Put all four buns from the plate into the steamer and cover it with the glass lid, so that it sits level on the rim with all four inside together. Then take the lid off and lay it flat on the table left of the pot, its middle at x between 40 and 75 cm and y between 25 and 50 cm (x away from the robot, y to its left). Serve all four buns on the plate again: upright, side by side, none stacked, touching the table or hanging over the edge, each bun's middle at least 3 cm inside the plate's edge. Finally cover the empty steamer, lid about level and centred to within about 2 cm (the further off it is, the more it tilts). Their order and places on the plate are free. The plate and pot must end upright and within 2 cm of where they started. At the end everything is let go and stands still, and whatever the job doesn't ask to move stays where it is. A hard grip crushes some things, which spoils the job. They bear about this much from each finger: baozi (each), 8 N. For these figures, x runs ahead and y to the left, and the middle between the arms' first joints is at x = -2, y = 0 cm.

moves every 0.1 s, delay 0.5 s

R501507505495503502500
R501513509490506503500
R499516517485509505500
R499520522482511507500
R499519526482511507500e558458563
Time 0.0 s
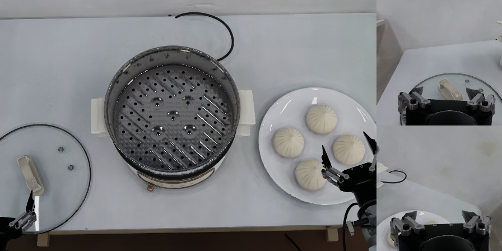C570 R584752335487537592592471524090e594723177 L400775313500542591599512494090e416730156

R501521526480511506500e577427575
R509530521474512504500e570412589
R516532521472514503500e548418597
R524525520475514502500e528431586
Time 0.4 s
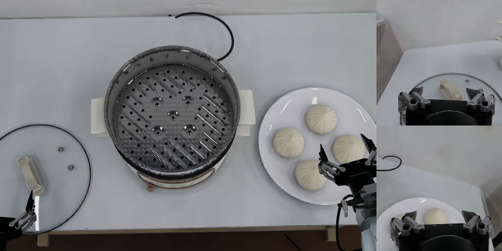C570 R585761338495554584596481518090e596724186 L400775313500542591599512494090e416730156

R528517520479513501500e512444573
R524504516488509499500e504465544
R515493513497503498500e501484518
R504495505
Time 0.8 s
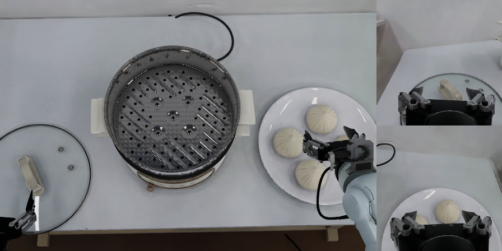C570 R579772347496576565600499507090e613707214 L400775313500542591599512494090e416730156

R502500500
R502501499
R502501500
hold
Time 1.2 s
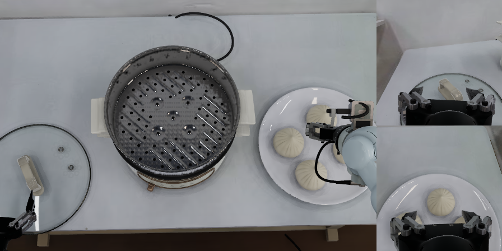C570 R585777352502587550600500496090e618693233 L400775313500542591599512494090e416730156

hold
hold
hold
R502504502500494500500
R504509503500488500500
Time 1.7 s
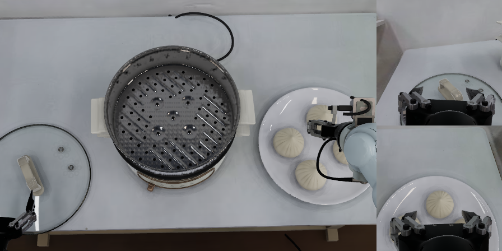C570 R586777352502587550600500496090e618692234 L400775313500542591599512494090e416730156

R511514505500483499500
R513516508500478499500
R512523511500484499500
R507528516500492499500
R496530516500496500495e487507525
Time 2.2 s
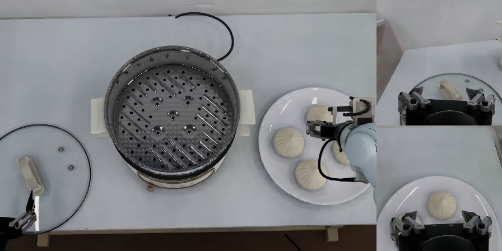C570 R585778353498587550600501503090e618691235 L400775313500542591599512494090e416730156

R493527516500499501495e487506524
R494522513500500500495
R493518512500500500495
R494511507500499500495
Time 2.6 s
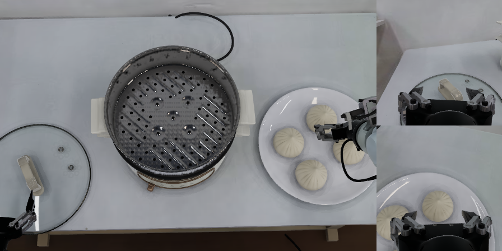C570 R589786356487587548596499528090e617688238 L400775313500542591599512494090e416730156

R497504503500500500495
R499500502500500500495
R499500501500500501495
R499500501500500500495
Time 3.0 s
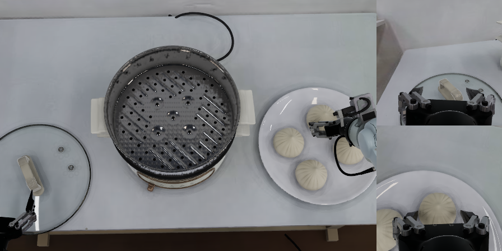C570 R588796362486587548596500530085e613691246 L400775313500542591599512494090e416730156

R499500501500500500495
R499500500500500500495
hold
hold
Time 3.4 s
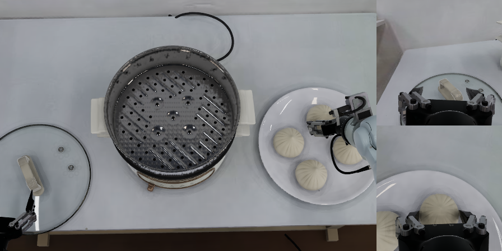C570 R587798363485587548595500530077e611693248 L400775313500542591599512494090e416730156

hold
hold
R499491500
R499483500
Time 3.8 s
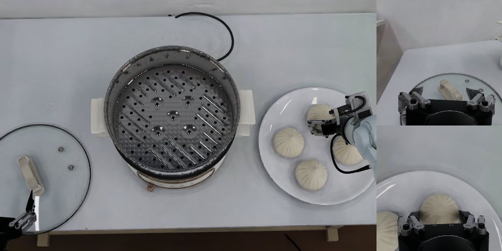C570 R587798363485587548595500530074e611693248 L400775313500542591599512494090e416730156

R501468502
R502458503
R502455505
R502458504e510475495
R503474503e507481498
R504489503
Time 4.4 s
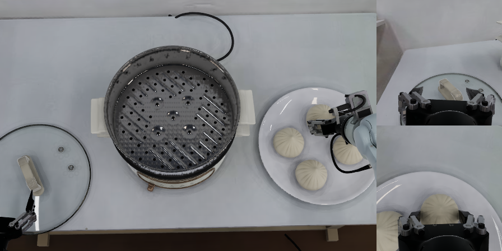C570 R586795362485587546595500530073e612691247 L400775313500542591599512494090e416730156

R502498500
R501499500
hold
hold
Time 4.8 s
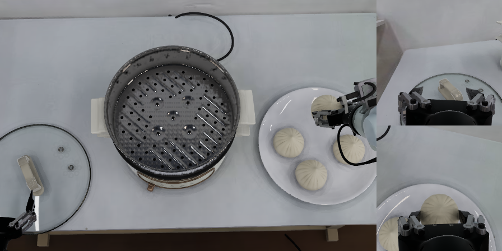C570 R586778363485587548595500530073e616684245 L400775313500542591599512494090e416730156

R491490500
R482480499
R468465499501498500500
R462457498501497500500
R458451499501497500500
R458450500
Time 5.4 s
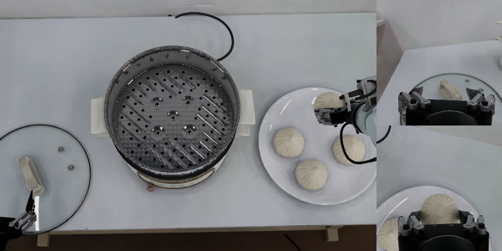C570 R586778363486587547596500530073e617682245 L400775313500542591599512494090e416730156

R455450500502497499500
R451452499502496499500
R447458499501497500500e488467518
R444463498501497500500e485473521
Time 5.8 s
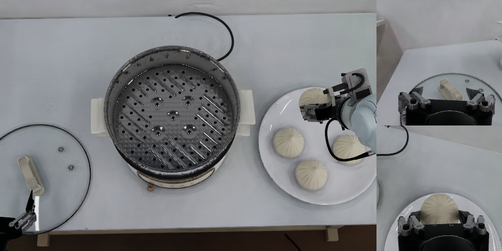C570 R573766361484587547595501531073e617671247 L400775313500542591599512494090e416730156

R440472497501496499500
R437478496501496500500
R433487496501496500500
R432492496501497500500
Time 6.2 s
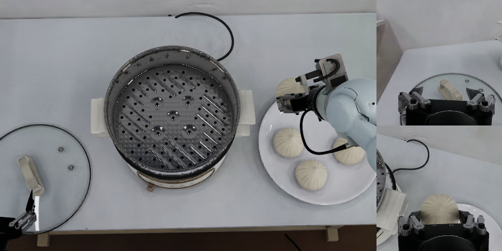C570 R553746359484587547595501532073e614656254 L400775313500542591599512494090e416730156

R431498494500496500500e463486535
R431502493500496500500e460487535
R434502493500497499500
R434502493500497499500
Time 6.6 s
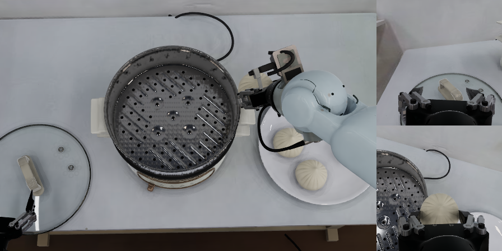C570 R533738357483587547594500534073e607649262 L400775313500542591599512494090e416730156

R443502495500497500500
R452502496
R474501499
R488500499
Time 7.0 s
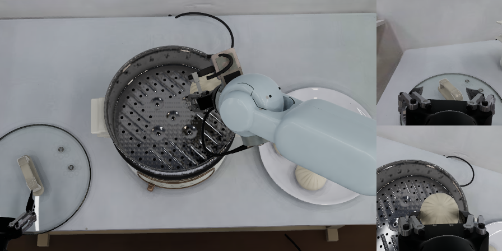C570 R505737355482587546593500537073e592645275 L400775313500542591599512494090e416730156

R498500501
hold
hold
hold
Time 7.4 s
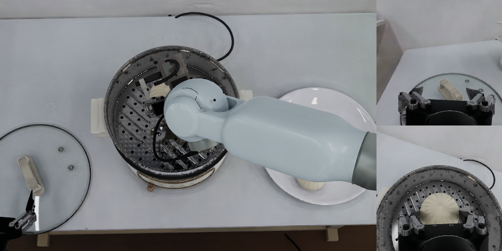C570 R487738353480587546592500540073e580645283 L400775313500542591599512494090e416730156

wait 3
R488502499500499500500
R477504498
R475520496
R479535497
R490545496
R497546496
R501538497
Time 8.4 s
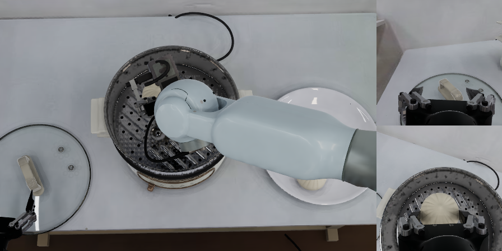C570 R484738353480587546592500539073e577646285 L400775313500542591599512494090e416730156

R502529497
R501521499
R501518499
R501511499500499500517e501511500
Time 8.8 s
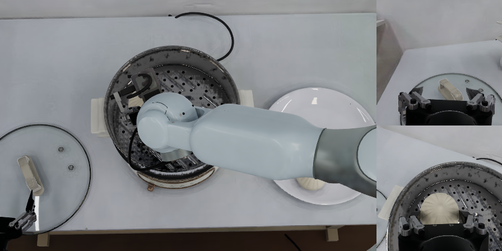C570 R477753353480586547592500540073e570653289 L400775313500542591599512494090e416730156

R501505499500499500517e502508500
R501501500500500500513
hold
hold
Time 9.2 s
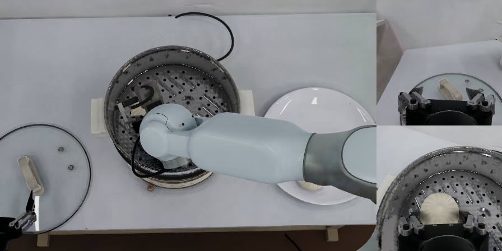C570 R477762352480586546592500540073e569658290 L400775313500542591599512494090e416730156

hold
R500485500
R500471500
R500449501
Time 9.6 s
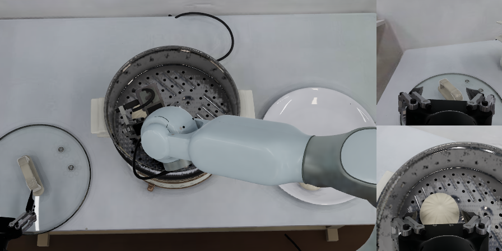C570 R477763352480586546591500540090e569659290 L400775313500542591599512494090e416730156

R502438501
R520442499501502501500
R539453495501505501500e539482478
R558476491501507500500e549495471
R564490489501508501500
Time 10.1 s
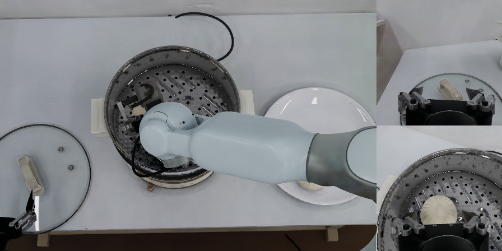C570 R478756351480587545591500540090e571656289 L400775313500542591599512494090e416730156

R569498487500508500500
R570498488500508500500
R569499487500508500500
R569499487500508500500
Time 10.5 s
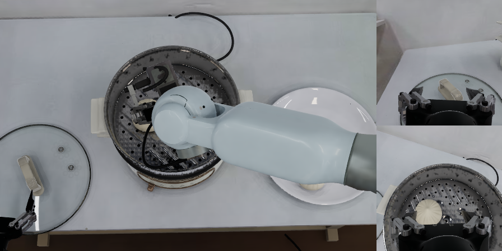C570 R491736349482586547593500536090e584647281 L400775313500542591599512494090e416730156

R568503486500509501500
R567507487500509501500
R563522486499509500500
R559532487499510500500
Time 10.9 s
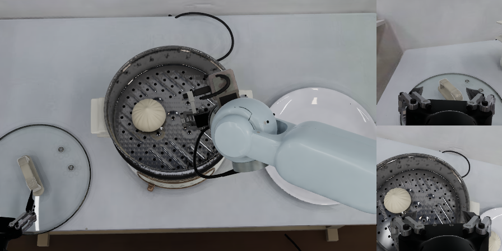C570 R518735345488586549597499526090e603648266 L400775313500542591599512494090e416730156

R547548487499510501500e514523475
R537557488499510501500e508523486
R528565488498509500500
R522567491498507500500
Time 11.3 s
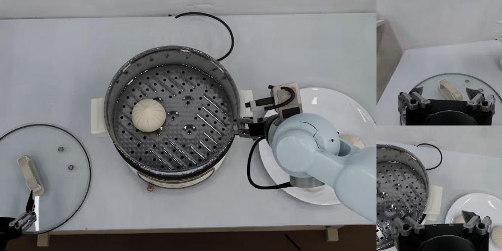C570 R540737341492586550599499517090e615651251 L400775313500542591599512494090e416730156

R515560491498505500500
R513549492498505499500
R506527494e498514504
R501511496e500509499
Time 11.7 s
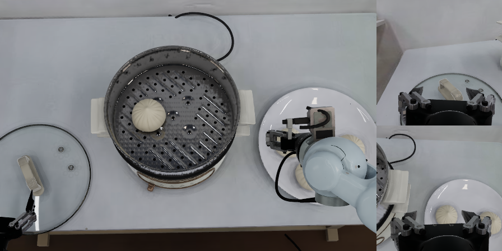C570 R560758338499585552600500501090e620659243 L400775313500542591599512494090e416730156

hold
hold
hold
hold
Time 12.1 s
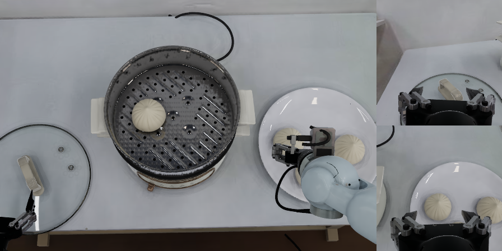C570 R565777336503586550600499495090e619664246 L400775313500542591599512494090e416730156

R501511506
R501522512
R499532515
R498537516
R498532513499499500495
R498526510499499500495e490516512
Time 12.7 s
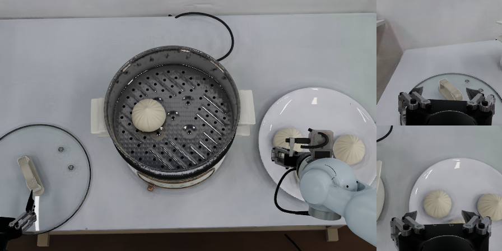C570 R565777336503586550600500495090e618666247 L400775313500542591599512494090e416730156

R499521509499499500495e492515509
R498520508499500500495
R498511505500500500495
R496504502500499500495
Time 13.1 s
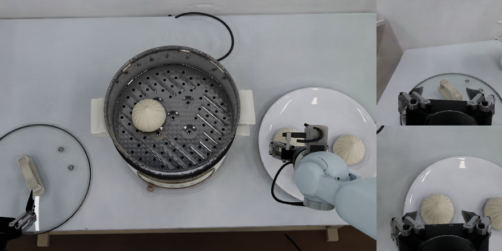C570 R565790344503586550600500495089e614671254 L400775313500542591599512494090e416730156

R498500501500500500495
R498500500500500500495
R498500500500500501495
R498500500500500501495
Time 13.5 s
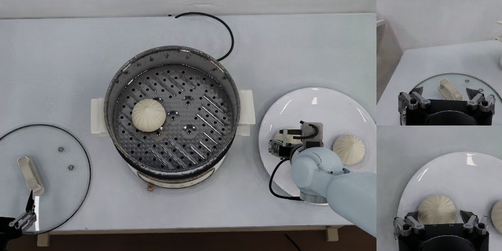C570 R566797347503587550600499495083e611675257 L400775313500542591599512494090e416730156

hold
hold
hold
R500491500
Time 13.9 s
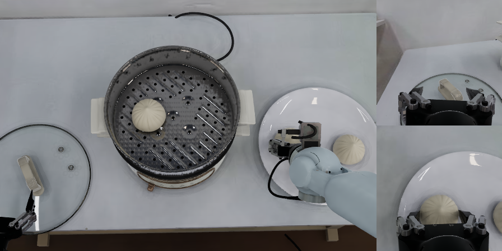C570 R565797347503587550600499495076e610676258 L400775313500542591599512494090e416730156

R500483500
R500468502
R500459502
R500456504
R500459503
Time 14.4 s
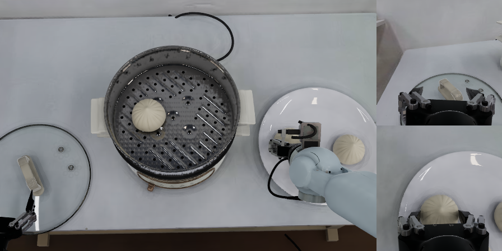C570 R565797346503587549600500495074e611675257 L400775313500542591599512494090e416730156

R500475503e507498489
R500490502e503503494
hold
hold
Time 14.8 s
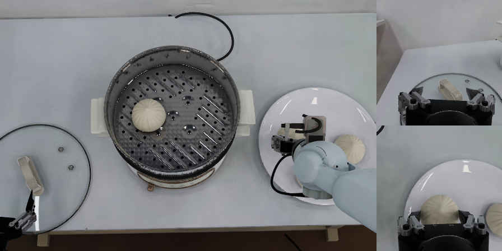C570 R565783346503587549600500495074e614671254 L400775313500542591599512494090e416730156

hold
hold
hold
hold
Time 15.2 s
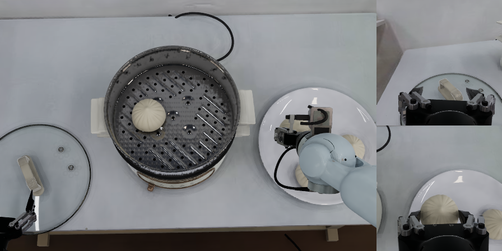C570 R565777347503587550600500495074e616669251 L400775313500542591599512494090e416730156

R495486501500499500500
R489472502500498500500
R481451507501497500500
R477440509502496500500
R470435512502496501500
R467437512502496501500
R455444515502495501500e488491520
R446452515502495501500e482492529
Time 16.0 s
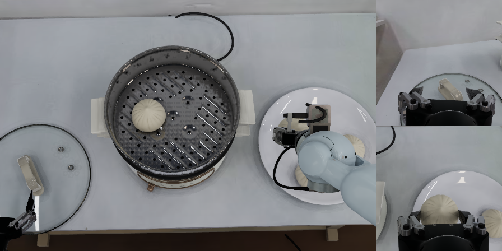C570 R562769346503588548600499497074e616666251 L400775313500542591599512494090e416730156

R436469515501494501500
R433480516501494500500
R430491517501495500500
R428496516501495501500
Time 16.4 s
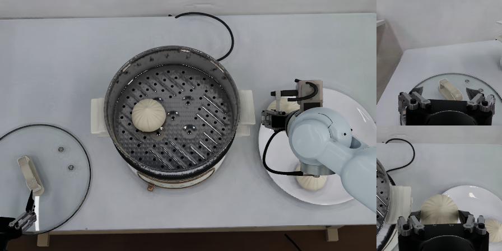C570 R550745350500587549600499502074e613661255 L400775313500542591599512494090e416730156

R436511513500495501500
R445523510500496500500
R467539505
R483550501
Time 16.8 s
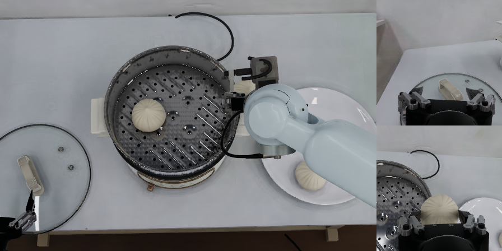C570 R528737354497587550600499508074e604659267 L400775313500542591599512494090e416730156

R497547498e493528503
R499537498e496524500
R498525499
R499519500
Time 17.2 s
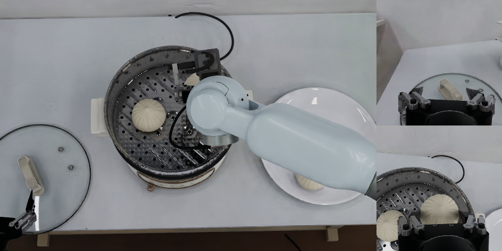C570 R504744360493586551599500513074e589663280 L400775313500542591599512494090e416730156

R500511501500500500517
R500505500500500500517
R499500501500500500512
hold
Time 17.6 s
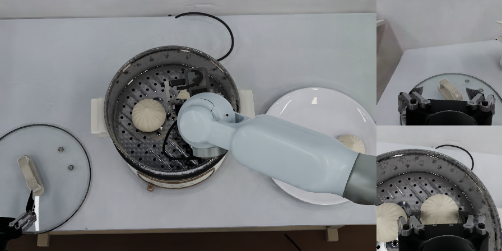C570 R503759359494586550599499514074e586671282 L400775313500542591599512494090e416730156

hold
hold
hold
hold
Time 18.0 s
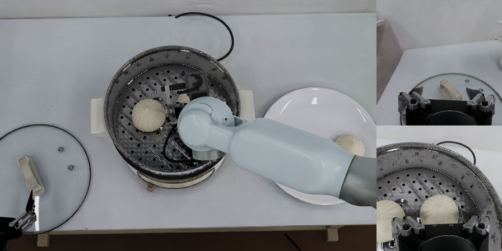C570 R503762359494586550599499514088e585673282 L400775313500542591599512494090e416730156

R500486500
R500472500
R501450501
R503438500
R521445491502501501500
R538458481502503501500
R554480471500504500500
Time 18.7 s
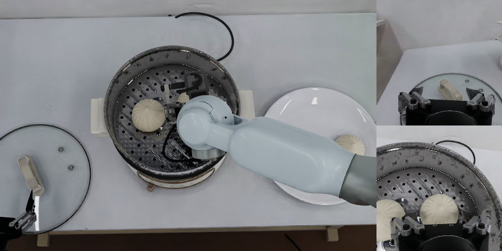C570 R504760358494587549599499514090e586671282 L400775313500542591599512494090e416730156

R557491469501504501500
R559504467500504500500
R560511467500505500500
R557521467500505500500e536512445
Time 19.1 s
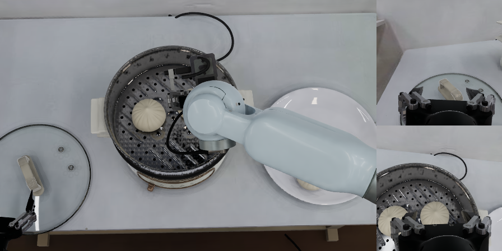C570 R508740355494587549599499513090e592663277 L400775313500542591599512494090e416730156

R555529466500505500500
R551537467499504500500
R549541469499505500500
R547545469498505500500
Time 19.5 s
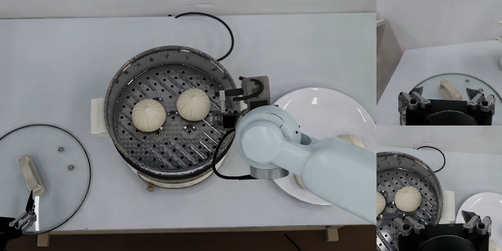C570 R530738343496586550600500508090e609662261 L400775313500542591599512494090e416730156

R545546469498504500500
R545546470499505500500
R546546470499505499500
R540540473498504499500
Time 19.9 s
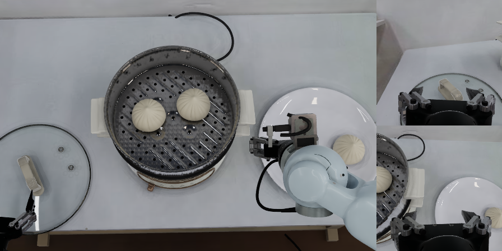C570 R550749332498586551600500504090e621665241 L400775313500542591599512494090e416730156

R533533478498503500500
R519518488
R510507494
hold
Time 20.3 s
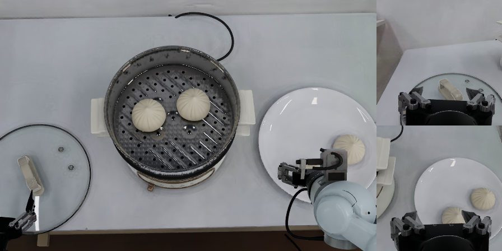C570 R567766322500586551600500499090e625666227 L400775313500542591599512494090e416730156

hold
hold
R501511506
R500522511
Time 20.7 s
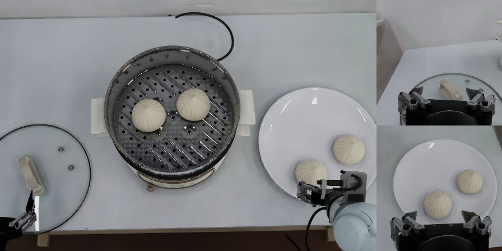C570 R577777315502587550600500496090e626666221 L400775313500542591599512494090e416730156

R499533514
R498537516
R498532513500500499495
R498526510500500499495
R497521509499499500495
R499519509499499500495
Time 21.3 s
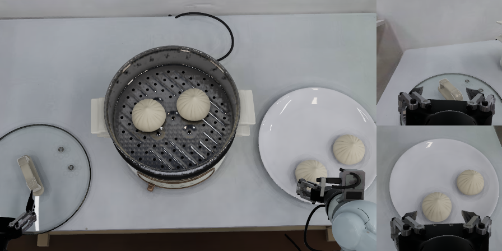C570 R578782319502586550600500495090e626668225 L400775313500542591599512494090e416730156

R499511505500500500495
R498505501500500500495e499506500
R499501499500500500495e500504497
R500500500500500500495
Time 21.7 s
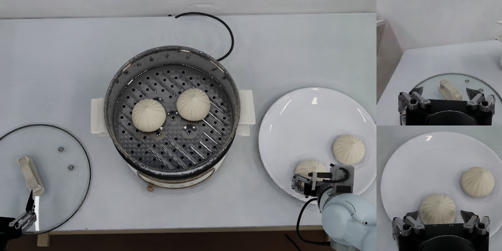C570 R578794324503586550600500495086e623672234 L400775313500542591599512494090e416730156

R501500500500500500495
R500499501500500500495
hold
hold
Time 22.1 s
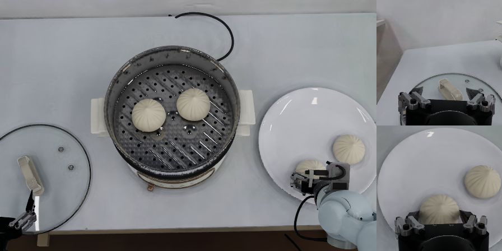C570 R577798326503586550600500495080e621675237 L400775313500542591599512494090e416730156

hold
hold
R500491500
R500483500
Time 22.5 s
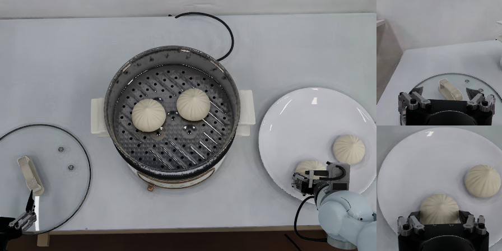C570 R577798325503587550600500495073e622675237 L400775313500542591599512494090e416730156

R499469501
R499460501
R499457503
R499460503
R499476502
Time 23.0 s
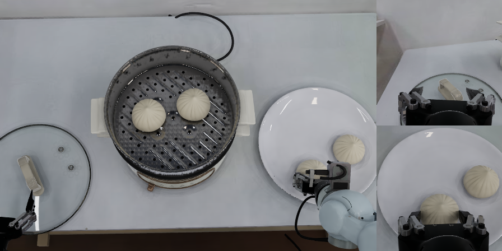C570 R578795325503587550600499495073e622674235 L400775313500542591599512494090e416730156

R499490502
hold
hold
hold
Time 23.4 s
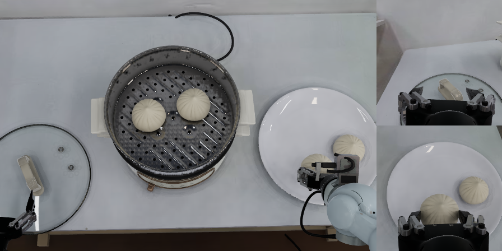C570 R578782325503587549600499495073e624670230 L400775313500542591599512494090e416730156

hold
hold
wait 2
R492490504500499500500
R484480508500498500500
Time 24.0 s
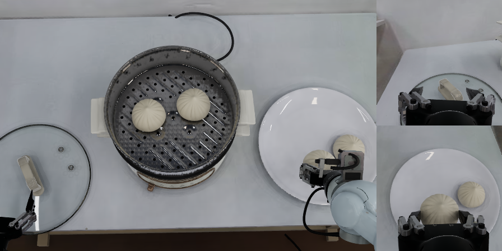C570 R577778326503586550600500495073e625668228 L400775313500542591599512494090e416730156

R471464517501496500500
R464455520501495500500
R458449525502494501500
R458449525502494501500
R456451526502494501500
R453454526501494501500
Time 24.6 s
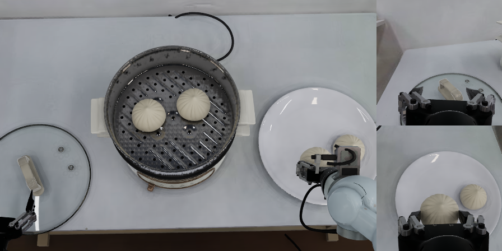C570 R574772327503587549600499496073e625668229 L400775313500542591599512494090e416730156

R449461528501494500500
R447466531502494500500
R442476531501493500500
R441483532501494500500
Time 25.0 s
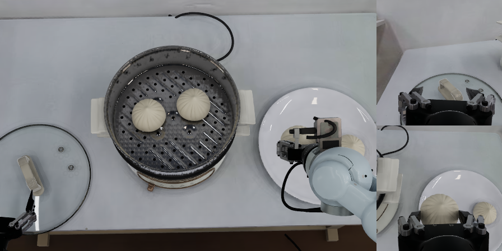C570 R559754335499587549600499503073e622667238 L400775313500542591599512494090e416730156

R439491532501494500500
R438496531501494501500
R438500531500494501500
R438501530500494500500
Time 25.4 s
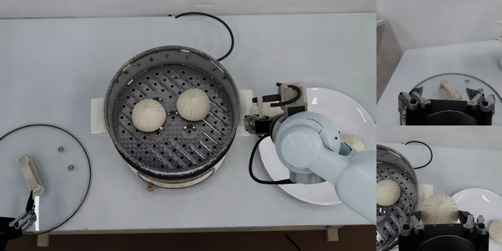C570 R540740345495587549599500511073e614665254 L400775313500542591599512494090e416730156

R437502530500495500500
R436503529500495500500
R447517524500495500500e452499526
R457530518500496500500e459503519
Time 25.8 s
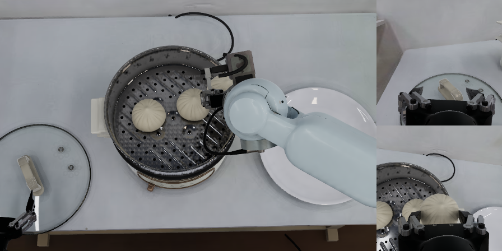C570 R514736358491586549598500519073e597664274 L400775313500542591599512494090e416730156

R480544510
R491550503
R500546498
R501536498
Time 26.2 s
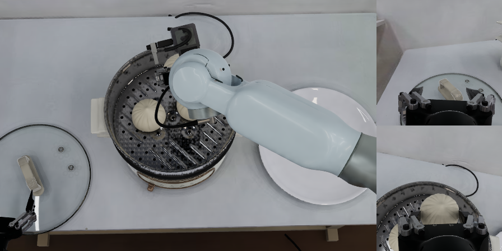C570 R494737369487586549597500525073e580665285 L400775313500542591599512494090e416730156

R500525499e494501502
R501522499e494497502
R502511501500500499518
R501503502500500500518
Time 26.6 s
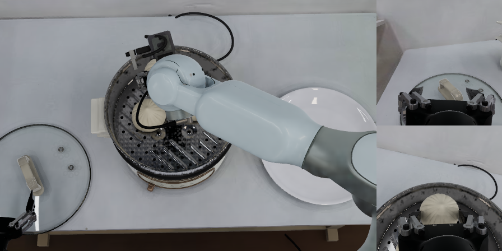C570 R485753372486586549596500527073e570669289 L400775313500542591599512494090e416730156

R500500501500500500512
Re498495501
hold
hold
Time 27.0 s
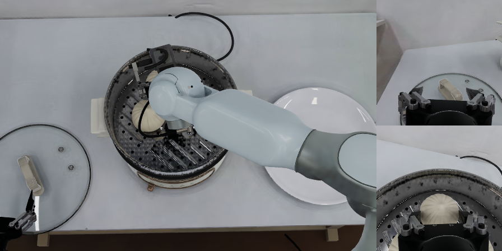C570 R486762372487587548596500527075e568671290 L400775313500542591599512494090e416730156

hold
hold
hold
R500487500
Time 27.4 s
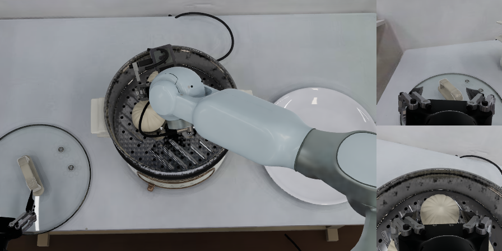C570 R486763372487587548596500527090e568670290 L400775313500542591599512494090e416730156

R500472500
R501451501
R503439500
R522445495502499501500
R540457489502498501500
R559479483500498500500e552478471
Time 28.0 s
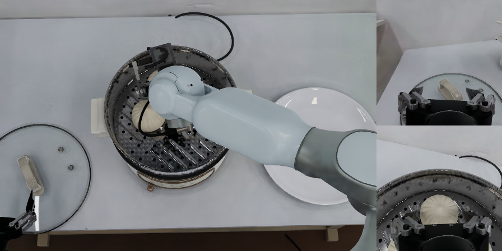C570 R486758372487587548596500527090e569666290 L400775313500542591599512494090e416730156

R564490481e553482465
R569499480500499499500
R567501479500498500500
R567505478500498500500
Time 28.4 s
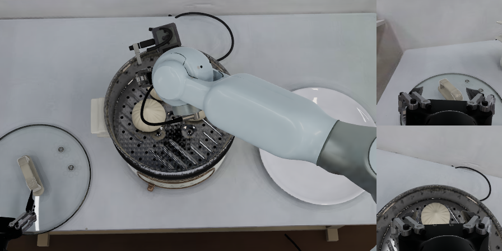C570 R493739369486587548596499529090e579658285 L400775313500542591599512494090e416730156

R567509478e541497453
R565515478499499500500e536498454
R564518479
R563524479500499500500
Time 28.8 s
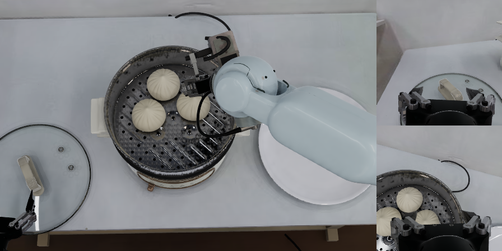C570 R517737361483586548594500533090e598653272 L400775313500542591599512494090e416730156

R560529478
R560534476498500500500e518505461
R558534477498499500500e514503465
R560532480499499500500
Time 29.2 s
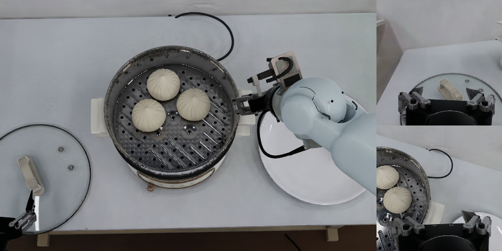C570 R538741355482586547593500537090e612653257 L400775313500542591599512494090e416730156

R559532480500499500500
R559534479
R558535478499500500500
R558535478499499500500
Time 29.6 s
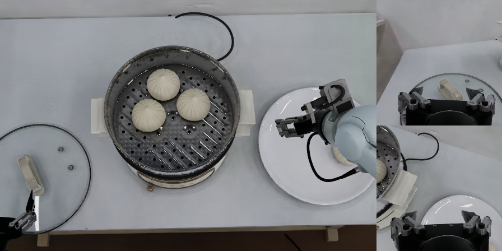C570 R564754346480587546591500541090e621657240 L400775313500542591599512494090e416730156

R559535478499499499500
R550530480
R541525483498500499500
R522514490
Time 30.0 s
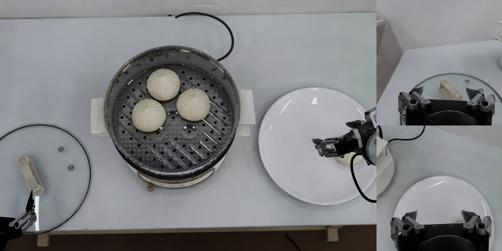C570 R583764340478586546590500544090e625659230 L400775313500542591599512494090e416730156

R509506496
hold
hold
hold
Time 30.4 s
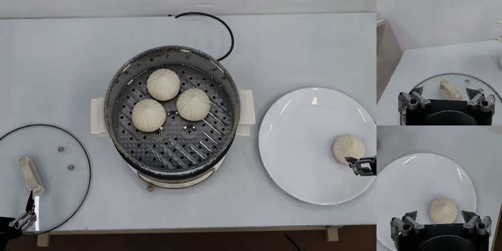C570 R603776334477586546589500546090e626661225 L400775313500542591599512494090e416730156

hold
R497511505 L502499501496496497500
R494522510 L503499501492492494500
R493532513 L508492504489487490488e504509512
R492535515 L508492505487484488488e508514521
R492531513499500499495 L513488507486485488484
R493526510499500499495 L512490507486484486491
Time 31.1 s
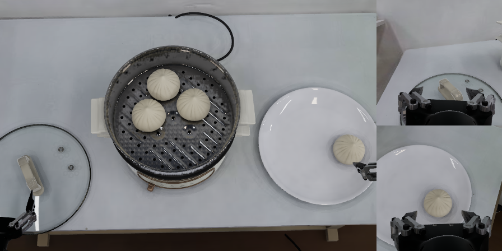C570 R606779333477586545589500546090e625662228 L400776312498545589599511497090e417731157

R495521509499499500495 L512495502481484487487e407490557
R496518509500499500495e493514513 L515498500478483485491e434498569
R497509506500500500495e497510505 L513498499479484487489e463505568
R498504501500500500495 L511496500481486489494e487511562
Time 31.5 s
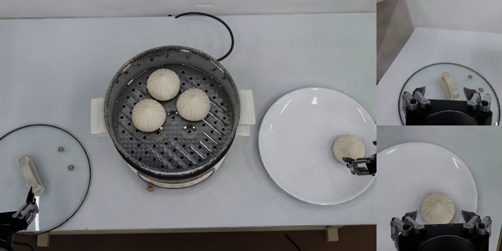C570 R604790338477586545589500545089e622664238 L401775313489559580599497515078e417734162

R501500501500500500495 L508494504490492494500e498508538
R502499502500500500495 L502494507
R501499502500501500495
R501499502501501499495
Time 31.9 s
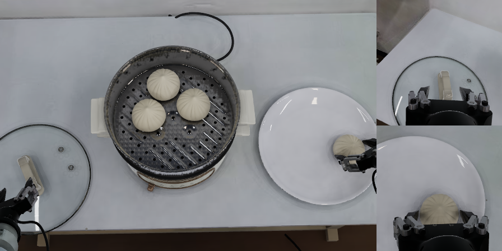C570 R601798342477587544589500546082e619668245 L404774314486578561590484541062e395734179

hold
hold
hold
hold
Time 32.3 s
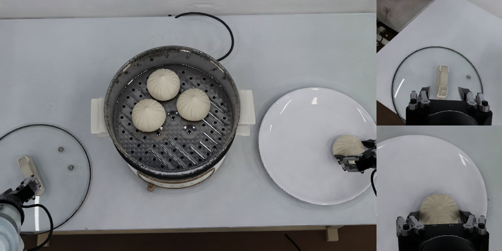C570 R602798342477587544589500546076e619669246 L406773315486584553586483549059e392736191

R500491500
R500483500
R501468502
R501459503
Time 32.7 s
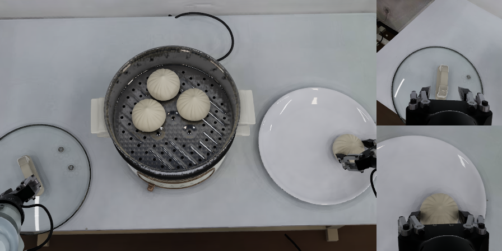C570 R602798342478586545589500545073e619668245 L406773315486584553586483549059e392736191

R500456505
R500458504
R500475503
R501489504
hold
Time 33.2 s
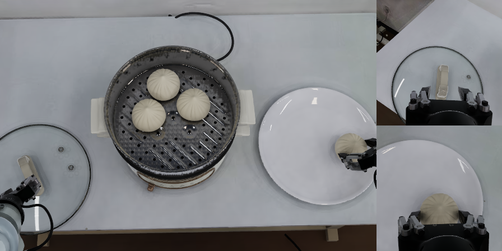C570 R601791341478587544589500546073e621666241 L406773315486584553586483549059e392736191

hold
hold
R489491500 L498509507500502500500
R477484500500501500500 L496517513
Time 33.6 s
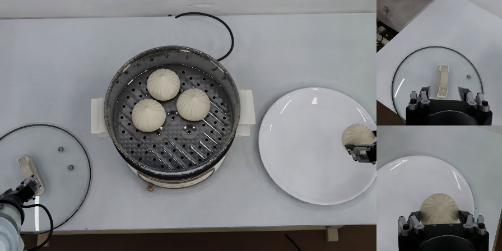C570 R601778342478587545589499545073e623662235 L406773315486584553586483549059e392736191

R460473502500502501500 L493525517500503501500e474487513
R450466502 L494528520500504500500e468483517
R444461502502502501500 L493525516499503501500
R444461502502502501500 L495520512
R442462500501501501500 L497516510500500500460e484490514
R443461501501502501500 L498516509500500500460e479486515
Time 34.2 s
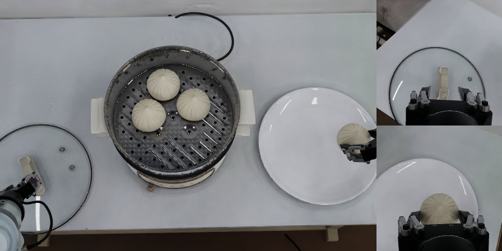C570 R594773341480587544590499543073e624661233 L406778320489583554587482546059e389735193

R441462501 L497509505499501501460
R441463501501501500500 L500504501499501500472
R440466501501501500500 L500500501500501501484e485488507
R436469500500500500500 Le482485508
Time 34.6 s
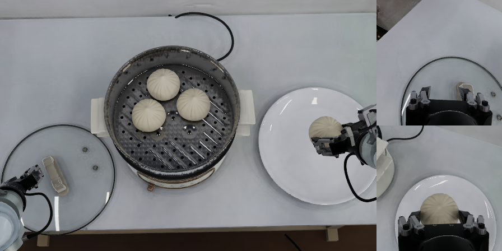C570 R576761341481587545592499540073e624659232 L404786325490583554588482544053e383731198

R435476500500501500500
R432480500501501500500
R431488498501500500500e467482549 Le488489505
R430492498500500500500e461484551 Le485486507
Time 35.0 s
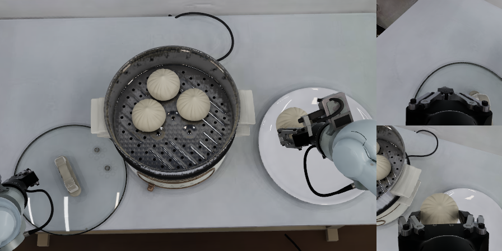C570 R554747340483587547594500535073e621657239 L403789327490584554588482544001e378728201

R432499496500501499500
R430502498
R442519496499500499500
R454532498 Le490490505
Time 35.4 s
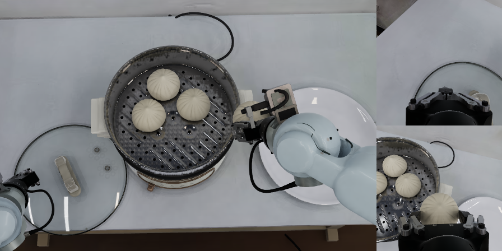C570 R526737340484586548595501530073e611651257 L403789327490584554588483544000e374725203

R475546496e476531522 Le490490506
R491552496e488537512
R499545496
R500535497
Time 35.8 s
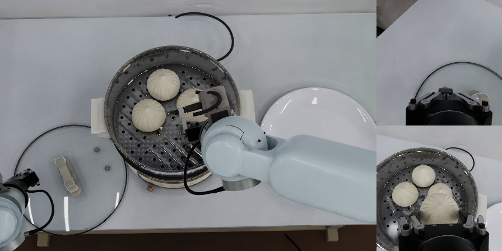C570 R501738340486586549596500527073e596650274 L403789327489584554588483544000e371722204

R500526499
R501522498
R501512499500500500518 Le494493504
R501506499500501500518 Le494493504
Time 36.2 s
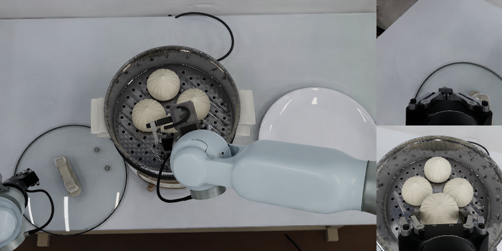C570 R495755339486586549596500528073e587659281 L403789327489584554588483544000e370721205

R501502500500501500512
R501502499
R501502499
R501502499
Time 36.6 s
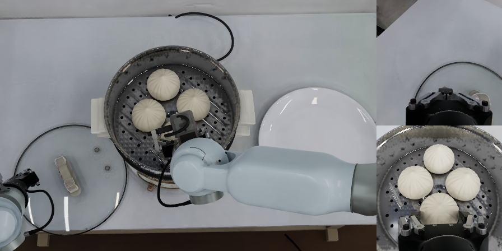C570 R495762339486586548596500528077e586663282 L403789327489584554588483544000e369720206

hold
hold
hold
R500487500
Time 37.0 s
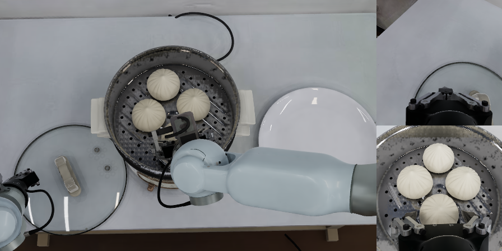C570 R495763339486586549596500527090e586664282 L403789327489584554588483544000e368719206

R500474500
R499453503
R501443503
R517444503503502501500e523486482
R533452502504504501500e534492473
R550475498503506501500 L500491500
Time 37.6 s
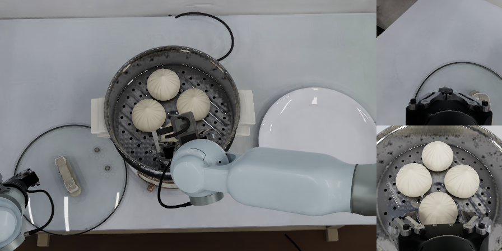C570 R496761338487587548596500527090e587662282 L403789327489584554588483544000e368719207

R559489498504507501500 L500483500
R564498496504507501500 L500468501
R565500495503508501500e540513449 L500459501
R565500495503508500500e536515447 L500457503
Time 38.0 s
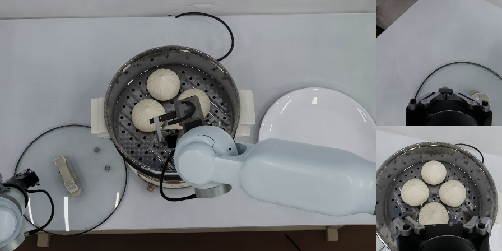C570 R502740338488586550597499525090e595656275 L403789327489584554588483544000e367718207

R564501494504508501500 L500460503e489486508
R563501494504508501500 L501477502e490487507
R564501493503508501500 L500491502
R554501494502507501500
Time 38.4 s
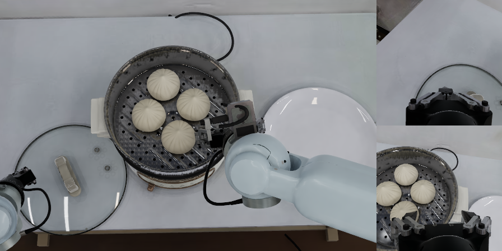C570 R522737338491583555598499517090e609656261 L403781326489584553588483544000e366716207

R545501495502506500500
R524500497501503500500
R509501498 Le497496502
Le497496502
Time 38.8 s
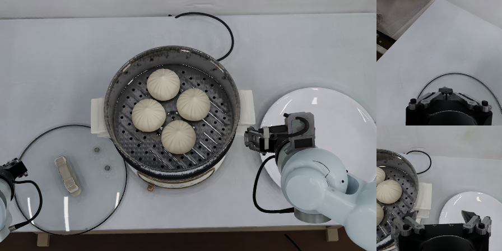C570 R547737336496580560600499508090e621660241 L403769327489584554588483544000e362712209

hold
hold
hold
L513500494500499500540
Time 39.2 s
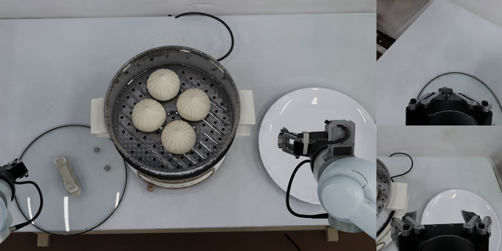C570 R561738335499579562600500501090e625661228 L403769327489584554588483544000e362711210

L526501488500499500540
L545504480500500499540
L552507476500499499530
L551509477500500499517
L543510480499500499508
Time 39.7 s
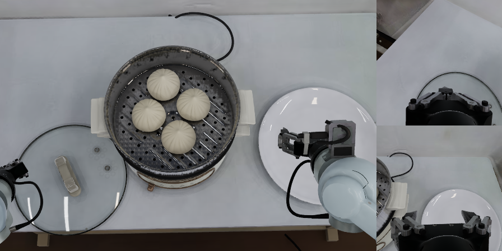C570 R561738335499579562600500501090e625661228 L404769326489584554588484544004e362712210

L523506488
L508502496
hold
hold
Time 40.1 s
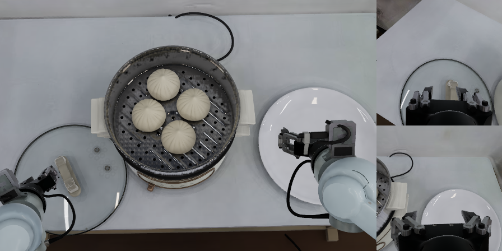C570 R561738335499579562600500501090e625661228 L420771319487583554587483546053e369719211

L498509507501501500500
L497517513
L495526515499501501500
L496529518
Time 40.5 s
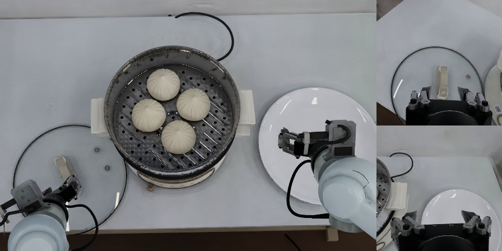C570 R561738335499579562600500501090e625661228 L428773315488584553587483546057e374724212

L495526515
L495521511499501501500
L497517510499501501460
L497516509499500500460
L499510505500500500460
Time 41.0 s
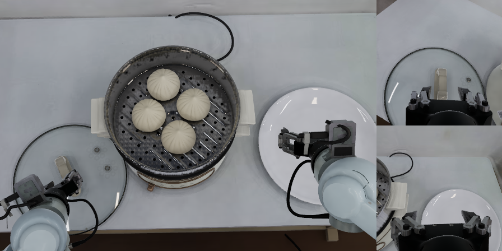C570 R561738335499579562600500501090e625661228 L428779321490583554588482544057e375725213

L498505501500500501473
L500502499500500500481
L500502499499500500481
L500502499499500500481
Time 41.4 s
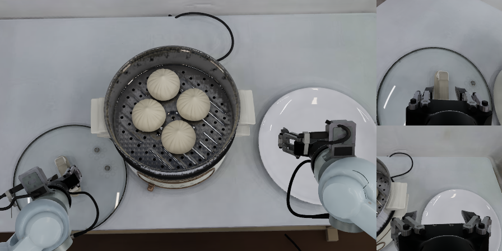C570 R561738335499579562600500501090e625661228 L427788326490584554588482544027e376726215

L500502499
L500502499
L500502499
L500502499
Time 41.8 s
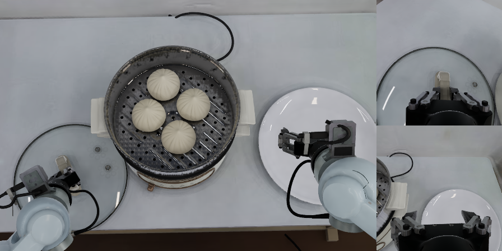C570 R561738335499579562600500501090e625661228 L426788327490583554588483544020e377726215

L500502499
L500502499
L500502499
L500502499
L500502499
L500502499
L495493497
L491484495
L482467494
L477452497
L477448500504500500490
L480453499504500500490
L490470502504500500490
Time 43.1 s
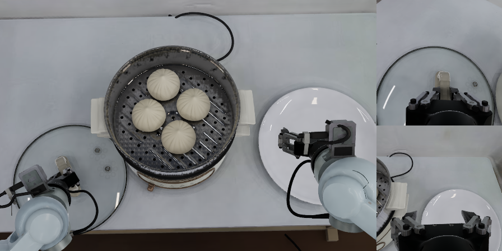C570 R561738335499579562600500501090e625661228 L425788324490585552588484544020e375724214

L497483505503500500490
L502491504
L500491505
L500490506
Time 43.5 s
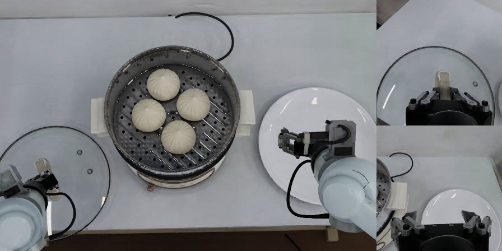C570 R561738335499579562600500501090e625661228 L417775321490585551588484544020e368719212

L500490506
L500493504
L500496502
L500498501
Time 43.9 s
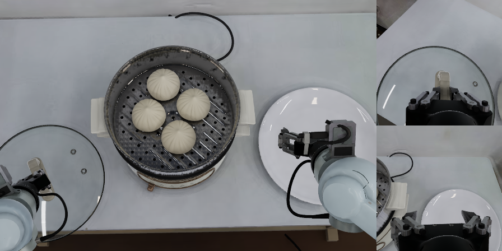C570 R561738335499579562600500501090e625661228 L415772320490585552588484544020e366716211

hold
hold
hold
L487499496
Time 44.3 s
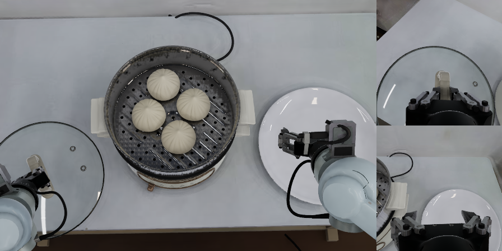C570 R561738335499579562600500501090e625661228 L415770321490584553588483544020e366716211

L474499491
L473481490500502501490
L482464491500504501490
L493444498501506500490
L498436500500507500490
L503429505502507501490
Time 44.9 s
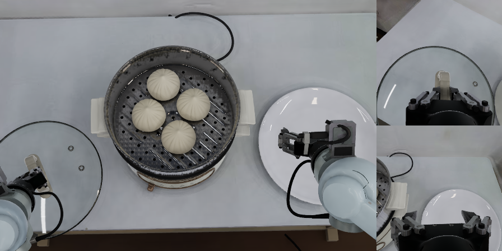C570 R561738335499579562600500501090e625661228 L410769320490584554588482543020e362711209

L505429507502507501490e486463518
L525443513502509500490e499488537
L538455520502509502490
L559478524501509499490
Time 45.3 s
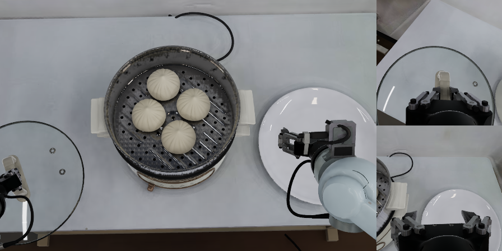C570 R561738335499579562600500501090e625661228 L406753317494585553591483538020e355699207

L563490528501508499490e518493565
L562501525499507501490e519482563
L561502525500507501490
L561501526500507501490
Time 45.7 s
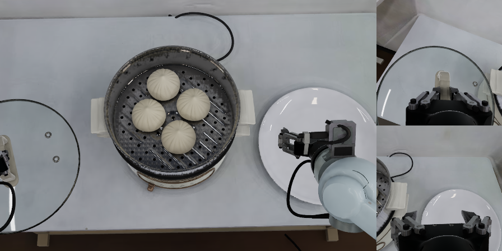C570 R561738335499579562600500501090e625661228 L412729320498584554595484528020e352691218

L561503525499507501490e536492552
L560502526500507501490
L560503526500507500490
L561503525499507500490
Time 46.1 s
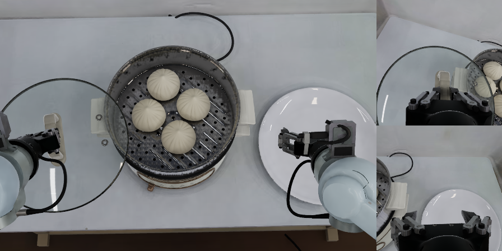C570 R561738335499579562600500501090e625661228 L441725332506583555597482516020e364693246

L561503526499506501490e544485538
L553509524500506501490e536481531
L543514521500505501490
L522520512
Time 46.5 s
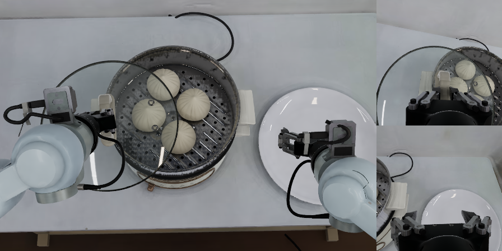C570 R561738335499579562600500501090e625661228 L467725342512583554598482505020e379691266

L508521504e503492505
L499520502e495488502
L497516502
L498509501500499501529
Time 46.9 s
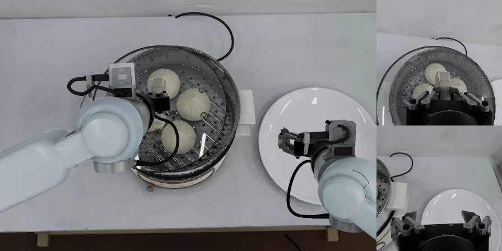C570 R561738335499579562600500501090e625661228 L489728351517583553598482496020e393688278

L497506500499499501529
L498504499499500501524
L498505499499500501507
L498505499
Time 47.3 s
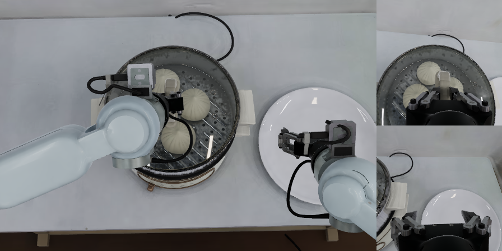C570 R561738335499579562600500501090e625661228 L492734352517583552598482496020e396686280

L499505499
L499505499
L499503498
L499502499
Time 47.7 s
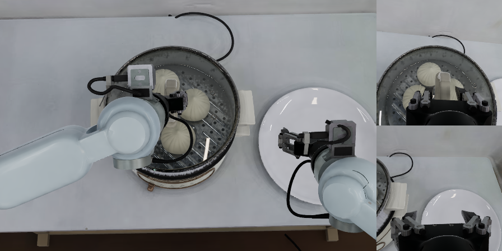C570 R561738335499579562600500501090e625661228 L492734353517583553598482496047e396686280

hold
hold
hold
hold
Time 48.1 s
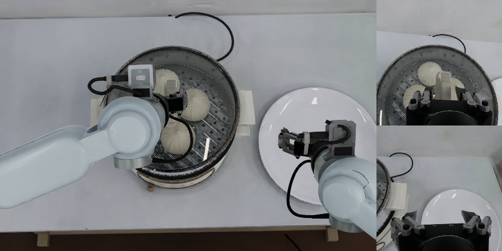C570 R561738335499579562600500501090e625661228 L492735353516584552598483496047e396686280

L500500500500500500460
L500500500500500500460
L500500500500500500465
L498501500500500500481
L498501500500500500481
L498501500500500500481
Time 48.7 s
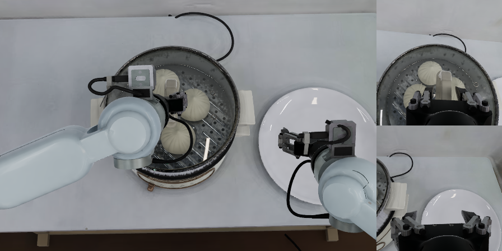C570 R561738335499579562600500501090e625661228 L492736353516584552598483496042e396686280

L498491500
L498481500
L499470501
L505461504e499468509
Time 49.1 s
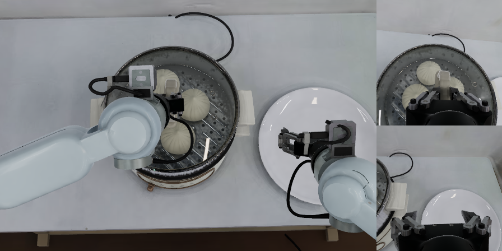C570 R561738335499579562600500501090e625661228 L492736352517584552598482496020e396686280

L507471503e499473507
L503484504
L503495502
L505494501
L505494501
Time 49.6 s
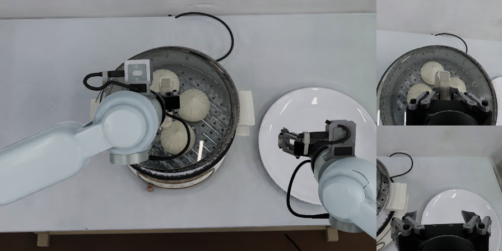C570 R561738335499579562600500501090e625661228 L490730351516585550599484497020e395683280

L505494501
L504494501
L503496501
L502497501
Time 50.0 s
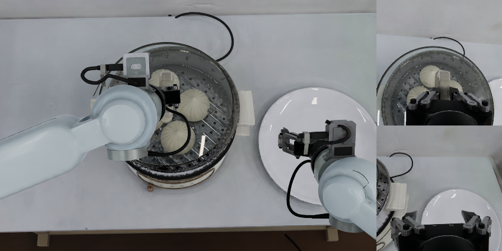C570 R561738335499579562600500501090e625661228 L490726352516584551599484496020e395678282

hold
hold
hold
hold
L485500500500498500490
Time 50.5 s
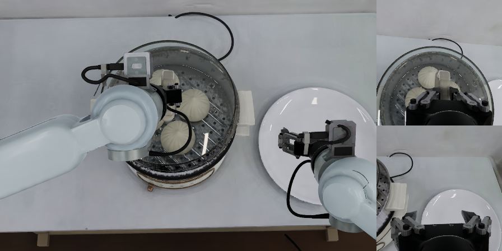C570 R561738335499579562600500501090e625661228 L491725352517584552598483496020e394677282

L470500499500497500490
L449501498500495501490
L439502496500495501490e454488473
L434501496500495500490e451486467
L432500497500494500490
L432501496499494501490
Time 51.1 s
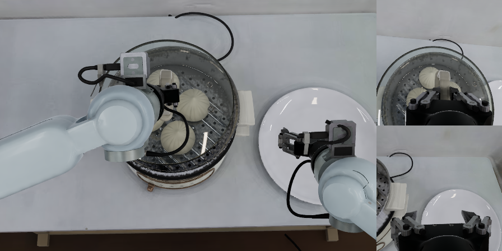C570 R561738335499579562600500501090e625661228 L486724353516583553598483498020e389676279

L434501496499495501490
L434501496500495500490
L433501496500494500490
L432504496500493500490
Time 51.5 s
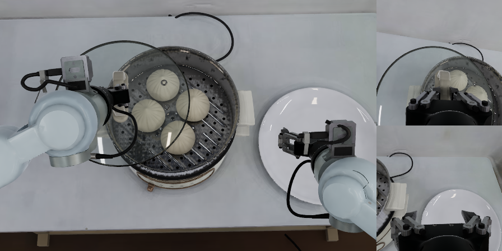C570 R561738335499579562600500501090e625661228 L460724351511583554598483506020e373673267

L433506497500493500490
L436521496499493501490
L440533497499492500490
R487501498499498500500 L453551495498492500490
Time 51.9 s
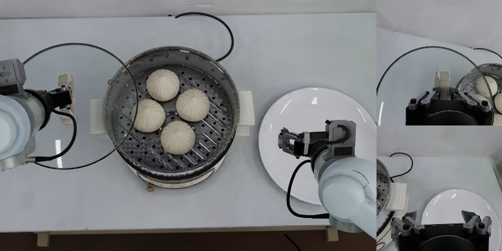C570 R561738335499579562600500501090e625661228 L432724350507584554598483514020e359671250

R474502497499497500500 L464562496498492501490
R454503495498494500500 L479570495498493500490
R441505493496492499500 L485572495498494500490
R434504493496491499500 L489572494498494500490e507526505
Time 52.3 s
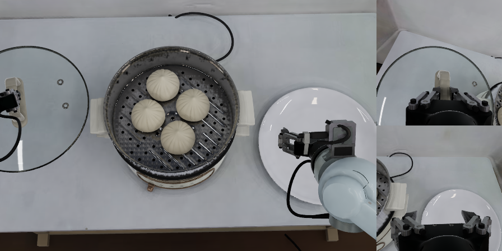C570 R561738335499579562600500501090e625661230 L408730349502583556596482522020e351670236

R432503493496491500500 L489571494498494501490e509530505
R432504492496491500500 L491562495498495500490
R433504494497491500500 L494553496498497500490
R434504494497491500500 L494538498
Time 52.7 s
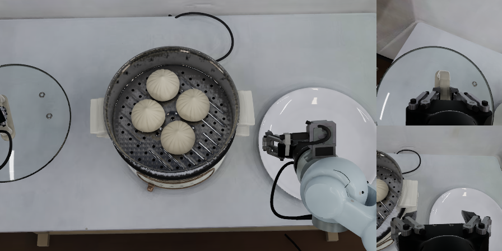C570 R547739333497581559600499506090e621661239 L398755349497583556593482532020e351675233

R434504493496491500500e461512546 L495529497
R443504494497493500500e464513538 L496520498
R452504494497494500500 L496517497
R474502496498496500500 L497510497500499500539
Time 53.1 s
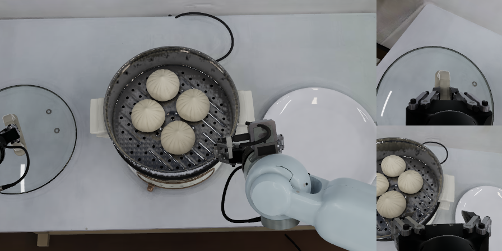C570 R522741330491584554599499517090e611661258 L396779349494583555591482537020e354684235

R489500499 L497505498500499500539
R498500500 L498504497499500500533
L498506495499500501513
L497506495
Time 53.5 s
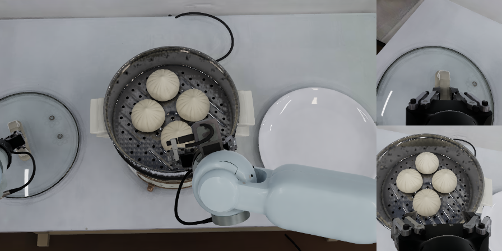C570 R501742328487586549597500526090e599663272 L395787348493584554591483538020e356687237

L498506494
L498505495
L499503497
L499502498
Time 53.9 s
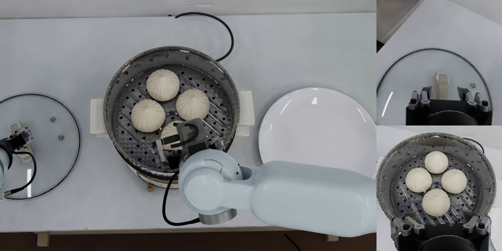C570 R499742328486587548596500527090e596663275 L395787349493583556591482538057e356688237

hold
hold
hold
hold
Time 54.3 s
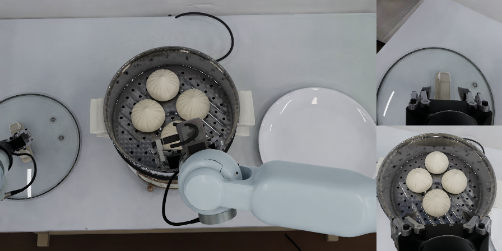C570 R498742328486587548596500527090e596663275 L395788348493583555591483538058e356688237

R498512505 L501491494
R495523511 L501482489
R495534515 L504471484
R494538517 L506464481
R496534514500501499495 L507465483
R496528511500500499495 L507469486
R496522509500500499495e492516503 L506482493
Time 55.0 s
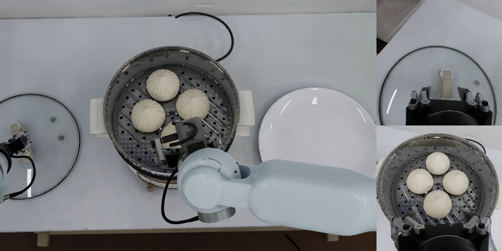C570 R497745330486586548596500528090e595665276 L394787346492584554591484539058e355686235

R499520509500500499495e494516502 L504493499
R498512504499500500495 L502498501
R500504502500500500495 L502499501
R500499501500500500495 L502499501
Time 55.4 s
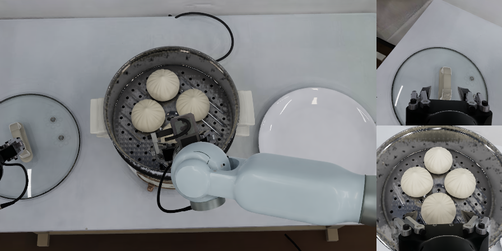C570 R495757336486586549596500527087e590671279 L395775338492584554591484539058e351680229

R500500500500500500495 L502499501
R500499500500500500495 L501499501
R500499501500500500495
hold
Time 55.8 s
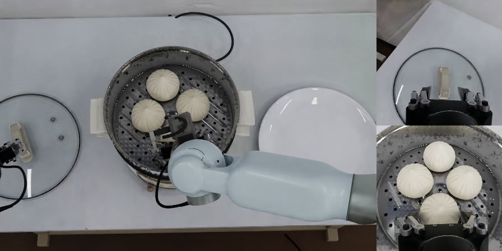C570 R494764339487587548596500527080e588675280 L396772337492584554591483538058e350679227

hold
hold
hold
R500490500
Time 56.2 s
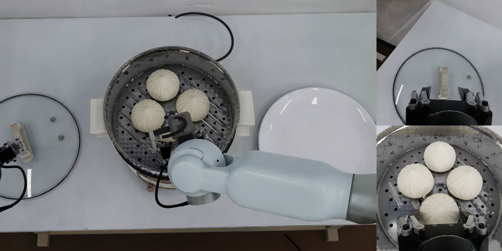C570 R494764339486587548596500528075e588675280 L396772337492584554591483538058e350679227

R500480500
R500462501
R500452501
R499450503e506483498
R500454502e505484498
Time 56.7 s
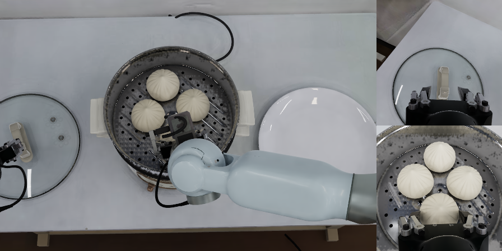C570 R494763339487587547596500527073e588673280 L396772337492583555591483538058e350679227

R500473501
R500489502
hold
hold
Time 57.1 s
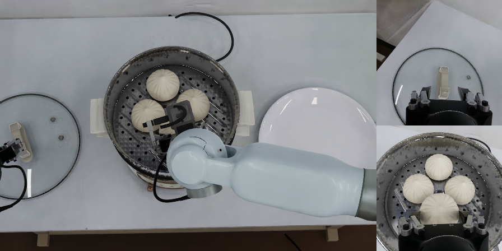C570 R494749339487587547596500527073e589669280 L396772337492583555591483538058e350679227

hold
hold
hold
R515499500500501500500
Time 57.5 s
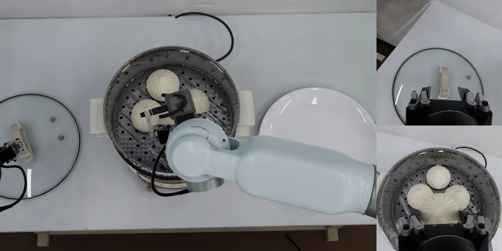C570 R494740339486587548596500527073e592665278 L396772337492583555591483538058e350679227

R530498501500503500500
R550496504501505500500
R562494504501505500500
R570496504500507500500
R572498505500507500500
R571506505501507500500
R572511504501508500500
R570521501499507500500
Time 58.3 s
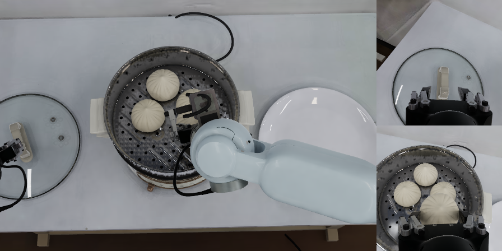C570 R510739339488587548597500524073e601664269 L396772337492583555591483538058e350679227

R568527502499507500500
R567534502499508499500
R564538501499507499500
R561540500499507500500
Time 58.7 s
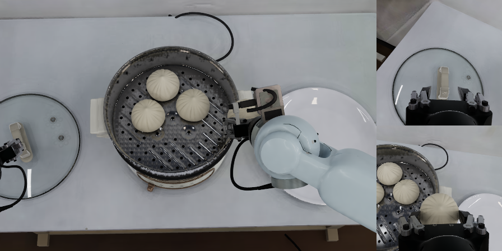C570 R537740341492586550599500516073e615664253 L396772337492583555591483538058e350679227

R562540500499507500500
R562540500499507499500
R562540500500507499500
R555544500500506499500
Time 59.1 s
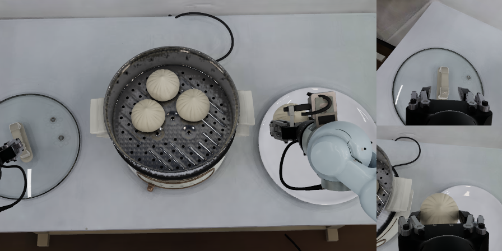C570 R561751343496586550600500509073e621666240 L396772337492583555591483538058e350679227

R552547499499506499500
R534551498498504499500
R519553498
R504546498
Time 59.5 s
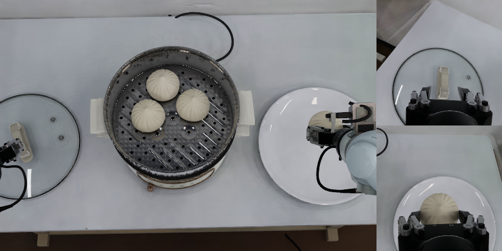C570 R581765344499586551600500502073e623667234 L396772337492583555591483538058e350679227

R501537498
R500527500
R500522499
R500512499500499500518e498509501
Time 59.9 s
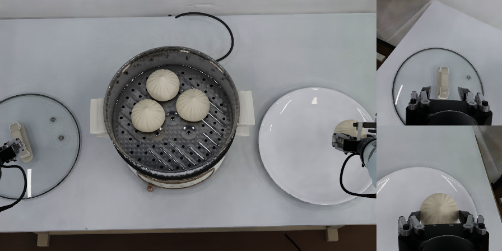C570 R599785345503586551600500494073e622671236 L396772337492583555591483538058e350679227

R500505499500499500518e500506498
R501500501500500500513
R502500501
R502500501
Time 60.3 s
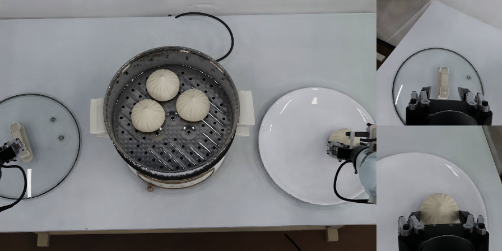C570 R599797345503587550600500495073e620675241 L396772337492583555591483538058e350679227

hold
hold
R500486501
R500472501
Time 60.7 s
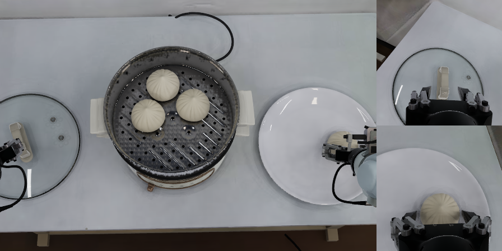C570 R599798344502587550600500496090e620676241 L396772337492583555591483538058e350679227

R494451503
R489440502
R471441504502498501500
R458449503502495501500
R445457501501493501500
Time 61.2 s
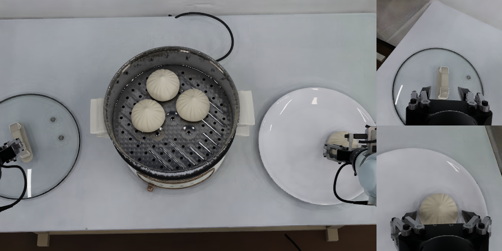C570 R599795344503587549600499496090e620675240 L396772337492583555591483538058e350679227

R444460501501494501500
R440462501501493501500
R440462501501493501500
R439462501501492501500
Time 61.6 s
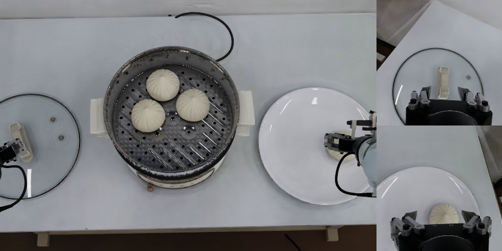C570 R590773344502587549600499498090e623669234 L396772337492583555591483538058e350679227

R440462501501492501500
R438464501501493501500
R436466501501493500500
R433472500501492500500
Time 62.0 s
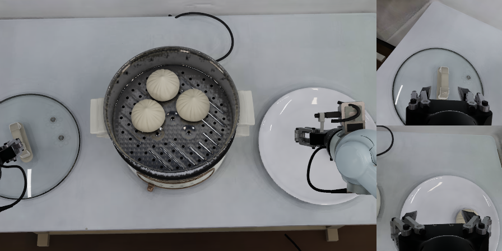C570 R568758343498587549600499506090e622668238 L396772337492583555591483538058e350679227

R431477500501491501500
R430486499501492501500
R429491499501492500500
R427499497500492500500
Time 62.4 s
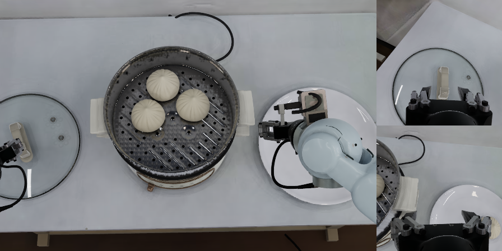C570 R549747343494587549599499513090e618667246 L396772337492583555591483538058e350679227

R429502499500492500500
R430506497500492500500
R431509496500493500500
R441510495499494500500
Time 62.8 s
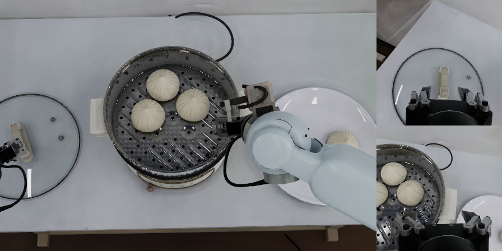C570 R520739342489587549597499523090e607666263 L396772337492583555591483538058e350679227

R451508496499495500500
R473504497
R490503497
R500502499
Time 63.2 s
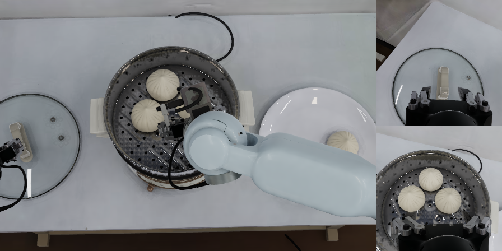C570 R497740342485586549595500530090e593667277 L396772337492583555591483538058e350679227

R501502499
hold
hold
hold
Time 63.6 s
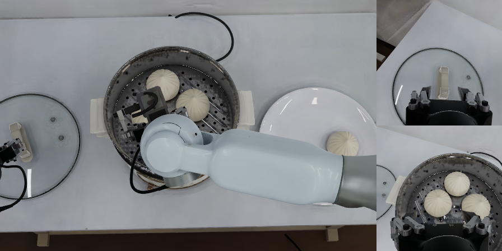C570 R481742341482586547593500536090e581669285 L396772337492583555591483538058e350679227

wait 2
R498511506
R496523512
R494533516
R493537517
R494533515500500500495
R495527511499500500495
R495521510499500500495e488500505
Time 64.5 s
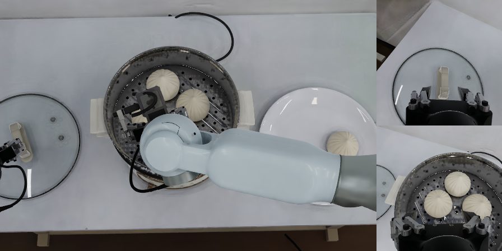C570 R480746344482586547594500535090e580671285 L396772337492583555591483538058e350679227

R496518510500499499495e488497506
R498508507501499499495
R499501503501500500495
R499498501501500500495
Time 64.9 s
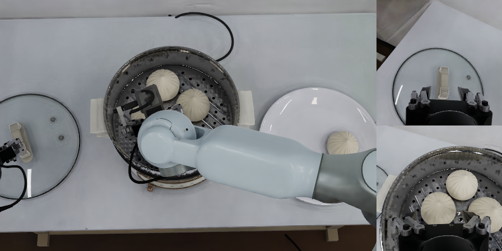C570 R478758349482586547594500535088e576676286 L396772337492583555591483538058e350679227

R499499501500500500495
R499499500500500500495
R499499501500500500495
hold
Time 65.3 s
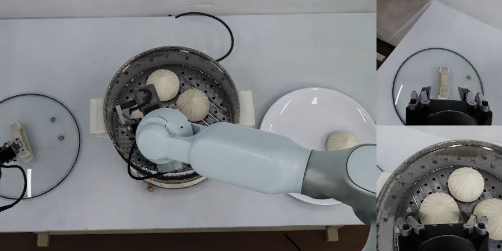C570 R477764352482587547593500535080e572676288 L396772337492583555591483538058e350679227

hold
hold
R500489500
R500479500
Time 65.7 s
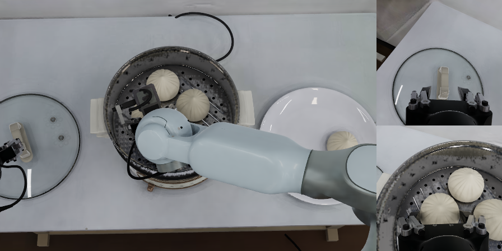C570 R477764352482587547594500535075e572676288 L396772337492583555591483538058e350679227

R498462501
R499452501
R499449503
R499452503
R499472502e502480500
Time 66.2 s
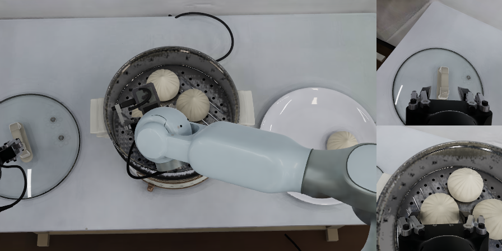C570 R477760352483587546594500535074e572674288 L396772337492583555591483538058e350679227

R499489502e501488500
hold
hold
hold
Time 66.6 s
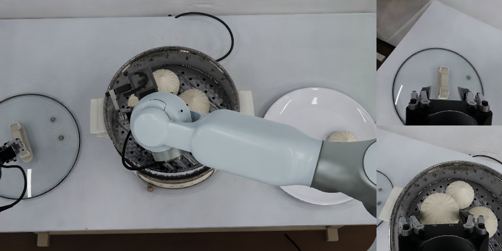C570 R477745352483587546594500535074e574667288 L396772337492583555591483538058e350679227

hold
hold
hold
hold
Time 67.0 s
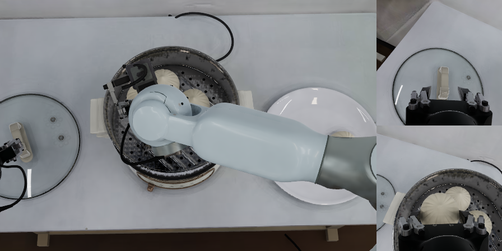C570 R477740352482587547594500535074e576663287 L396772337492583555591483538058e350679227

R515499499500501500500
R529498498500503500500
R550497498500505500500
R562497497500506500500
R570496497500507499500
R572496496500508499500
R571496496501508500500
R571496496501508500500
R572500496500508500500
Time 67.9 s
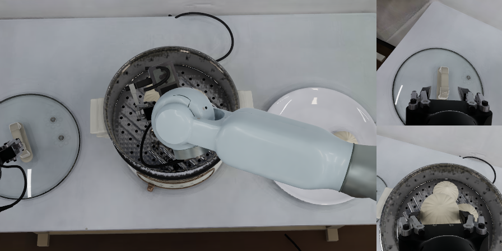C570 R493739351484587547595500531074e587662281 L396772337492583555591483538058e350679227

R571503497500508500500
R569515496500508499500
R566525495500509499500
R558542492499509500500
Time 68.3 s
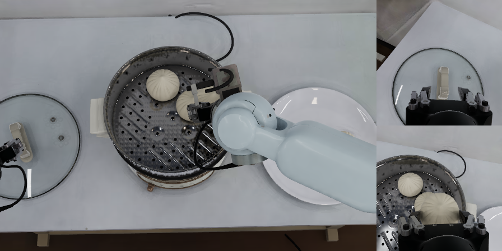C570 R516738349489587549597500523074e602661269 L396772337492583555591483538058e350679227

R551550494499509500500
R543559493498508499500
R537562494498507499500
R530564493498507499500
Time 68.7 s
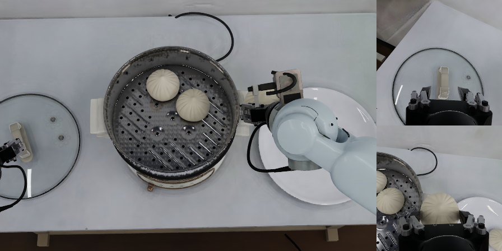C570 R545742348494586551599500512074e615663253 L396772337492583555591483538058e350679227

R526564494498507499500
R514561494498503499500
R509557496
R503546496
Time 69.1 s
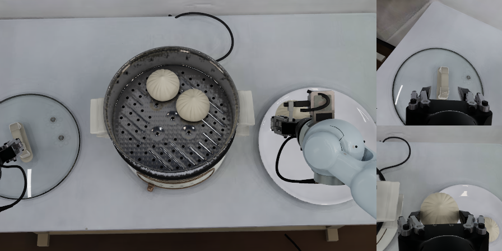C570 R562762348499586551600501501074e618667247 L396772337492583555591483538058e350679227

R502537497e493519506
R500527499e495517503
R500522499
R500511500500500500517
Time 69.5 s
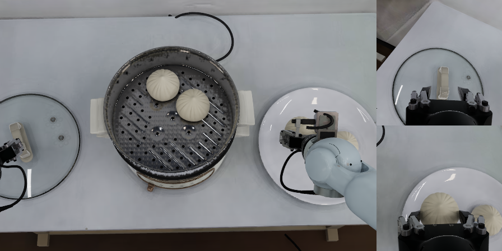C570 R569783347503586551600500495074e616673249 L396772337492583555591483538058e350679227

R500504500500500500517
R501501501500500500512
hold
hold
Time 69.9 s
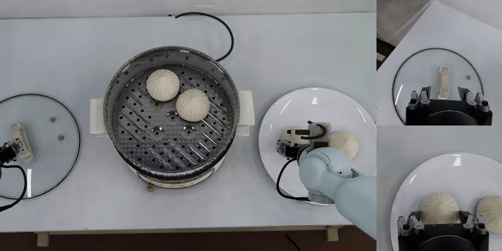C570 R569797346503587550600500495074e614679251 L396772337492583555591483538058e350679227

hold
hold
hold
R500486500
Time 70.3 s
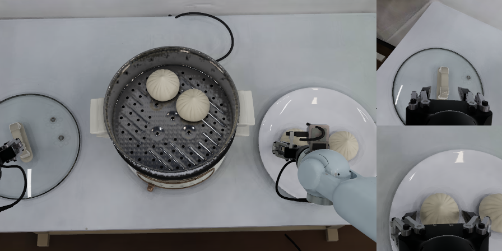C570 R569798346503587550600500495090e614680252 L396772337492583555591483538058e350679227

R500472500
R498451503
R496440503
R488435504502498501500
R482435504502496501500e508488486
R477436503502496501500e505491492
R473438504502496501500
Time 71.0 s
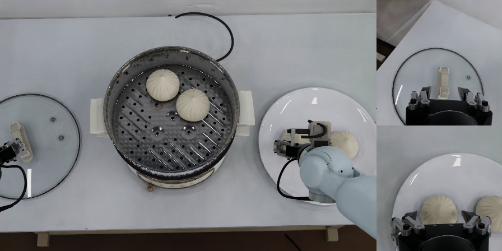C570 R569791345503587549600499495090e615678250 L396772337492583555591483538058e350679227

R466442503501495500500
R460444504502494500500
R448456504502493501500
R441466504501493501500
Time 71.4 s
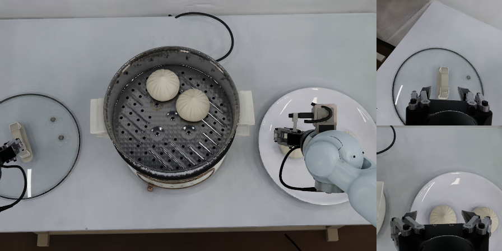C570 R563764345501587549600499499090e618671246 L396772337492583555591483538058e350679227

R435482502501493501500
R431491502501493501500
R431502499500493500500
R432506501500494500500
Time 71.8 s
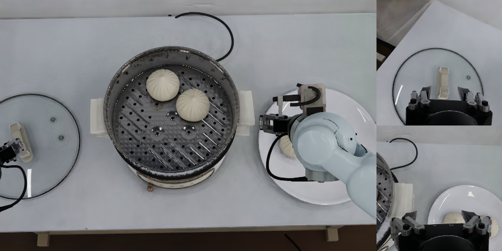C570 R551746346498587549600499505090e617668249 L396772337492583555591483538058e350679227

R442509499499495500500
R452509498499496500500
R474505498
R490503498
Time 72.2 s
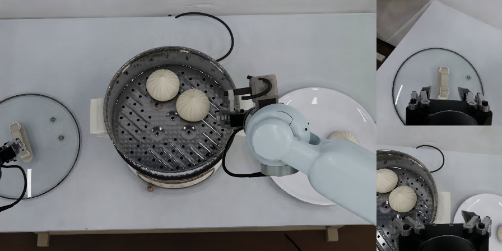C570 R527740347494586550599500513090e608667262 L396772337492583555591483538058e350679227

R500502499
R501502499
R501502499
R501502499
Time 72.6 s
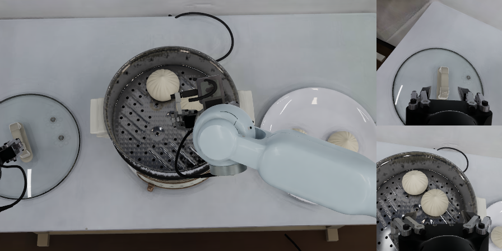C570 R506742347491586550598500518090e596669274 L396772337492583555591483538058e350679227

hold
hold
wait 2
R500511506
R499523513
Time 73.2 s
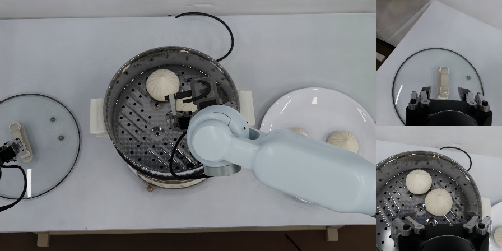C570 R505742347491587549598500519090e594670276 L396772337492583555591483538058e350679227

R498533517
R496537519
R497532516500499499495
R497526513500499499495
R497521511500500500495
R498519509499500500495
R498511505500500500495e494498504
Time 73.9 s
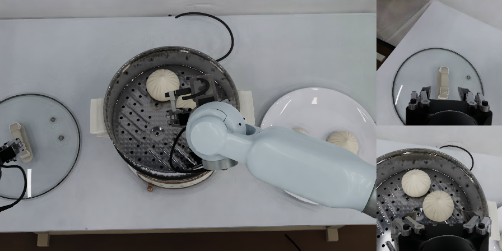C570 R504751352491586550598500518090e592673277 L396772337492583555591483538058e350679227

R499503502500500500495e498495503
R499498501500499500495
R499497502500499500495
R500498501500500500495
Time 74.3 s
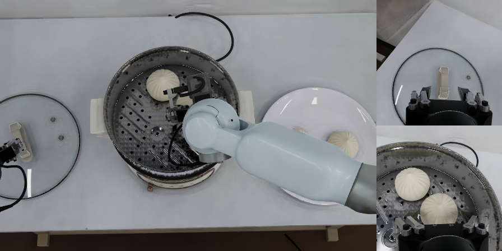C570 R503762358491586549598500519084e588677279 L396772337492583555591483538058e350679227

R500498501501500500495
R500499501501500500495
hold
R500499500500500500508
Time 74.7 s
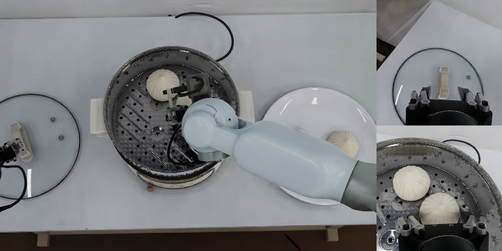C570 R503764358491587549598500519078e587677280 L396772337492583555591483538058e350679227

R500489500
R500479500
R499462502
R499452502
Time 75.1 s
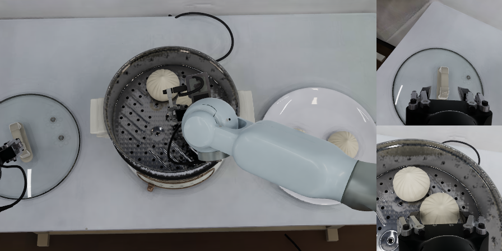C570 R503764359491586549598500519075e587676280 L396772337492583555591483538058e350679227

R498449503
R499453503
R499472502
R499488503
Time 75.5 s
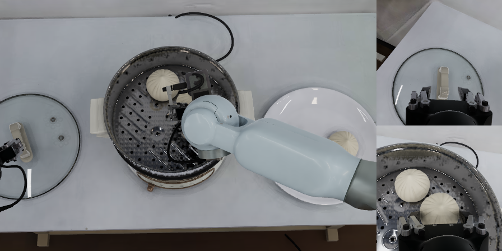C570 R503757358491587548598499519075e588673280 L396772337492583555591483538058e350679227

R500499500
hold
R514498500
R528497501500502500500
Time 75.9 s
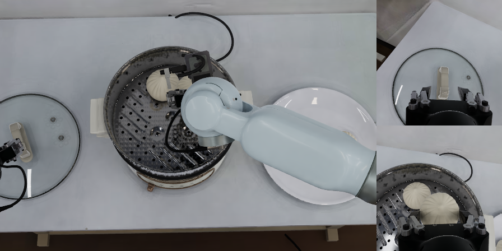C570 R503741358491587549598500519075e589667280 L396772337492583555591483538058e350679227

R548495504500504500500
R559494503500504500500
R568497505501506500500
R568502504501506500500
R567512502500506500500e527495468
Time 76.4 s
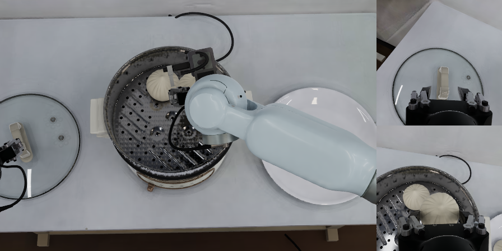C570 R508740359491587549598500518075e593666277 L396772337492583555591483538058e350679227

R566521501499507500500e523497470
R565528502500507499500
R561534502500506499500
R556545499499506500500
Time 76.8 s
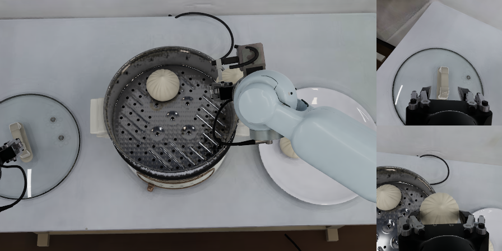C570 R531738361494586550599500513075e604665266 L396772337492583555591483538058e350679227

R553547500499506500500
R552549498498506499500
R551549499499506499500
R544551499499505500500
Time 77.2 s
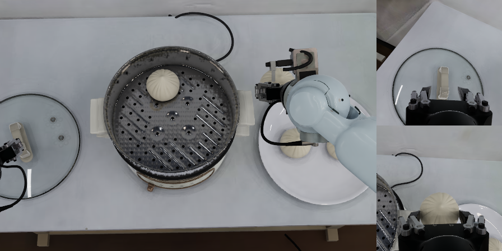C570 R555748362497586551600500506075e612665257 L396772337492583555591483538058e350679227

R538554497499504499500e496511504
R525553497
R512553497
R503544498
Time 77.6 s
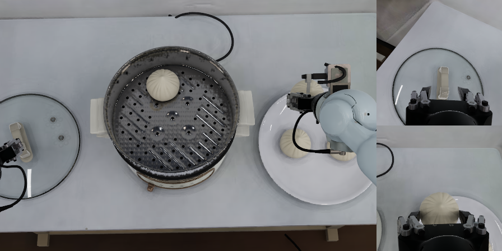C570 R572764363500586551600500500075e615669252 L396772337492583555591483538058e350679227

R501535497
R499525499
R500521499
R500513499499500500516
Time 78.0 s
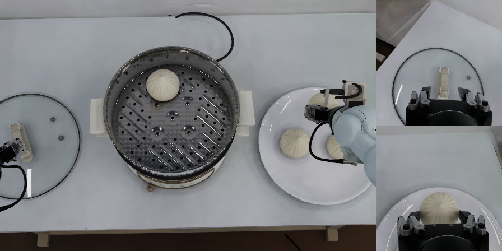C570 R585783363503586551600500495075e614674253 L396772337492583555591483538058e350679227

R500506499499500500516
R500501500500500500511
hold
hold
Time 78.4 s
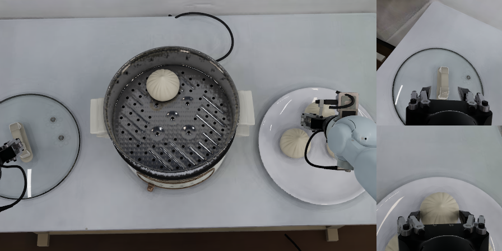C570 R585796363503586551600500495075e610679257 L396772337492583555591483538058e350679227

hold
R500488499
R500474500
R497453502
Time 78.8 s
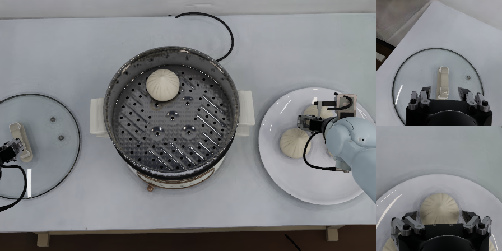C570 R585798363503586550600500495090e610679257 L396772337492583555591483538058e350679227

R493441504
R479439505502498501500
R468443504502496501500
R457448502501495501500
R453451502501494500500
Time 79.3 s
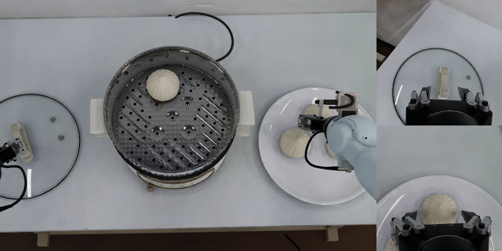C570 R585790361503587549600499495090e612676255 L396772337492583555591483538058e350679227

R450452503501494500500
R449453503501494501500
R447455503502493501500
R446458502502493500500
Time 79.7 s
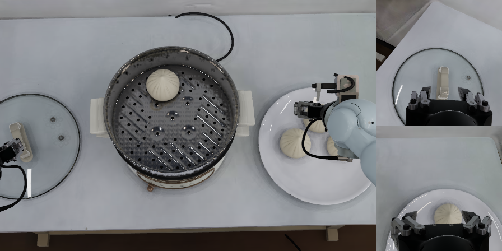C570 R576770362501587549600499498090e615670253 L396772337492583555591483538058e350679227

R442466501501493500500
R438471501501493501500
R435480500500493500500e474486531
R433486500501493500500e469487533
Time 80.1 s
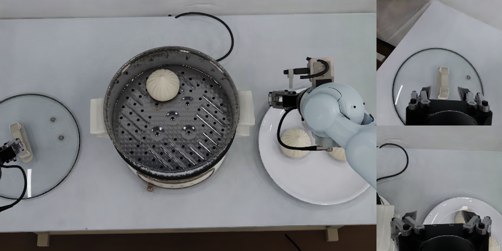C570 R555751361497587549600500506090e612665257 L396772337492583555591483538058e350679227

R433495500501493499500
R434503499500494500500
R434507498500494500500
R435508498500494500500
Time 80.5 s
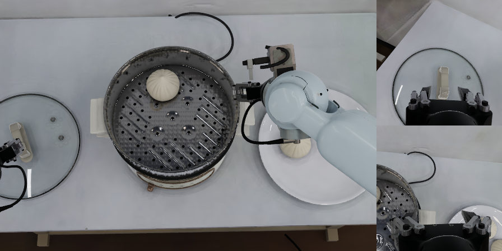C570 R535741361493587549599500513090e606662265 L396772337492583555591483538058e350679227

R443506498500494500500
R453505498500496500500
R475503499
R490501499
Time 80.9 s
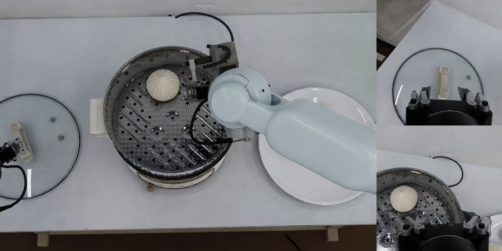C570 R507740361489586549598500522090e591660278 L396772337492583555591483538058e350679227

hold
hold
hold
hold
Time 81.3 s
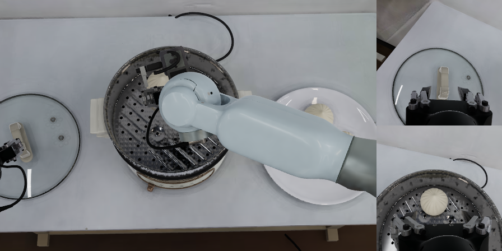C570 R490742360487586548596500527090e581661285 L396772337492583555591483538058e350679227

hold
R498511507
R496522513
R495533516
R495539518
R496535515499499499495
R497528512499500499495e483505506
R496522510500500499495e485501506
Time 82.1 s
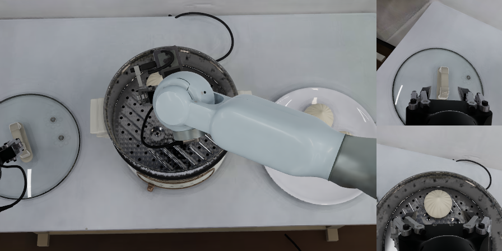C570 R488746363486586549596500527090e577664287 L396772337492583555591483538058e350679227

R497518509500499499495
R498510505500499499495
R501505501500500499495
R501502500500500500495
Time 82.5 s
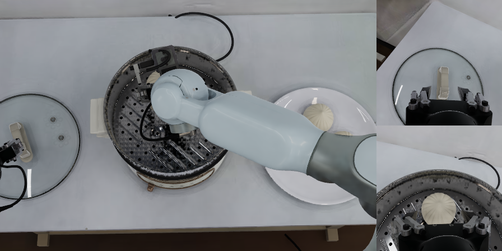C570 R486758369486586548596500527087e572669289 L396772337492583555591483538058e350679227

R501501500500500500495
R501501500500500500495
R501501500500500500495
hold
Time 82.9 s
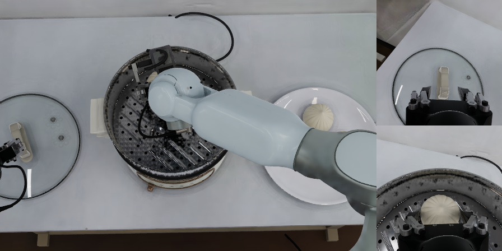C570 R485763372486587548596500527080e568670290 L396772337492583555591483538058e350679227

hold
hold
hold
R501490500
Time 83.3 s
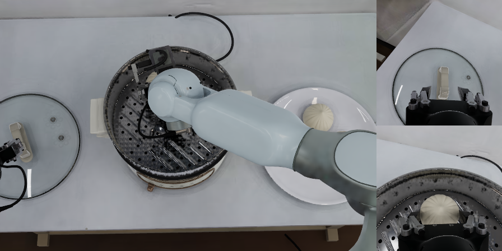C570 R485763372486587548596500527075e567670290 L396772337492583555591483538058e350679227

R501480500
R499462501
R497449501
R497446503
R497450503
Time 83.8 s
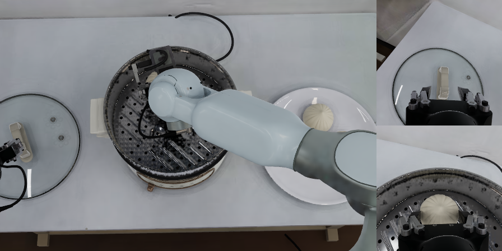C570 R485763372486587548596500527073e568669290 L396772337492583555591483538058e350679227

R498470502e501479499
R497487501e499487500
R499498499
R497499498
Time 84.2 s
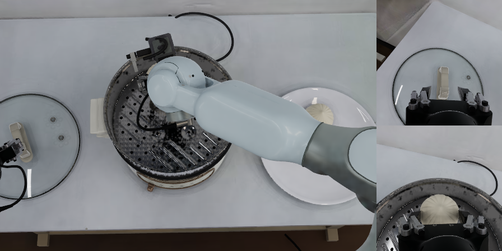C570 R486750371487587547596500527073e570663290 L396772337492583555591483538058e350679227

R497498499
R497498499
R498498499
hold
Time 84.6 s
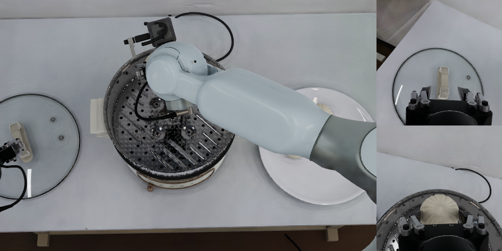C570 R486740372487587548596500527073e571657289 L396772337493583555591483538058e350679227

hold
hold
hold
R512499494 L500509507
R525498488500502500500 L500518513500501500500
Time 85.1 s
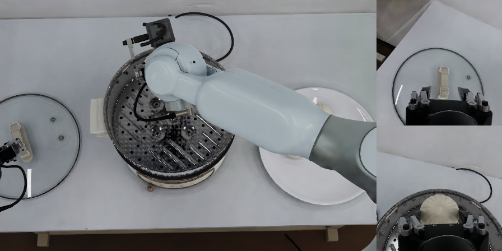C570 R486740372486587548596500527073e572656289 L396772337493583555591483538058e350679228

R545497483500504499500 L498527517499502500500
R556497478500505499500 L496531518
R563497476500506500500 L495527516
R564497474500506500500 L496522512
R565496475500506500500 L496518510500500500460
R564496475500506500500 L497517509500501500460
R565501474500506500500 L496511504499500501460
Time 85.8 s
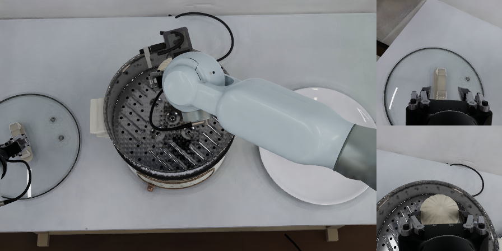C570 R499739365488587549597500524073e583655283 L397780344494583555592482536058e353683232

R564507473500506500500 L497505501499500501473
R562516473500506500500 L499502500500500500481
R560521474500507500500 L499502499500500500481e500504497
R557532474499507500500 L499502499500500500481
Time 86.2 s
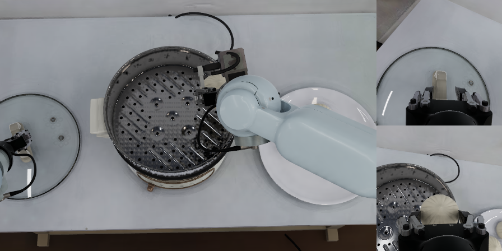C570 R520738356491587549598500518073e600654271 L396787348495583555592482536037e355687236

R554538475499506500500 L499502498
R551544474499506500500 L499502498
R548547475499506500500 L499502498
R547550475498506499500 L499501499
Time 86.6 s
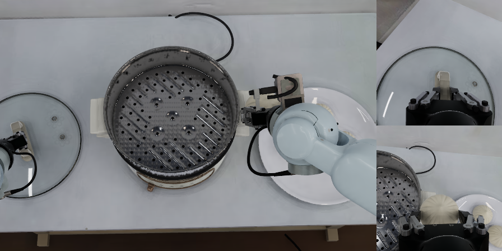C570 R543741346494586551599500511073e615656253 L396789349495583555592483535020e356688237

R548550476498507499500 L499501499
R542551479498506499500 L499501499
R536553481498505499500 L499501499
R524553486498503499500
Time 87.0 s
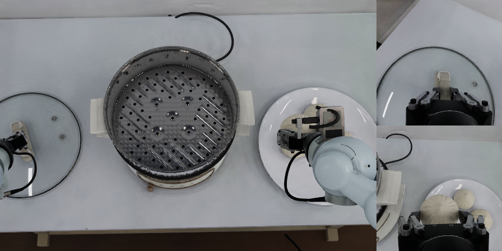C570 R564757337498586552600501504073e622661237 L396788349495583555592482535020e356689237

R514554490
R505544494e495517514
R502535495e495517510
R501526497
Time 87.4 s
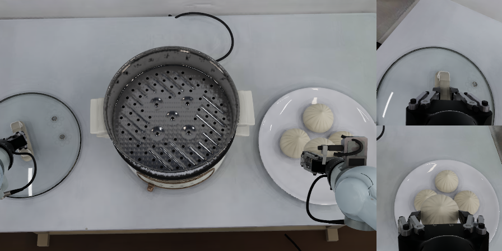C570 R580776330502586551600501496073e624665232 L396788349495583555592482535020e356689237

R501522498
R501512499500500500518
R502505498500499500518
R503502499500500500512
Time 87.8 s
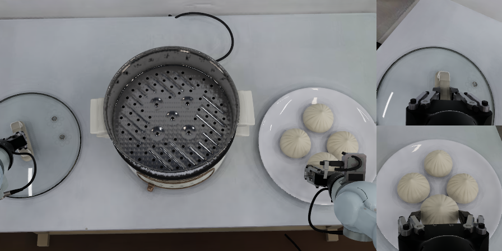C570 R583793328503586550600500495073e623669236 L396788349495583555592482535020e356689237

R504502499
R503502499
R503502499
R502501499
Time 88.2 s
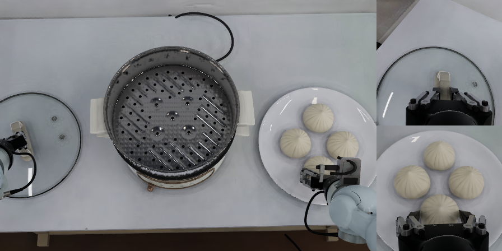C570 R582797328502586550600500495082e621672238 L396788349495583555592482535020e356689237

hold
hold
R501486499 L500493499
R501472500 L500484499
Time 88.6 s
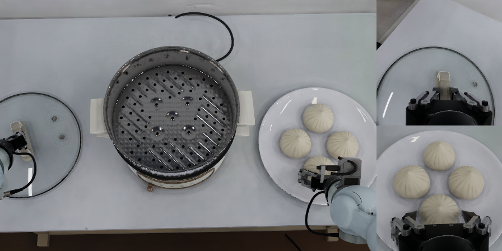C570 R583798328502586550600500495090e622672238 L396789349495583555592482535020e356689237

R503452499 L501467502
R508441495 L504451508
R521446485 L505445514504500499490
R531455475 L506449513504500499490
R530470475 L505466511504500499490
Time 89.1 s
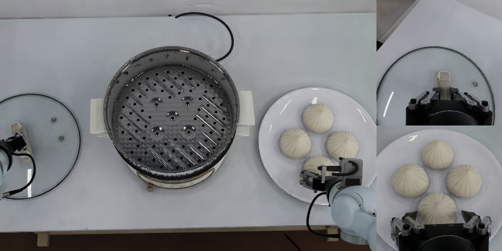C570 R584795327503587549600500495090e622670235 L395788348494584554592484536020e356688236

R524478482 L505480511504500499490
R512488491 L504488508
R504493498 L504488508
R498497501 L504488508
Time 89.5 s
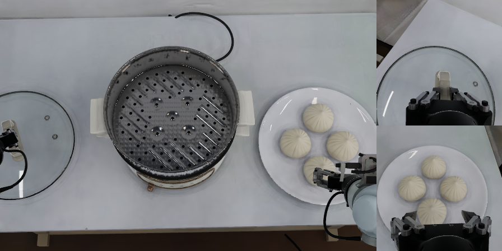C570 R590775320502587549600500496090e627664219 L394774346493585552592485537020e353683234

R498497502 L503489509e501504499
R498497502 L502491507e501504499
R498498502 L502496503
R498499501 L502498501
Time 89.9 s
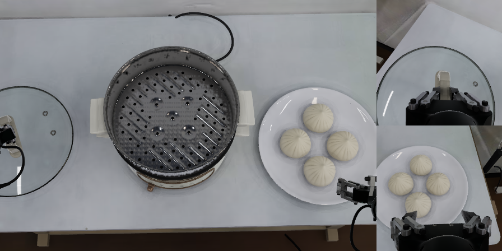C570 R597770315503587550600500494090e628662206 L395772347494585552592485536020e353682233

hold
hold
hold
hold
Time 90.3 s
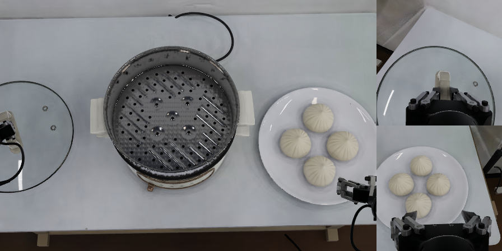C570 R596769315503587550600500494090e628662206 L395769348494584554592483536020e353683233

hold
L502485500500502500490
L504470500500503500490
L505448503501504500490
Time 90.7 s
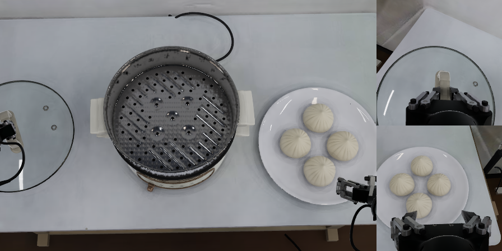C570 R596769315503587550600500495090e628662206 L395769349494584554592483536020e353683233

L507436503501505500490
L514431505502506500490
L520432504502507500490
L535442503501507499490
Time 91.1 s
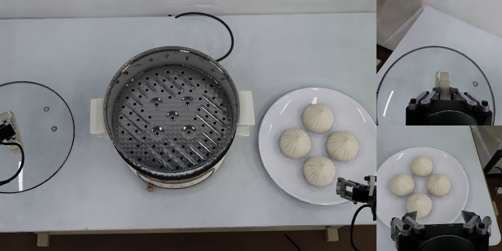C570 R596769315503587550600500495090e628662206 L396764348495584554593483534020e352681232

L546450505501507499490
L562468504501508499490e516508534
L566481504502508500490
L569495501500507499490
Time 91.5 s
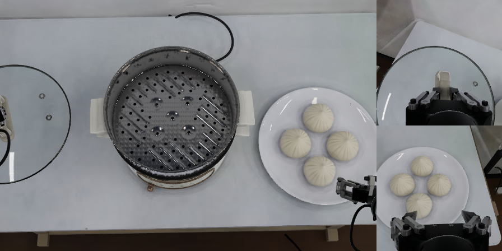C570 R596769316503587550600500495090e628662206 L400743348499584554595484528020e351676233

L568499501500506500490
L568502501500506500490
L568502501500507500490e532498539
L566502502500506500490e534494538
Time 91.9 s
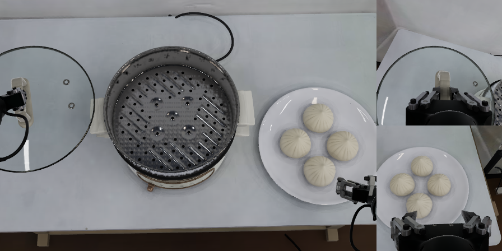C570 R596769316503587550600500495090e628662206 L420726350504584554597484518020e356677243

L565501503500506500490
L565502502500506500490
L564502503500505501490
L555508503500505501490e539493527
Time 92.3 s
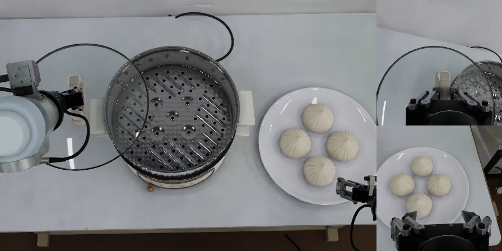C570 R596769316503587550600500495090e628662206 L452726350510584554598483508020e370681261

L547514503500504500490e532492520
L522519503
L507519502
L497518502
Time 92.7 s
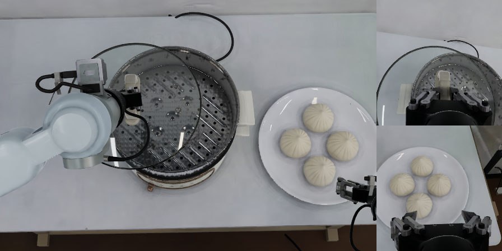C570 R596769316503587550600500495090e628662206 L476726351514584553598483501020e383680274

L499516500e498495500
L499510500500500500529e498492501
L497505501500500501529
L497503500499500501524
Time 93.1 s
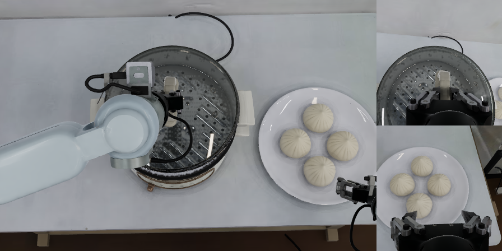C570 R596769316503587550600500495090e628662206 L492732352517583553598483496020e394679281

L498505499499500501507
L498505499
L498505499
L499504499
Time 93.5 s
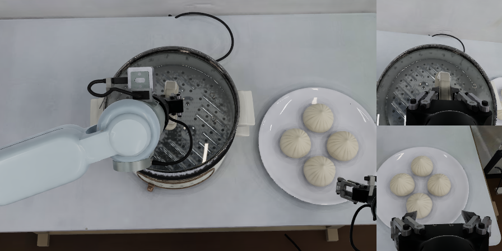C570 R596769316503587550600500495090e628662206 L492735352517583553598482496041e394679281

L499503499
L500502499
hold
hold
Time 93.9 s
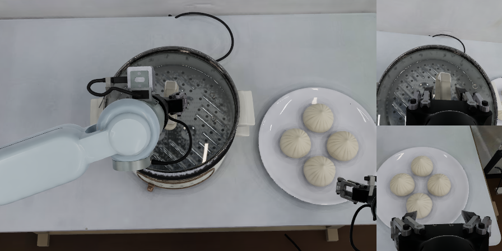C570 R596769316503587550600500495090e628662206 L492735352517583553598483496048e394678281

hold
L497487492500500500515
L493474483500500500515
L481460479501500499529
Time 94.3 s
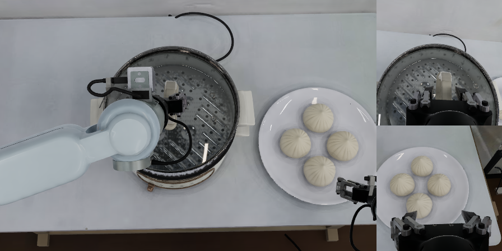C570 R596769316503587550600500495090e628662206 L491736352517583553598483496048e394678281

L470456476501500499522e465470485
L469465482501500499522e466470483
L474475488502501500511
L486490494501501500506
L497495498
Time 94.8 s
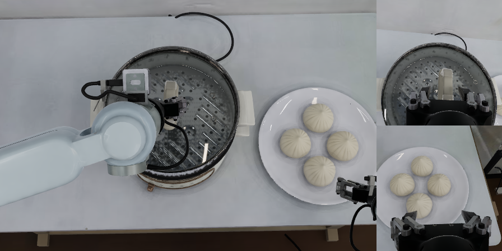C570 R596769316503587550600500495090e628662206 L487728346516584551599484497068e389674279

L502498499
L501498499
L501498500
L501498500
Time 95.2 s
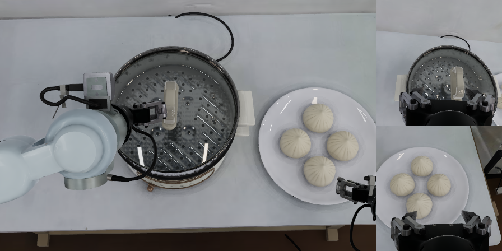C570 R596769316503587550600500495090e628662206 L476719340516584552599483496089e379667274

hold
hold
hold
hold
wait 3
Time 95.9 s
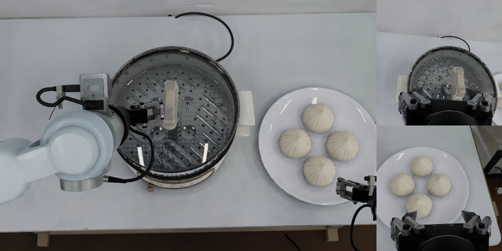C570 R596769316503587550600500495090e628662206 L477718340517584552598483496089e378667273

hold
hold
hold
hold
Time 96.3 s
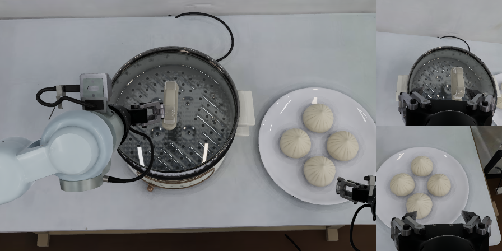C570 R596769316503587550600500495090e628662206 L477718340517584552598483496089e378667273

hold
hold
hold
hold
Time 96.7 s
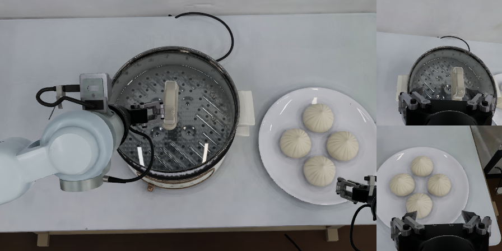C570 R596769316503587550600500495090e628662206 L477718340517584552598483496089e378667273

done
